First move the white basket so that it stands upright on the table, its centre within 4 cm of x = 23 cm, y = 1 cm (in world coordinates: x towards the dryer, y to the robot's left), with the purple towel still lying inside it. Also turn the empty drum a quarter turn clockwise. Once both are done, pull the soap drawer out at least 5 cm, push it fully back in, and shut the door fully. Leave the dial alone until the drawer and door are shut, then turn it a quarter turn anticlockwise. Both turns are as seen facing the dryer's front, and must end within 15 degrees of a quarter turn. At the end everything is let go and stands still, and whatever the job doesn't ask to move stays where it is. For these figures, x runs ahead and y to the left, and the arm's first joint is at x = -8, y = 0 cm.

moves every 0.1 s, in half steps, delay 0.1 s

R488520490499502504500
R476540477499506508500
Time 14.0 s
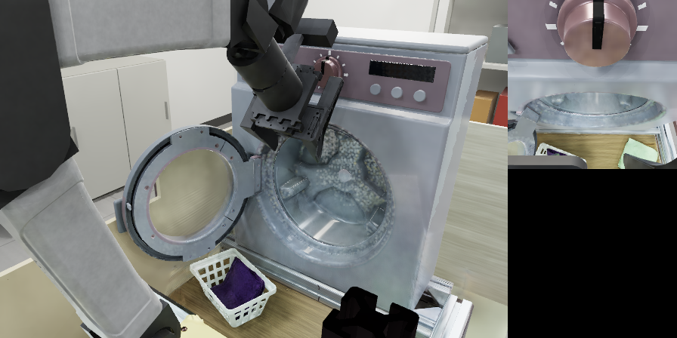C524 R516557395544568558580499439073

R459578458496510515500
R443618442491514524500
R436642439489518532500
R435648441489520534500
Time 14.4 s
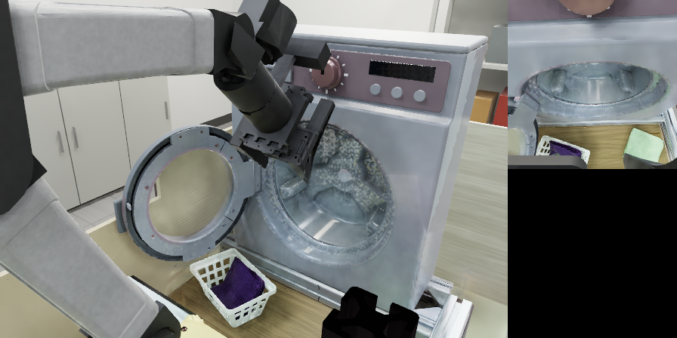C524 R509568388543571556576505435073

R437648445489522536500
R437650447489524536500
R440644452489524536500
R443638456489522536500
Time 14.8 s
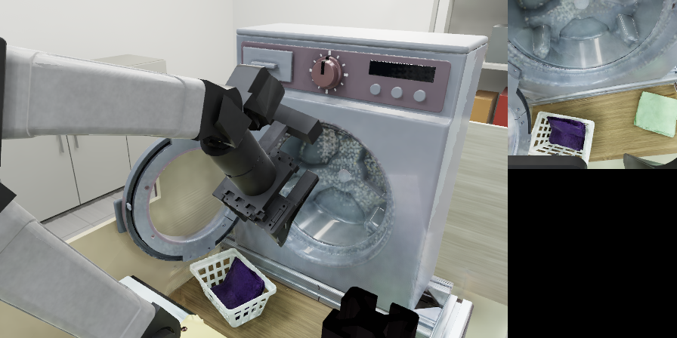C524 R502586381538578550568513428073

R450618461491520532500
R452606465490518530500
R459590468490514528500
R461578469489510524500
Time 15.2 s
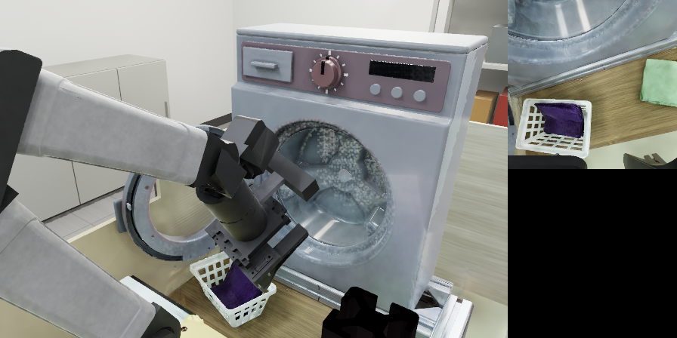C524 R497601378534583545558519421073

R468556474491506518500
R474542476492504513500
R479534479492502511500
R479532479492500511500
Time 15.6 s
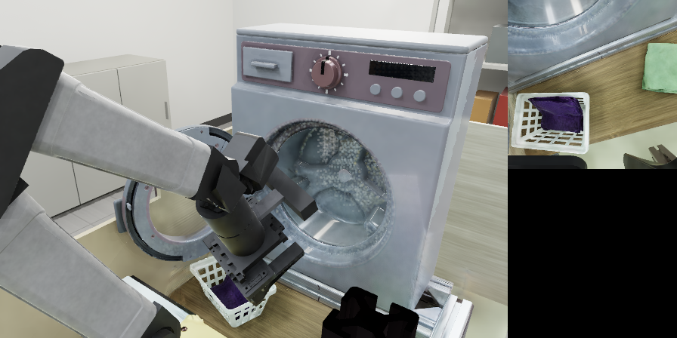C524 R495605377531584544555521419073

R479532479491500509500
R479532479491500509500
R483528482493500507500
R490516489497500505500
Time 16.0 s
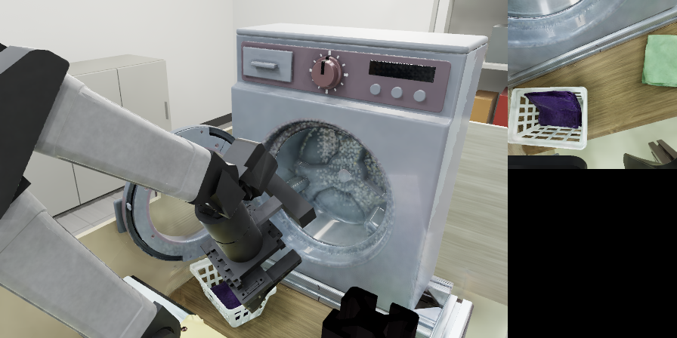C524 R493608375528587541554521418073

R495506495
hold
hold
hold
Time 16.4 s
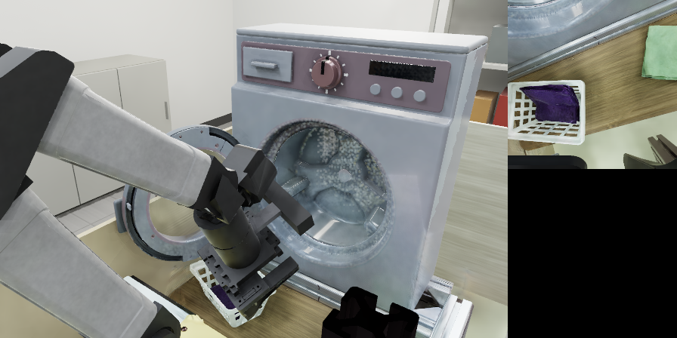C524 R492609374527587541554521419073

hold
R511512521500500500463
R522526541500502500463
R526540551498502502478
R528542554
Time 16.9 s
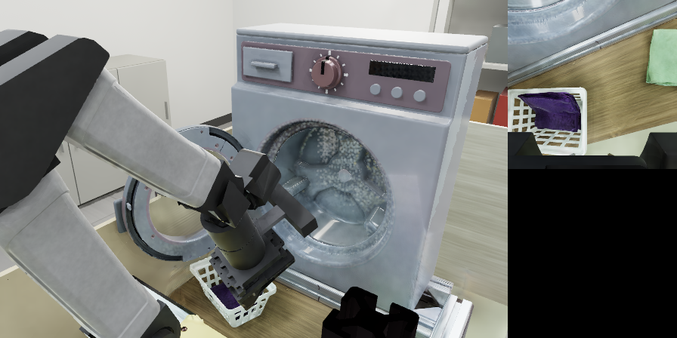C524 R495613378527587541554522418034

R530536552500502498506
R529530548
R527522543
R526520537
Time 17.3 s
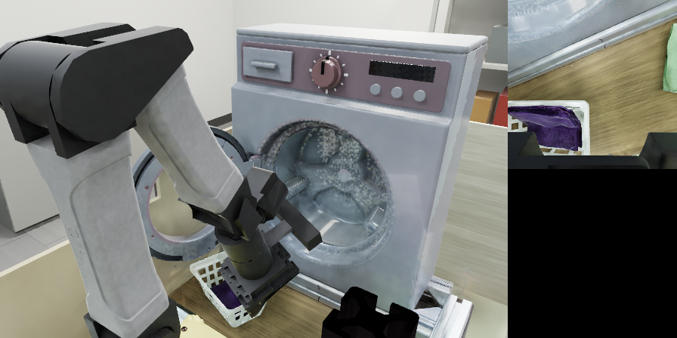C524 R497623383525588540553522418036

R523506529
R520496525
R520488523503500493500
R520486523503500493500
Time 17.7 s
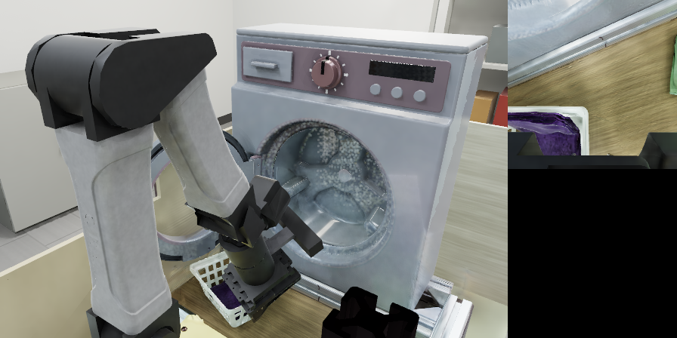C524 R498625384525589539553522418036

R520486523503500493500
R520486523503500493500
R515488518
R507496507
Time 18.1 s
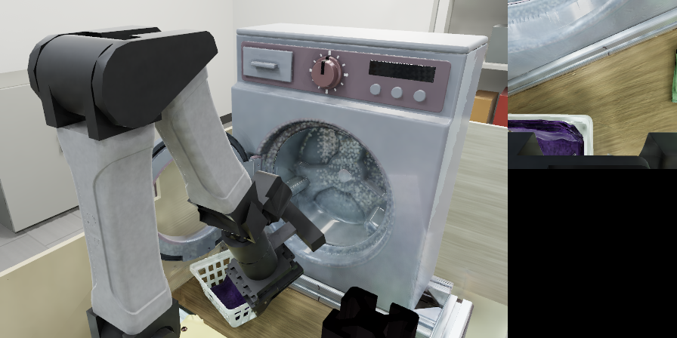C524 R500624387527587541553522418036

hold
hold
hold
hold
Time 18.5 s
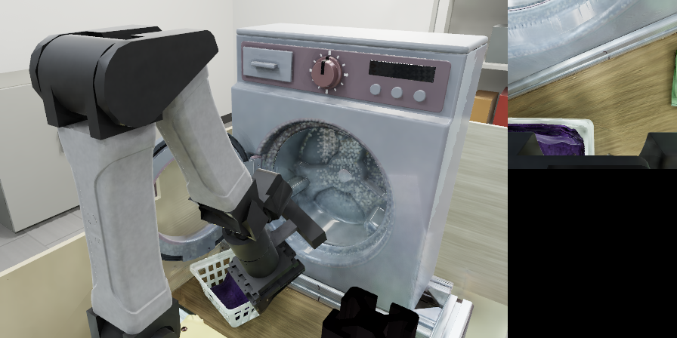C524 R500624387528587540553521418036

R500498502500500500465
R498500500500500502465
R498500500500500502479
R498502498500500502495
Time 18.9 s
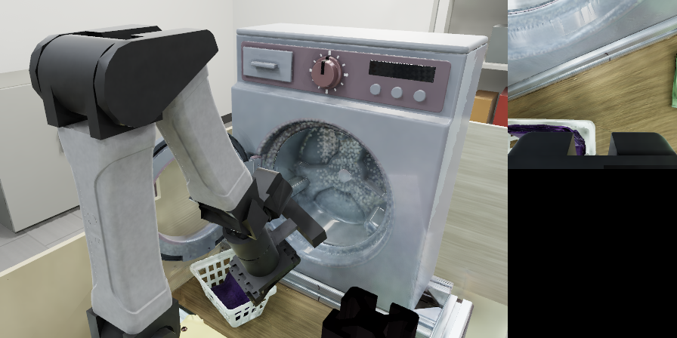C524 R500624387528587541553521418005

R498502498500500502495
R498502498500500502495
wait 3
R499500496
hold
hold
R496490499
R498480498
R498474500
R505468507
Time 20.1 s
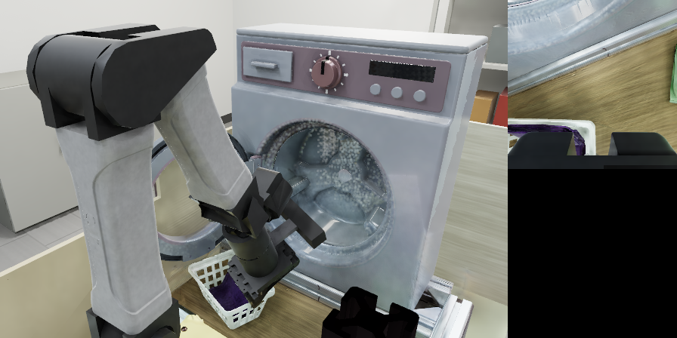C524 R499623385526589538553520417005

R510470515507500495495
R513474518509500493495
R511476517507500495495
R510478515507500495495
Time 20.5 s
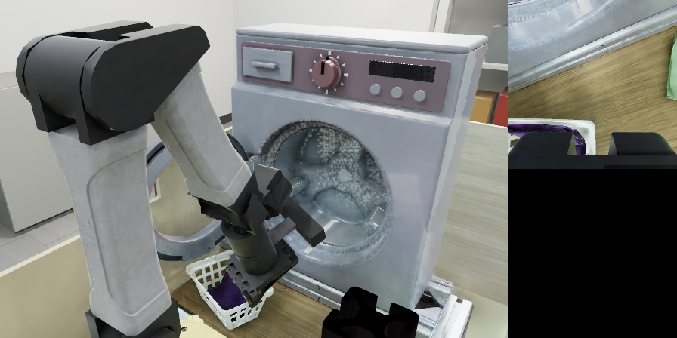C524 R499622385525589537553520417005

R513478516507500495495
R513478516507500493495
R510482513507500495495
R507490507
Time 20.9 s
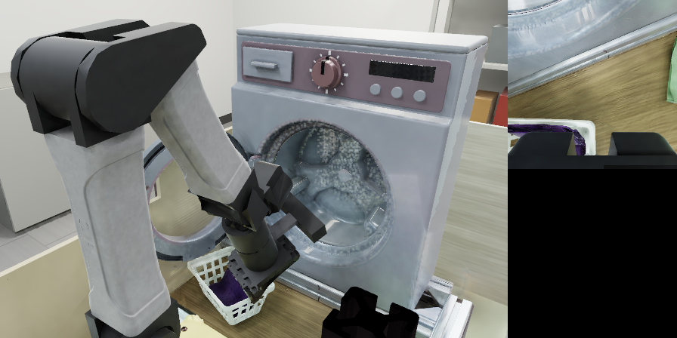C524 R499620386527588539553521418005

R502498502
R500500502
hold
R526500486
R550498470
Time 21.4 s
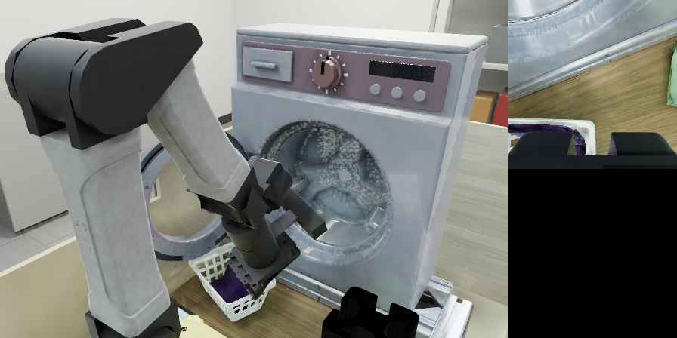C524 R500620387527587540553521418005

R574498457
R580498454500494500495
R574506453498490502495
R562518452497486505495
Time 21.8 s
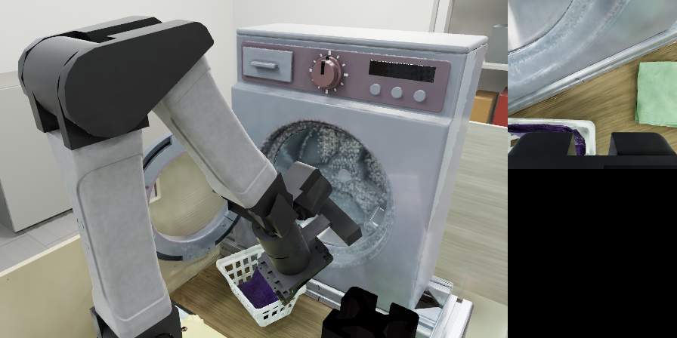C524 R514618381532586540549522416005

R533534467497486507495
R511544482497486507495
R493536495499488506495
R489524496499492506495
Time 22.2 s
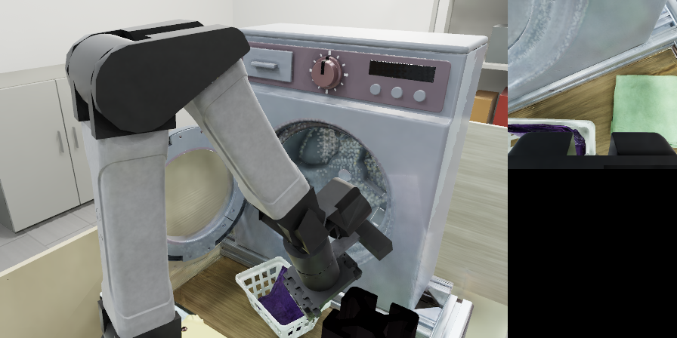C524 R522621376530586541552521417005

R489516496499496506495
R489516494499498506495
R489516494499498506495
R489516492497498507495
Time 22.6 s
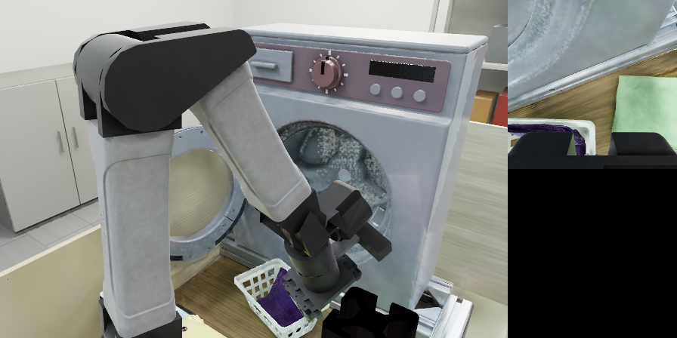C524 R522622376529586542553521418005

R489514492497498505495
R491510493
R493506495
R493506495
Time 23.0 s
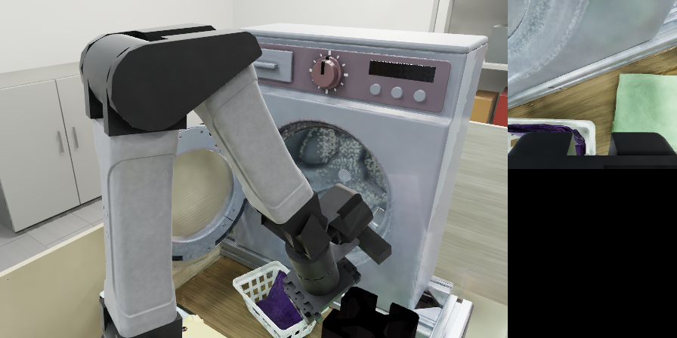C524 R521623376528587541554522419005

R493504495
R493504497
R493504497
R493504497
R495504497
R495502497
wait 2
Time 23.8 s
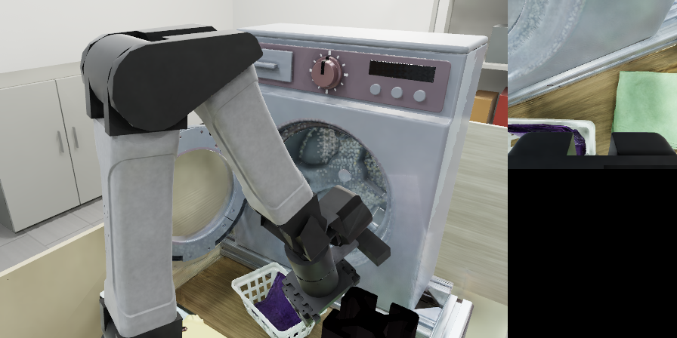C524 R520623375527587541554522419005

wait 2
R500500500500502500539
R500500500500500500539
R500500500500500500532
R500500500500500500511
hold
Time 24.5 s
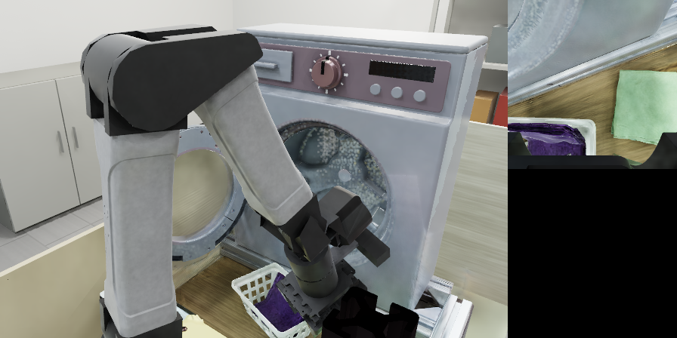C524 R520623375527587541554522419046

hold
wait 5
R492478489
R485454478
R495422482499494482500
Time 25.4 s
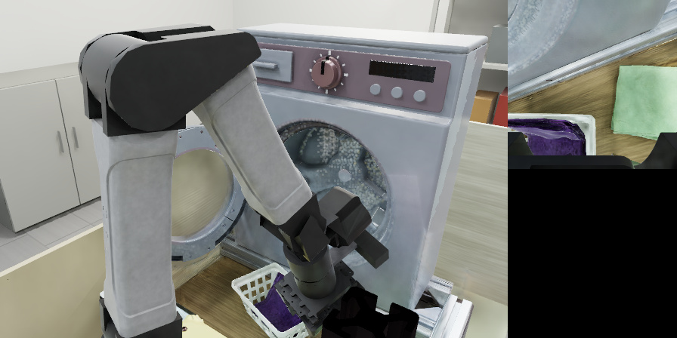C524 R517622373524589538553522418045

R514402498500486460500
R529410518492474436500
R535426531484468421500
R540438535477466412500
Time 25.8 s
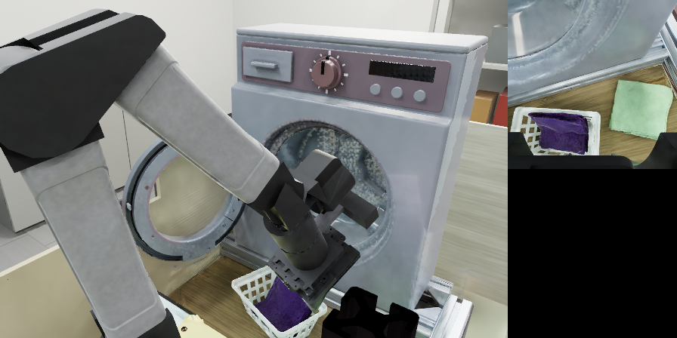C524 R519608375539581544563511423045

R544440526472468407500
R552440525470470405500
R555440528469472403500
R563450545467472404500
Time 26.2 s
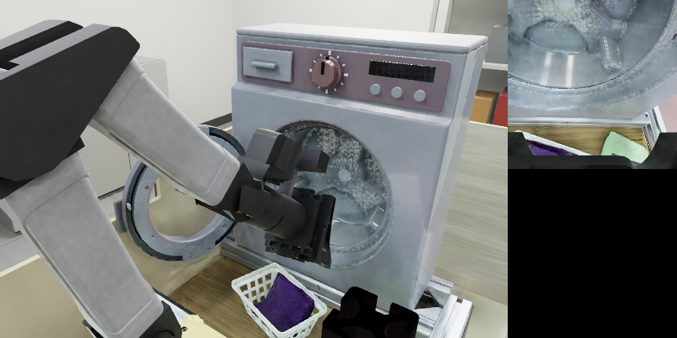C524 R526598386564556552574473438045

R569470556460472407500
R574494564455476418500
R575506568457478426500
R573506566466482446500
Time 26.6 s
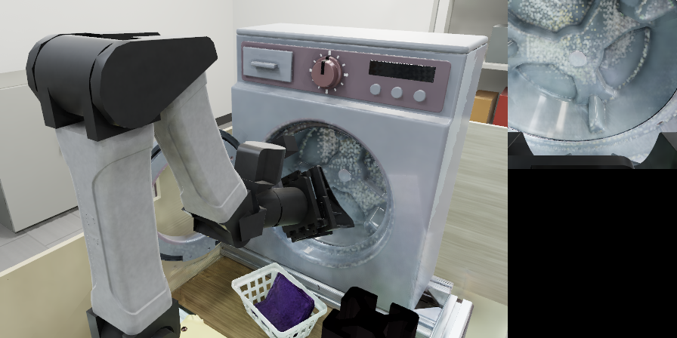C524 R537593398576526559559435453045

R575492568478486461500
R570482560490490473500
R568484550495494482500
R557488542499496490500
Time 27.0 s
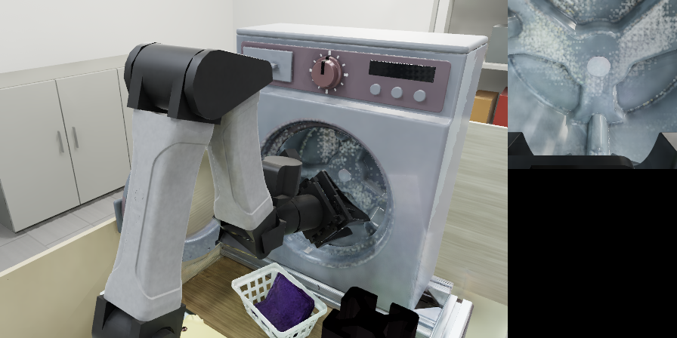C524 R547596406576521561549420466045

R550490539501498492500
R535490529503498493500
R523490519
R516488514
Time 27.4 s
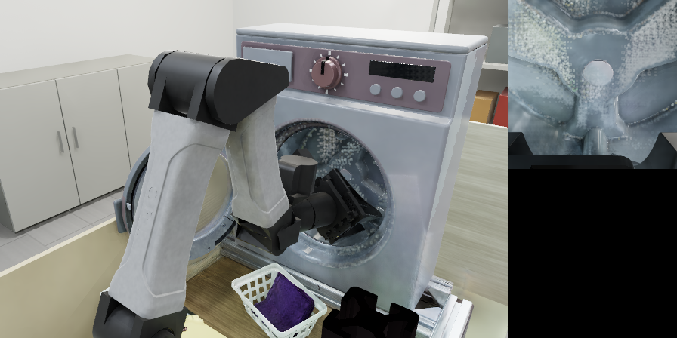C524 R553597410576520562548419467045

R514482514
R514484514
R514482514
R512486510
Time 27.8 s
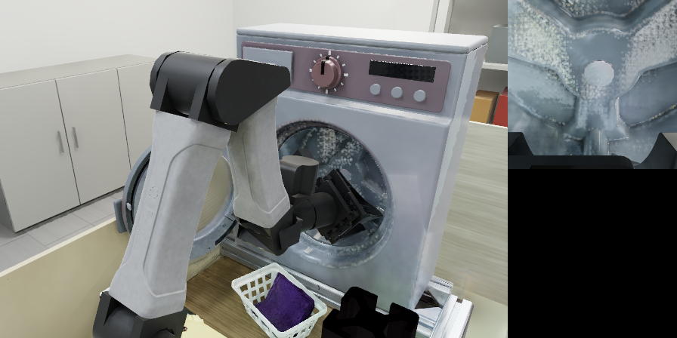C524 R554596411576519562548419467045

R507492505
R504496501
hold
hold
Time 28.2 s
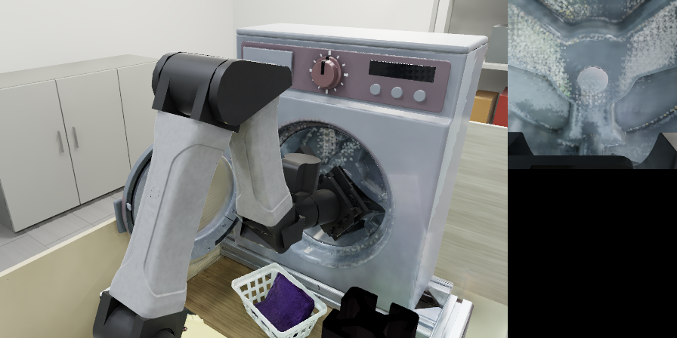C524 R555595412576517562547418466045

hold
R500500502500500500472
R500500500500500500472
R500500500500500500486
R500498500500500500495
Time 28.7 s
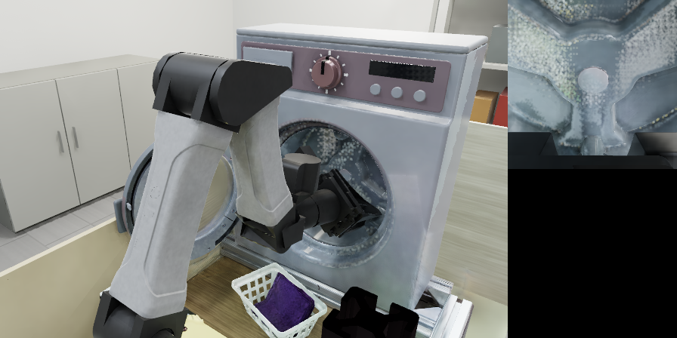C524 R555595412576517563547418466022

R500498500500500500495
R500498500500500500495
R500498500500500500505
hold
R494506503508500511500
R489514508517500522500
R478526517530500538500
R469534523540500553500
R462536530548500562500
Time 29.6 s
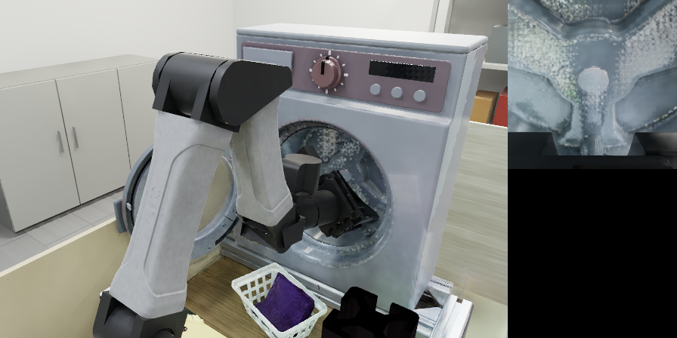C524 R553598413574521564556428459022

R457536535552500565500
R451530538555502569500
R447526540555502571500
R444518543555502571500
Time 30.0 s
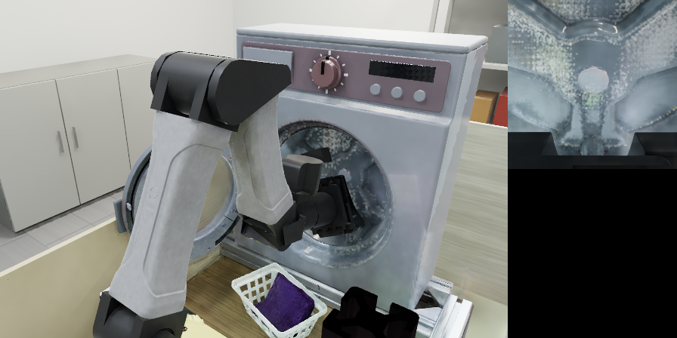C524 R548603417568525569572455446022

R442512545555502573500
R442504545555502573500
R442496545555502573500
R442488543555502573500
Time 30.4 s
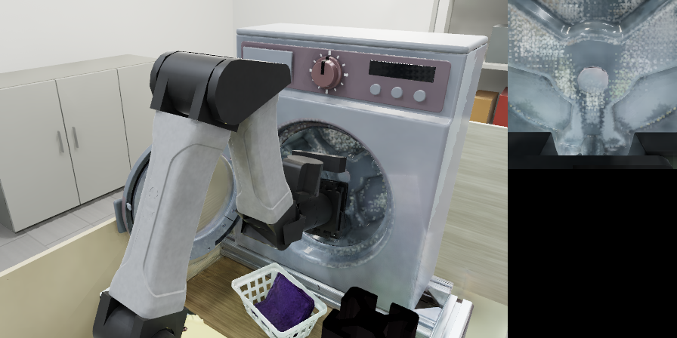C524 R541606423559528576580495440022

R442482543555502573500
R445478541551502569500
R451474536548502564500
R462474528538502553500
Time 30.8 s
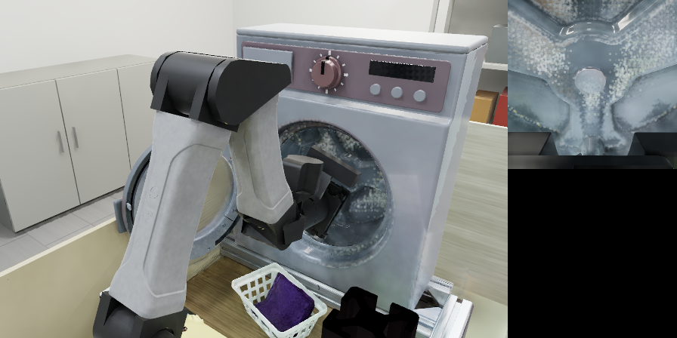C524 R534604428551527582574534442022

R469476523533504544500
R478480515523504529500
R487486508515504518500
R492490503508504511500
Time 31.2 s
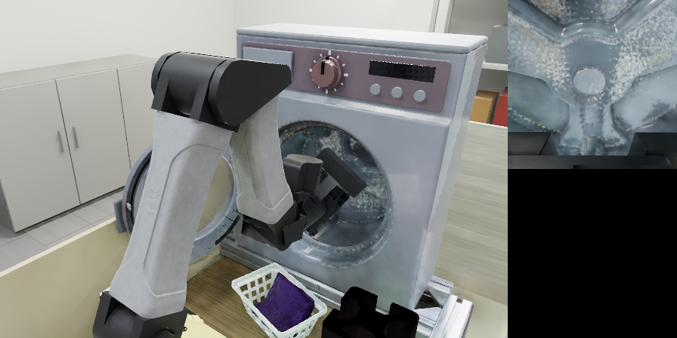C524 R530602431546525585566555448022

R494492503505504507500
R496492503505504505500
R496492501505504505500
R496494501503504504500
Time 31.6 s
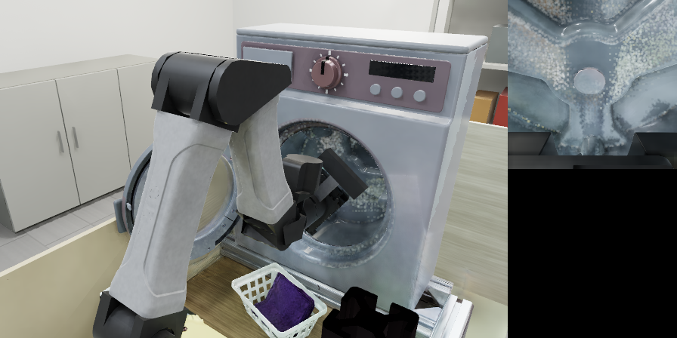C524 R529602432546524586564558449022

R498494500
R498494500
R498494500
R498494500502504500527
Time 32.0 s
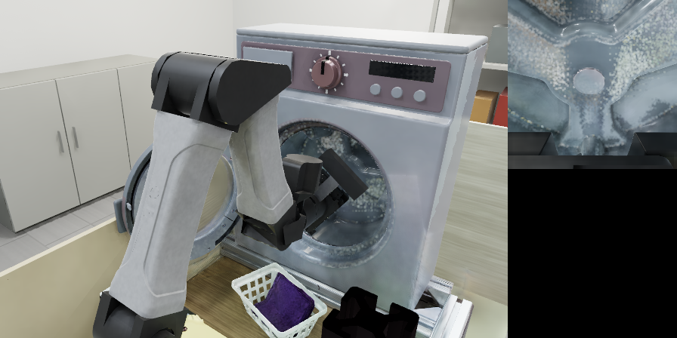C524 R529602432546524586563559450022

R498494498502504500527
R498496498500502500518
R496500499
R494500499
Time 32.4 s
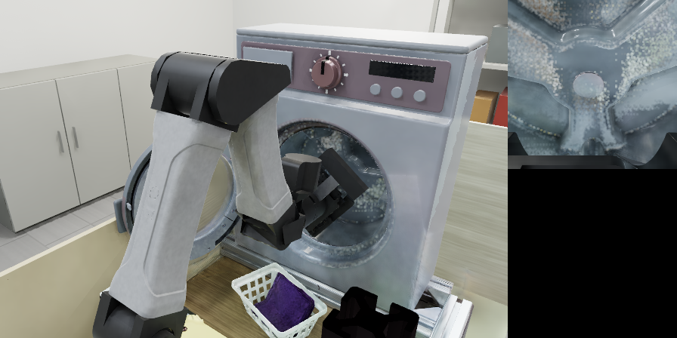C524 R530601432548523585562559449049

R494500499
R495500497
R497500496
R497500496
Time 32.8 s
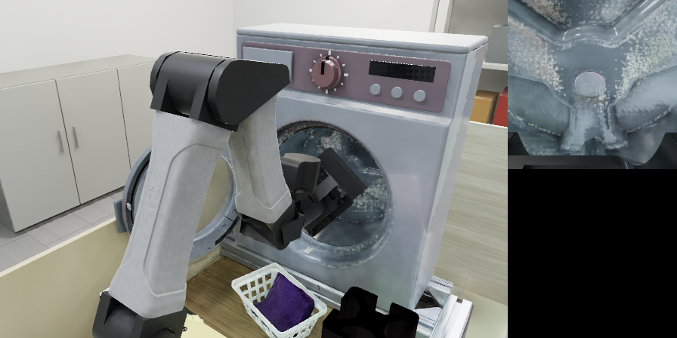C524 R530601432548523585562559449049

R497500496
R486494472
R476486445
R464472422
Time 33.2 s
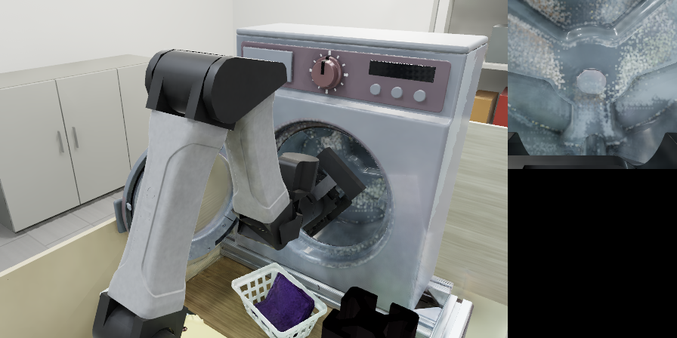C524 R527600428547524585562559448049

R461460413502500500500
R457436413511506508500
R450418423518510515500
R446388447531516530500
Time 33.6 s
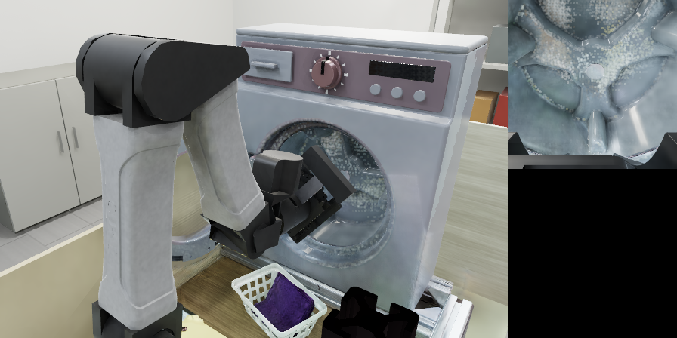C524 R519592415548524584560561449049

R447366470542524538500
R450350487549530545500
R448350494552532551500
R462342504554532553500
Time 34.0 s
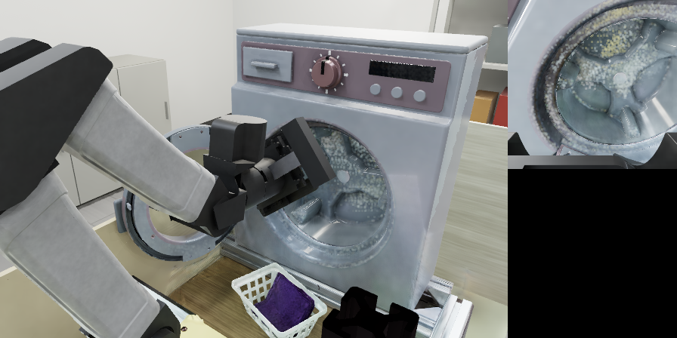C524 R505571408552520583540581456049

R476316516562532549500
R483304525563528545500
R486312526561522543500
R495338531552518539500
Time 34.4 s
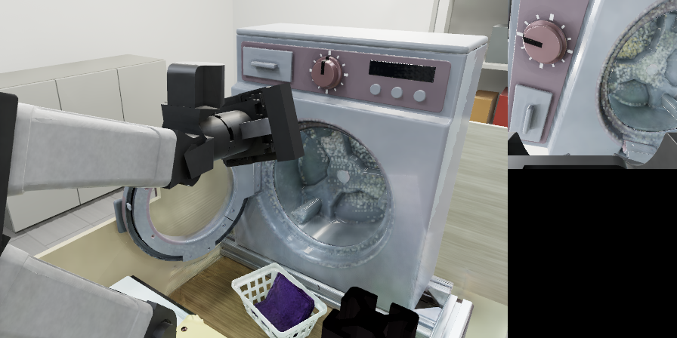C524 R498548411557511582519595474049

R501360536546514536500
R519410546532512526500
R534452552519508517500
R540482553510506511500
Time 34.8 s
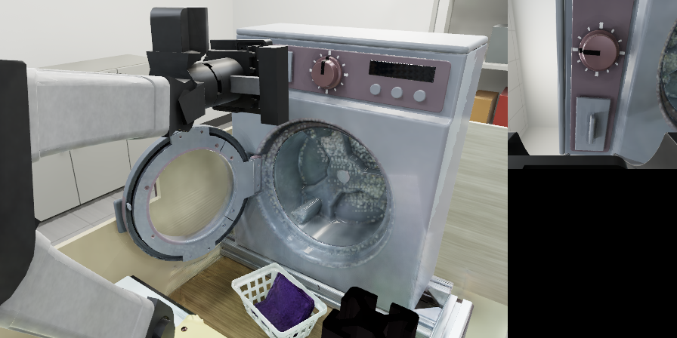C524 R498529417560503580503600494049

R540484551507504505500
R536484541509502503500
R532488536506502501500
R520488525
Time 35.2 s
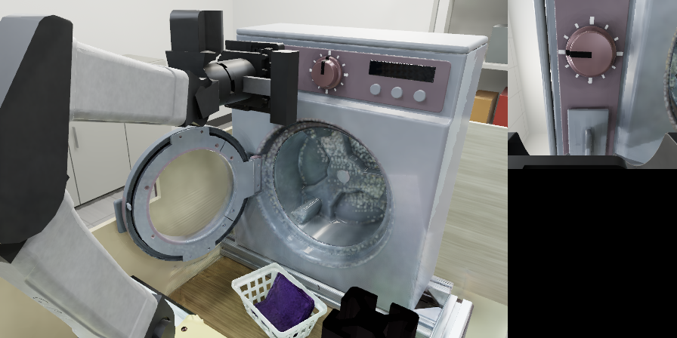C524 R502531424562504578500600495049

R513484518
R510476513508498499500
R512474512508498499500
R510478513
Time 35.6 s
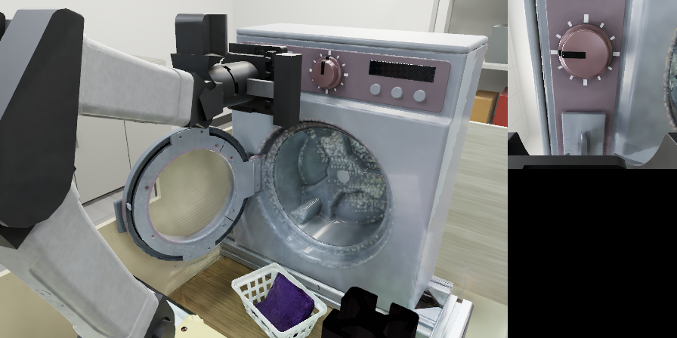C524 R503532425562504579500600495049

R510482513
R507484509
R505488505
R503492504
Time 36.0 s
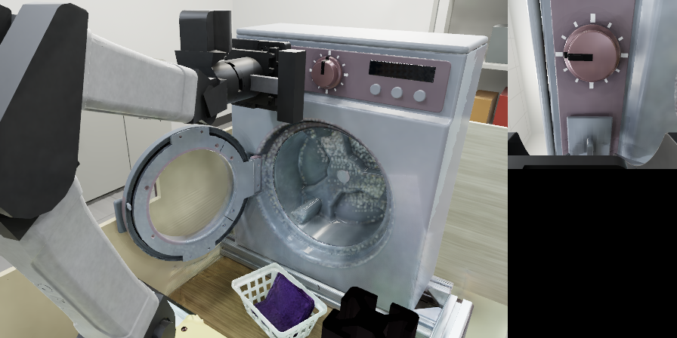C524 R504530426561503579500600497049

hold
hold
hold
hold
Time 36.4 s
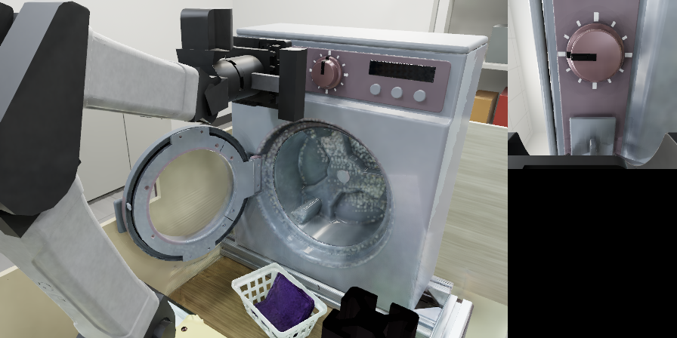C524 R504530427561502579500600497049

R500500500500502500460
R500500500500502500460
R500500500500502500467
R500500500500500500489
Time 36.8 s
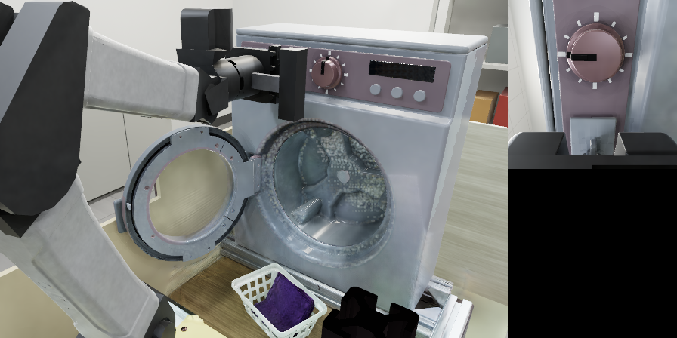C524 R504530427561503579499600497005

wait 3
R487500484
R475500467
R462500447
R453502432
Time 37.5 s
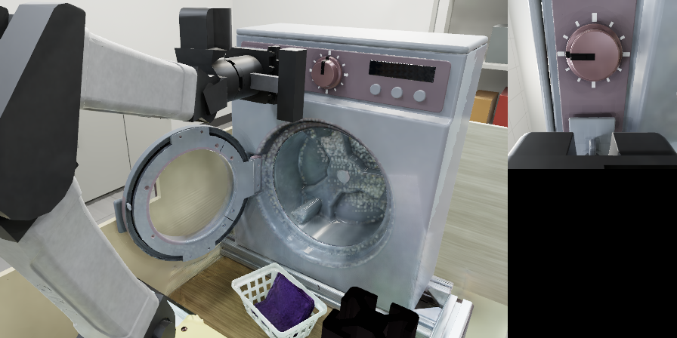C524 R503530425561503579499600497005

R456502438
R466502448
R479502465
R487502478
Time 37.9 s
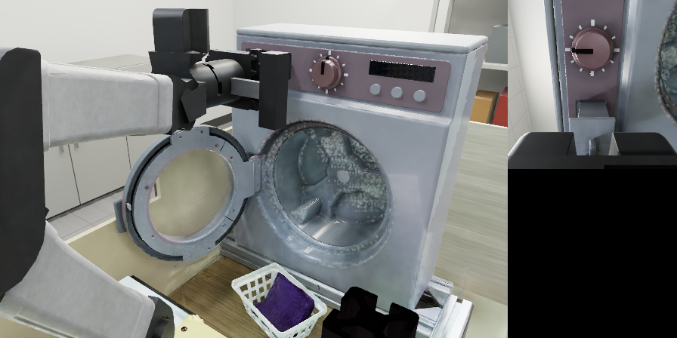C524 R497530417561504579499600497005

R492502485
R494502485
R494502485
R494502485
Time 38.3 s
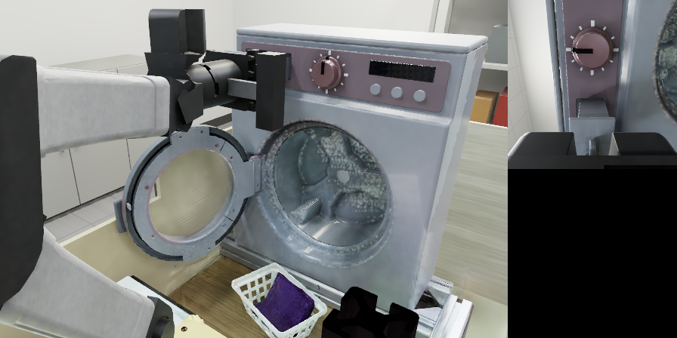C524 R496530416561503579499600497005

R496502488
R499502494
R501502496
R502502498
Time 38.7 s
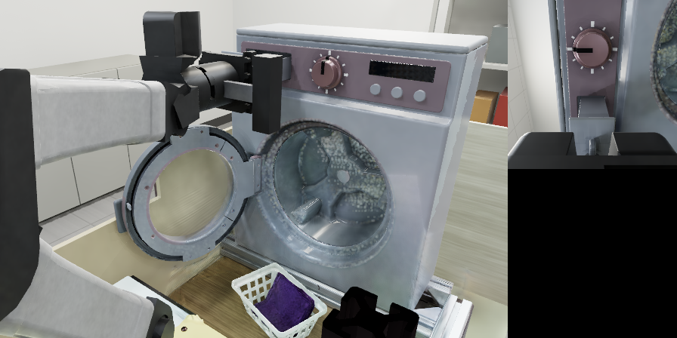C524 R496530415561502579499600498005

hold
hold
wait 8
R515500516
R529500532
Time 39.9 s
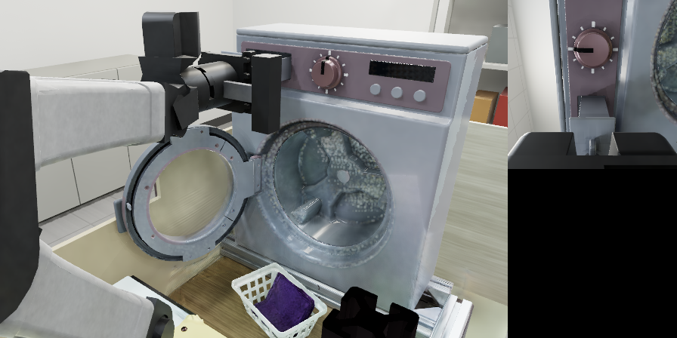C524 R495530415561502579500600498005

R535502547
R539500555
R536500549
R531500542
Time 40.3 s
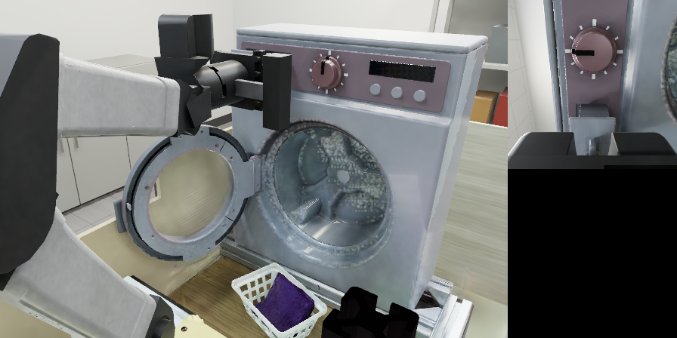C524 R500530421562500579501600499005

R521500533
R518500528
R518500526
R518500528
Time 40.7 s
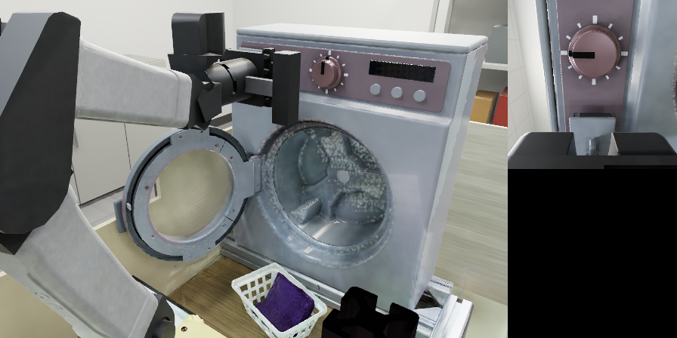C524 R503530425562501579500600499005

R515500522
R511500519
R508500515
R508500515
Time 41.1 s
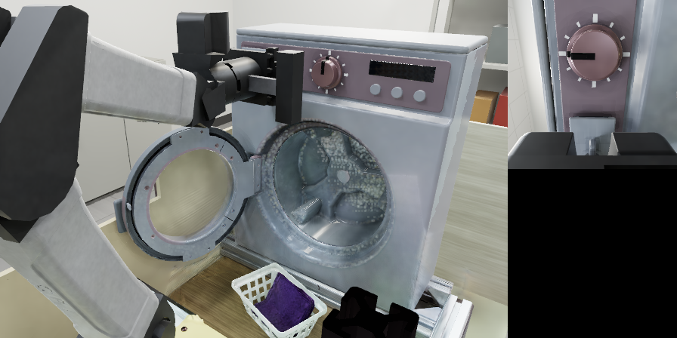C524 R504530426562501579500600499005

R508500515
R508500515
R506500511
R503500508
R503500508
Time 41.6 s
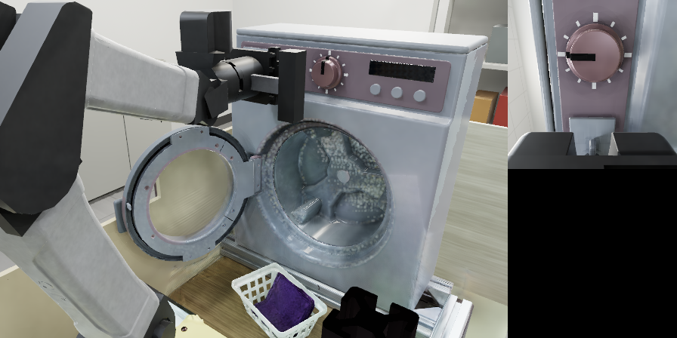C524 R504530427562501579500600498005

R503500506498498502540
R501500506498498502540
R499500504498498502540
R493492505504498501539
R493480505510496500526
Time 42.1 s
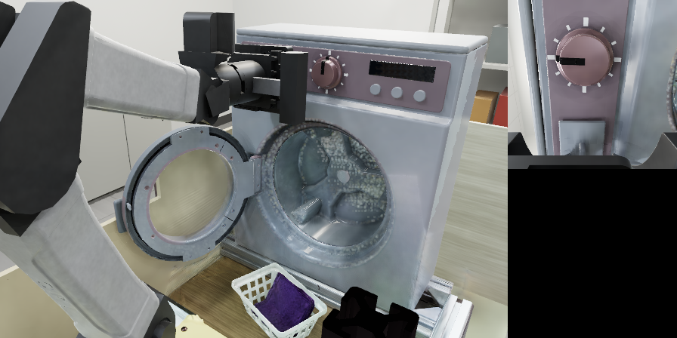C524 R505533426562506578500600492049

R493476505512496502519
R475492483505496503505
R458506462
R434506449477494493500
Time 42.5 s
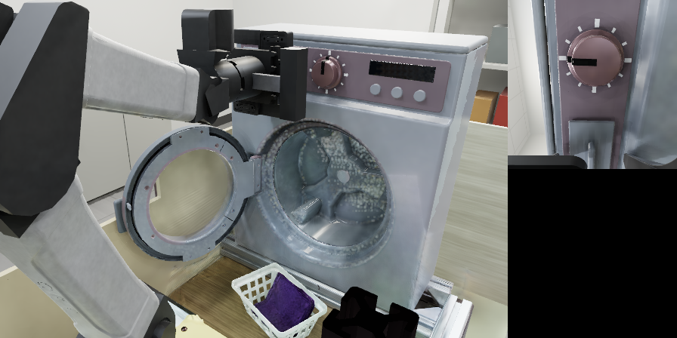C524 R505530425563502578501600496073

R414514450453492485500
R409512473431484472500
R414484491427480460500
R416482508427470456500
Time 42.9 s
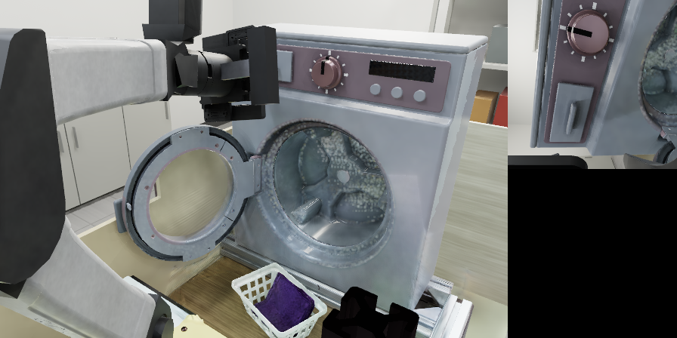C524 R490534417558528577511591459073

R414508523423460457500
R414534531419454462500
R410538534420448463500
R406532536422446467500
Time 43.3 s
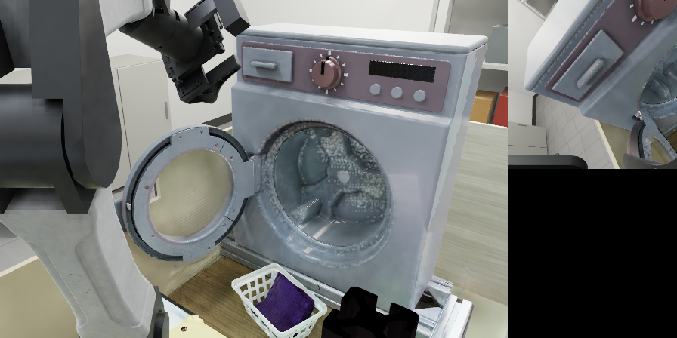C524 R479536420550550571536563431073

R404530537423444469500
R408544536427444472500
R412562533430444478500
R432580518445454486500
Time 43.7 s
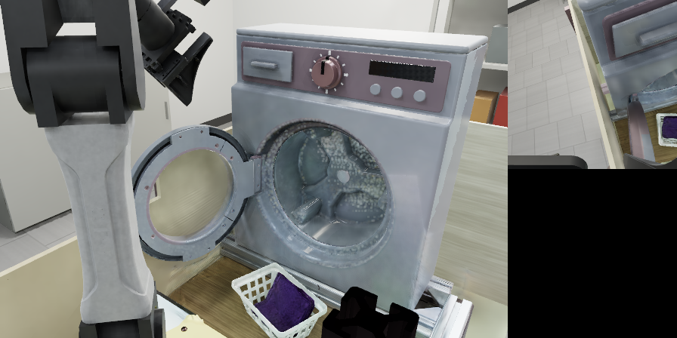C524 R466543425542573553563519424073

R447588510459462496500
R465574495472472502500
R472566488478480503500
R476554487482486505500
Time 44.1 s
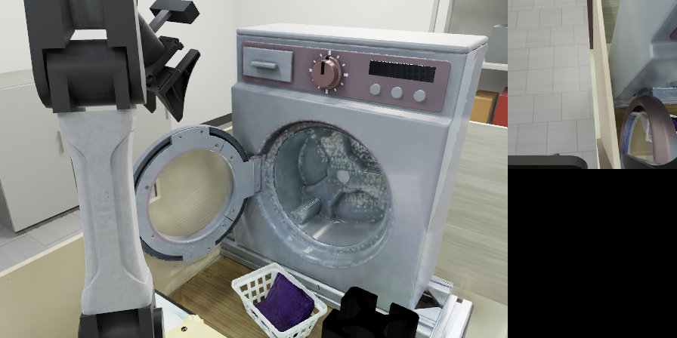C524 R460554428538581545575501434073

R480540487486490504500
R480530491490492503500
R482530489490494503500
R482528489490494503500
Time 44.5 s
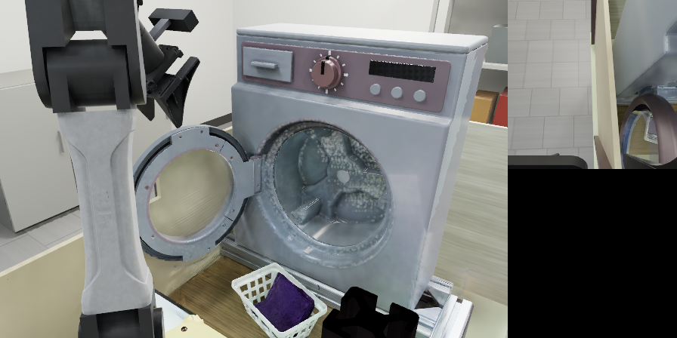C524 R460555428537582544577499436073

R482526489491496505500
R483518492493496505500
R485512494496496503500
R489510496
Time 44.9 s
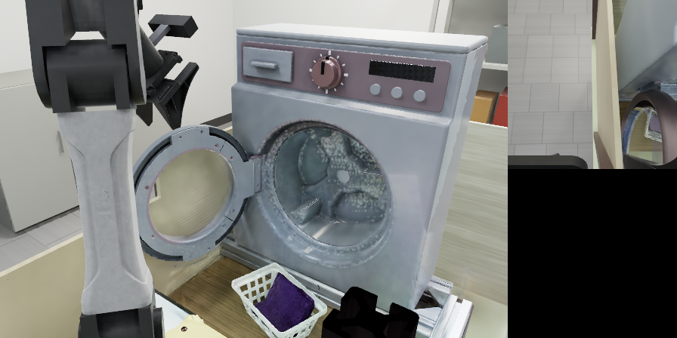C524 R458558427535584542578498438073

R495506497
hold
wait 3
R514498484
R527498466502502500500
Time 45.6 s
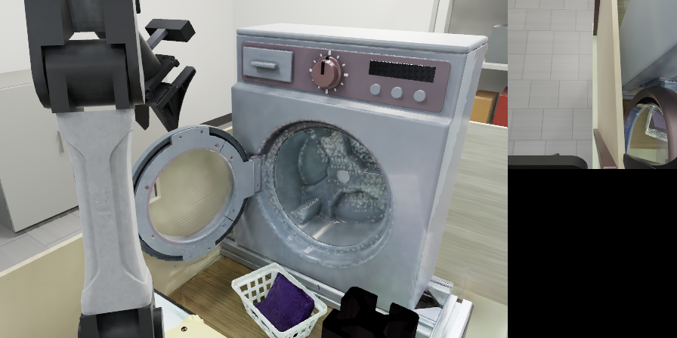C524 R458559426534584541579498438073

R545492439504504497500
R559476424510504497500
R573470418517508491500
R580474415518510485500
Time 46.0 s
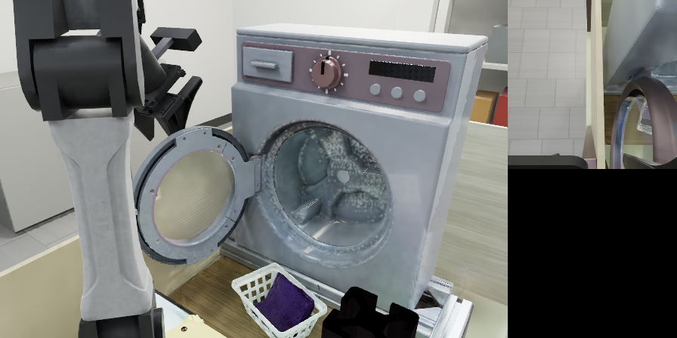C524 R464561416535583543578499437073

R589482422521512479500
R598486427524514472500
R608490435524514468500
R612494439521514465500
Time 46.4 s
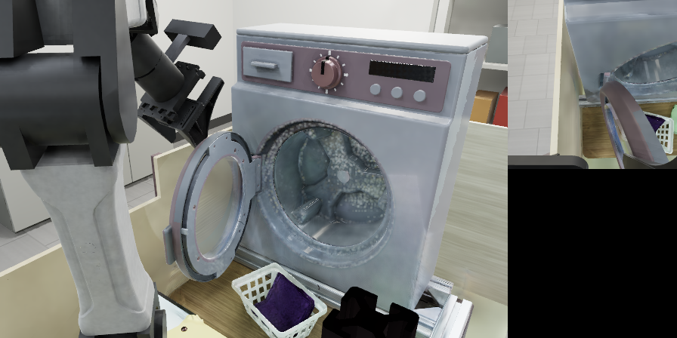C524 R474559407543573552575504433073

R620494450522512460500
R623496455522508458500
R616496464520500457500
R609498470518494457500
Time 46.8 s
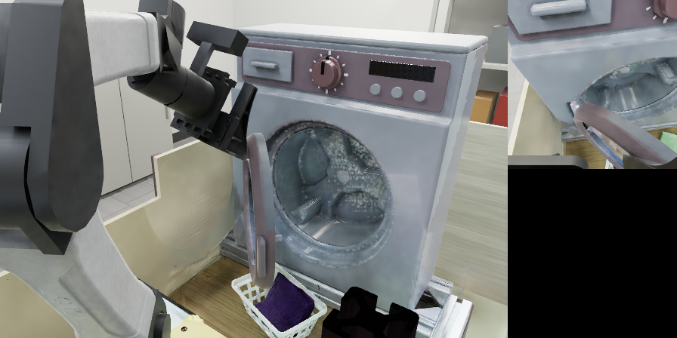C524 R492558403557553563571507430073

R590502482512488462500
R575506491509484466500
R559508503506482473500
R548508507507484477500
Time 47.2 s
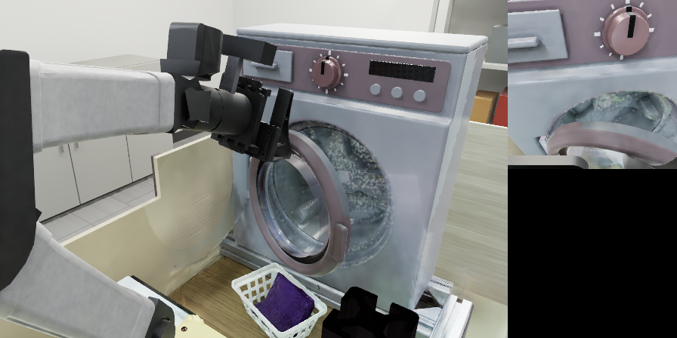C524 R508558402564531570573504432072

R538506512505486481500
R535508515502488486500
R530508514500492490500
R526506512499494492500
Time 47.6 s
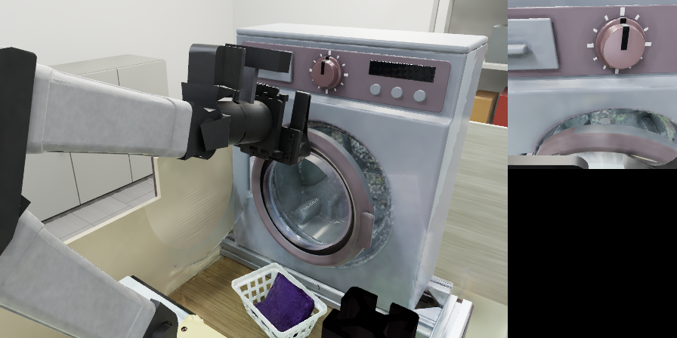C524 R515558405562520576577502437072

R524506511499496494500
R524506511
R517506508
R515502506
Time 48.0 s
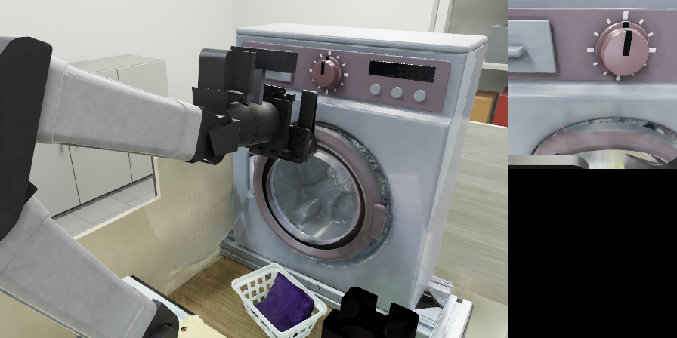C524 R517558407560518578579499439072

R515500504
R515500504
R517500504
R515500504
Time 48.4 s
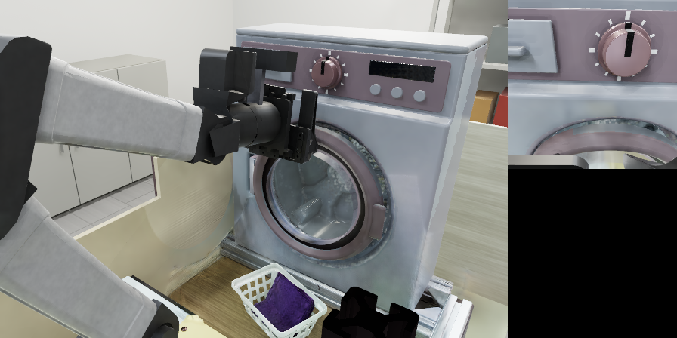C524 R517558407559517579580499440072

R515500504
R515500504
R499496482504504499500
R484492462506504497500
R492456459508504497500
R504404461513504492500
R520362475518504487500
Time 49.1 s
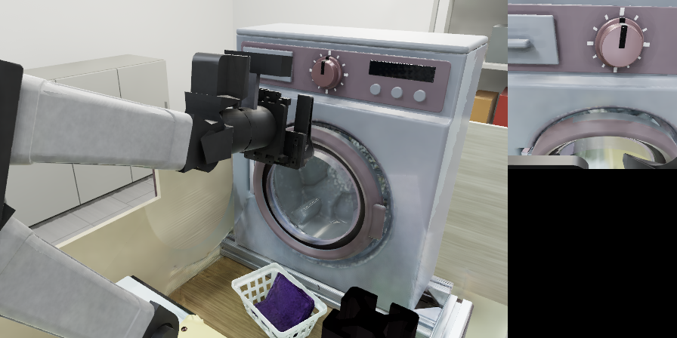C524 R515558403560518578580499440072

R528328484524502484500
R532338499524500482500
R536366511520500485500
R536420527511498490500
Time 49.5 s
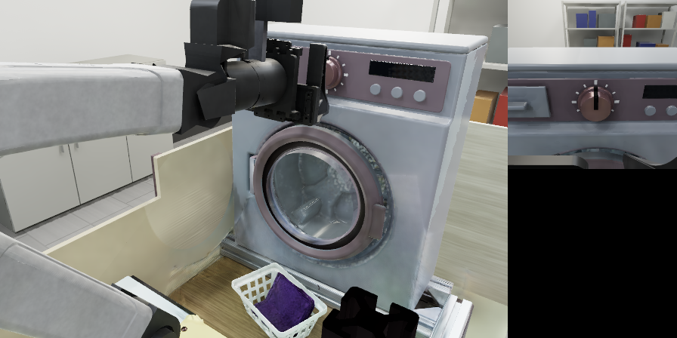C524 R520538401562507578578500438072

R540456535505498495500
R533470533
R530466528505500493500
R520460515507502493500
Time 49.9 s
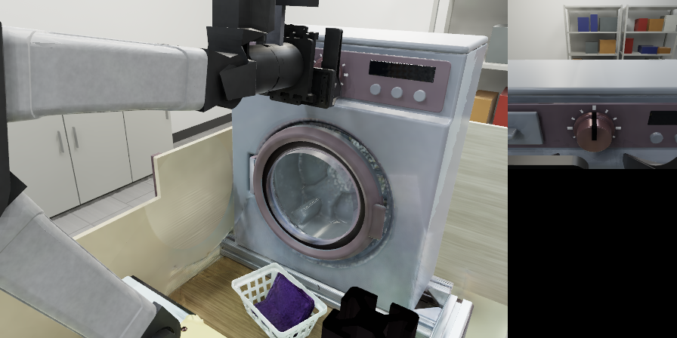C524 R525536408561507579579501439072

R515458504505502493500
R510458499505502493500
R510458497507502493500
R510462497505502493500
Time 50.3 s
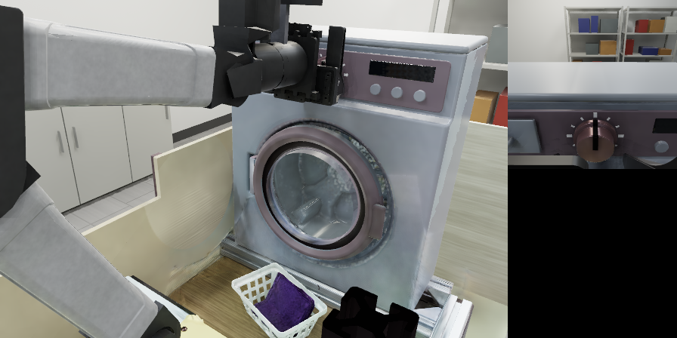C524 R526535409561506579579500439072

R510464497505502495500
R508468497505502495500
R504482497
R502496498
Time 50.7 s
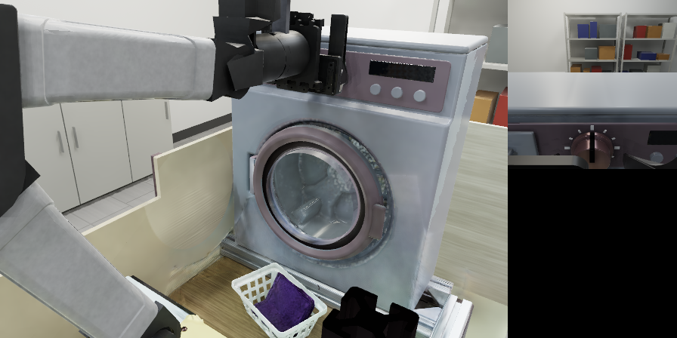C524 R527531409561503579579500439072

hold
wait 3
R500498500500500500460
R500498500500500500460
R500498500500500500471
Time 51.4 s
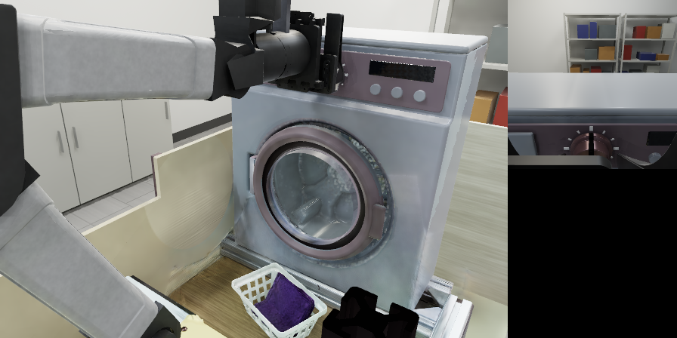C524 R527530409561503579579500439048

R500500500500500500492
R502500498500502500492
R502500498500502500492
R502500498490502487490
R500498500480500477490
R500498500465500457490
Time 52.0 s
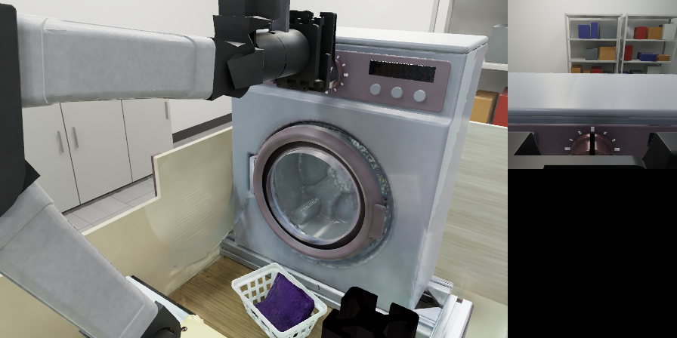C524 R527530409561503579579496439038

R502498498455502440490
R506498497445502427490
R504498497440502422490
R504498497437502418490
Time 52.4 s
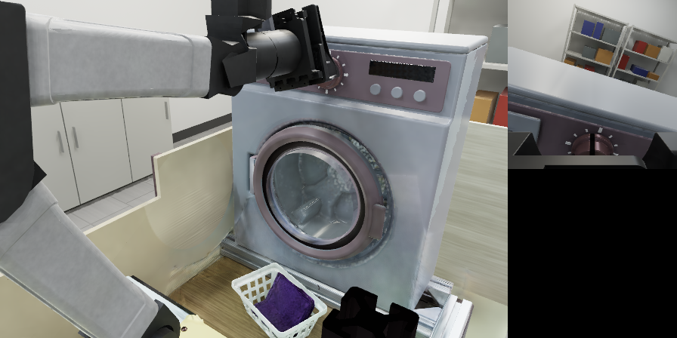C524 R527530409562504579574465443038

R503498495437502414490
R504500497434500413490
R504498497434500413490
R502498498435500415490
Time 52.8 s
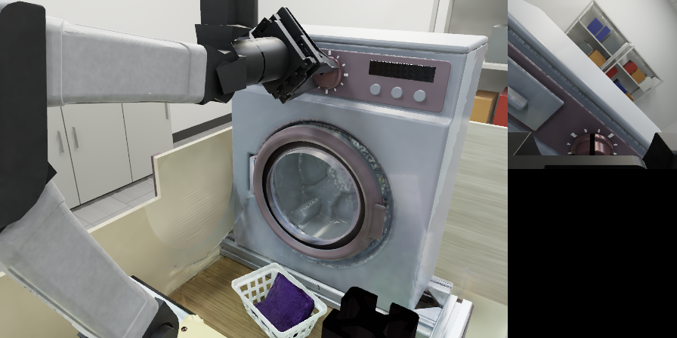C524 R527530408563503578549421464037

R502498498437500416490
R500498500442498426490
R498498500448498435490
R496498503460498447490
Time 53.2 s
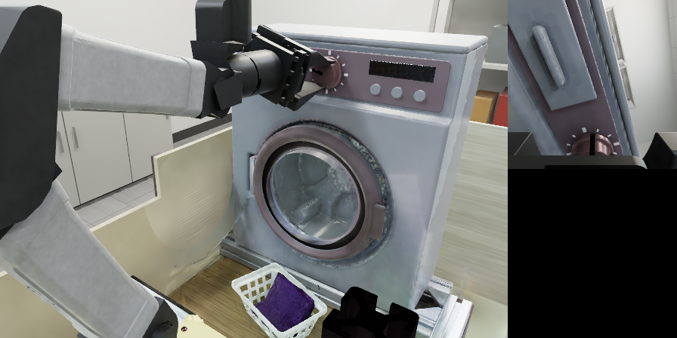C524 R527530408562504578519402490037

R496500503467498456490
R496500503477500469490
R494500503487498480490
R494500503492498487490
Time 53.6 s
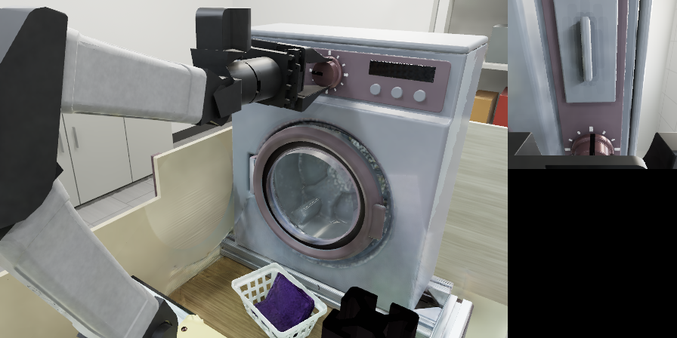C524 R527530408562504578505400501037

R496500503495500491490
R494500503497498492490
R496500503497500492490
R496500503497500492490
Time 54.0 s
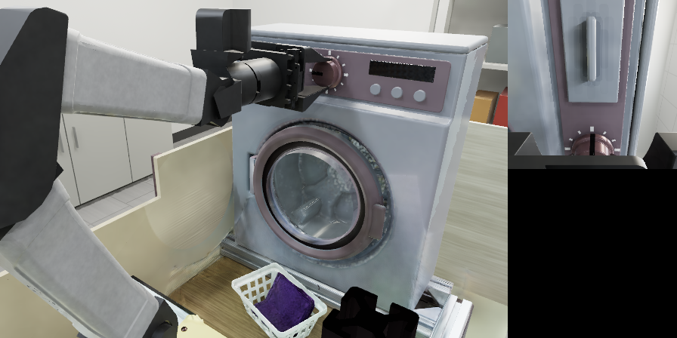C524 R527530408562504578503400503037

R494500503497498492490
R496500503499500492538
R494500503499498492538
R496506503497498496529
R498520500494500501507
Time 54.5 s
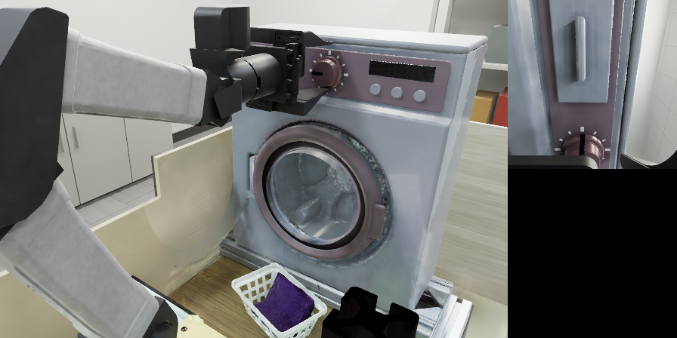C524 R527527409562500578499400501071

R496520503
R498520500
R498520500
R498518500
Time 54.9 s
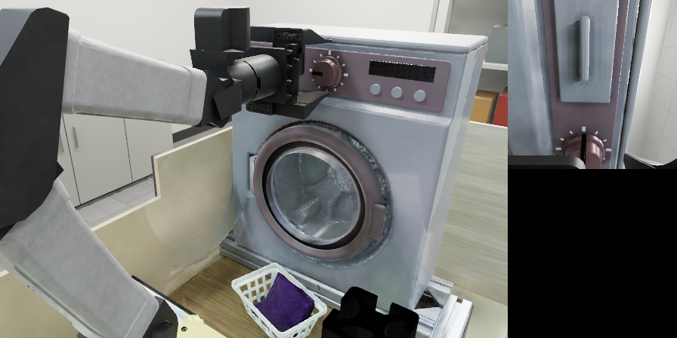C524 R527528409562501578498400502075

R498510500
R483506482
R468502464
R459496445
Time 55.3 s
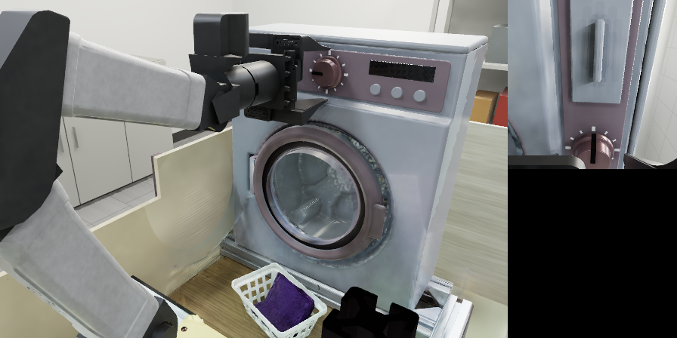C524 R526530408562503579499400505075

R459486439
R466484448506502499500
R474488459
R486494476
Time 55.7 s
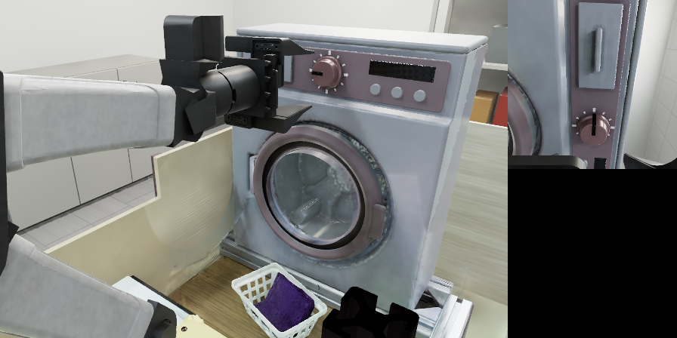C524 R519530399561503579499400505074

R496496486
R499498494
R499498496
R499498496
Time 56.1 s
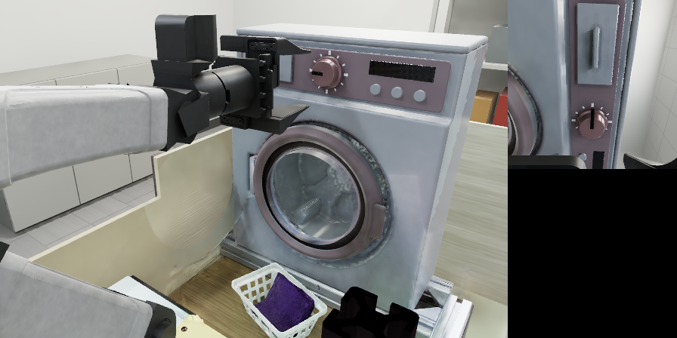C524 R518529397562502578499400504074

R499498496
R499498496
hold
hold
hold
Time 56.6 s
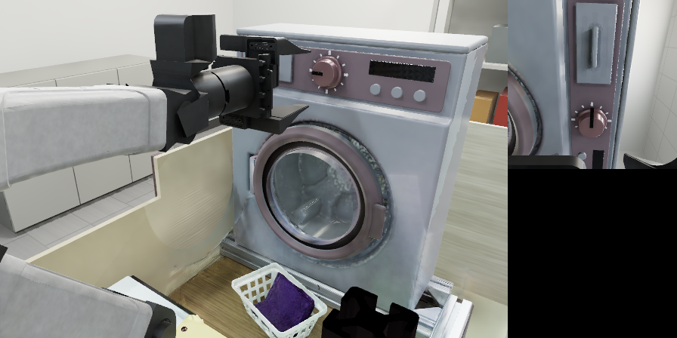C524 R518529397562502578499400504074

hold
hold
hold
hold
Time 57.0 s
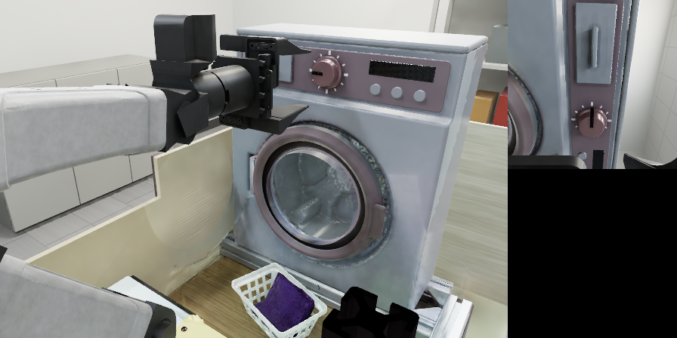C524 R518529397562502578499400503074

hold
hold
hold
hold
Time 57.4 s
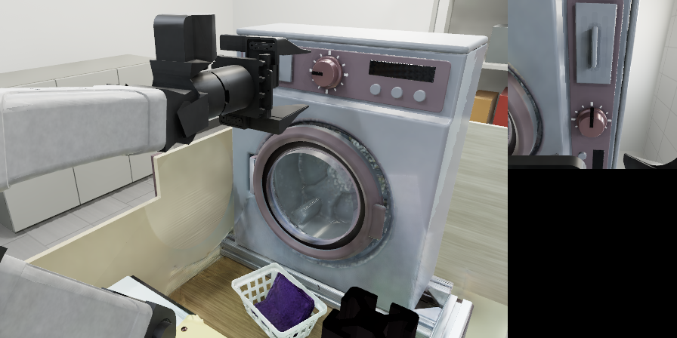C524 R518529397562502578499400503074

hold
hold
hold
hold
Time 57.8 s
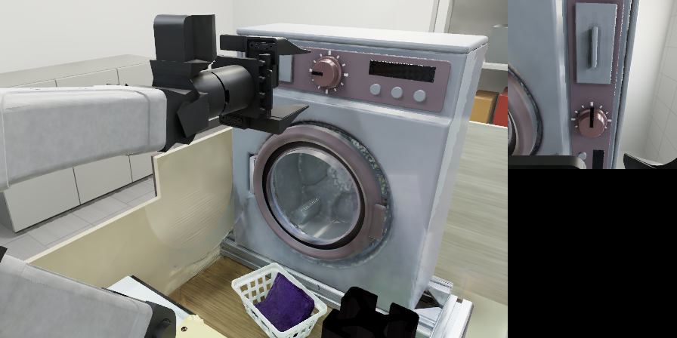C524 R518529397562502578499400503074

done
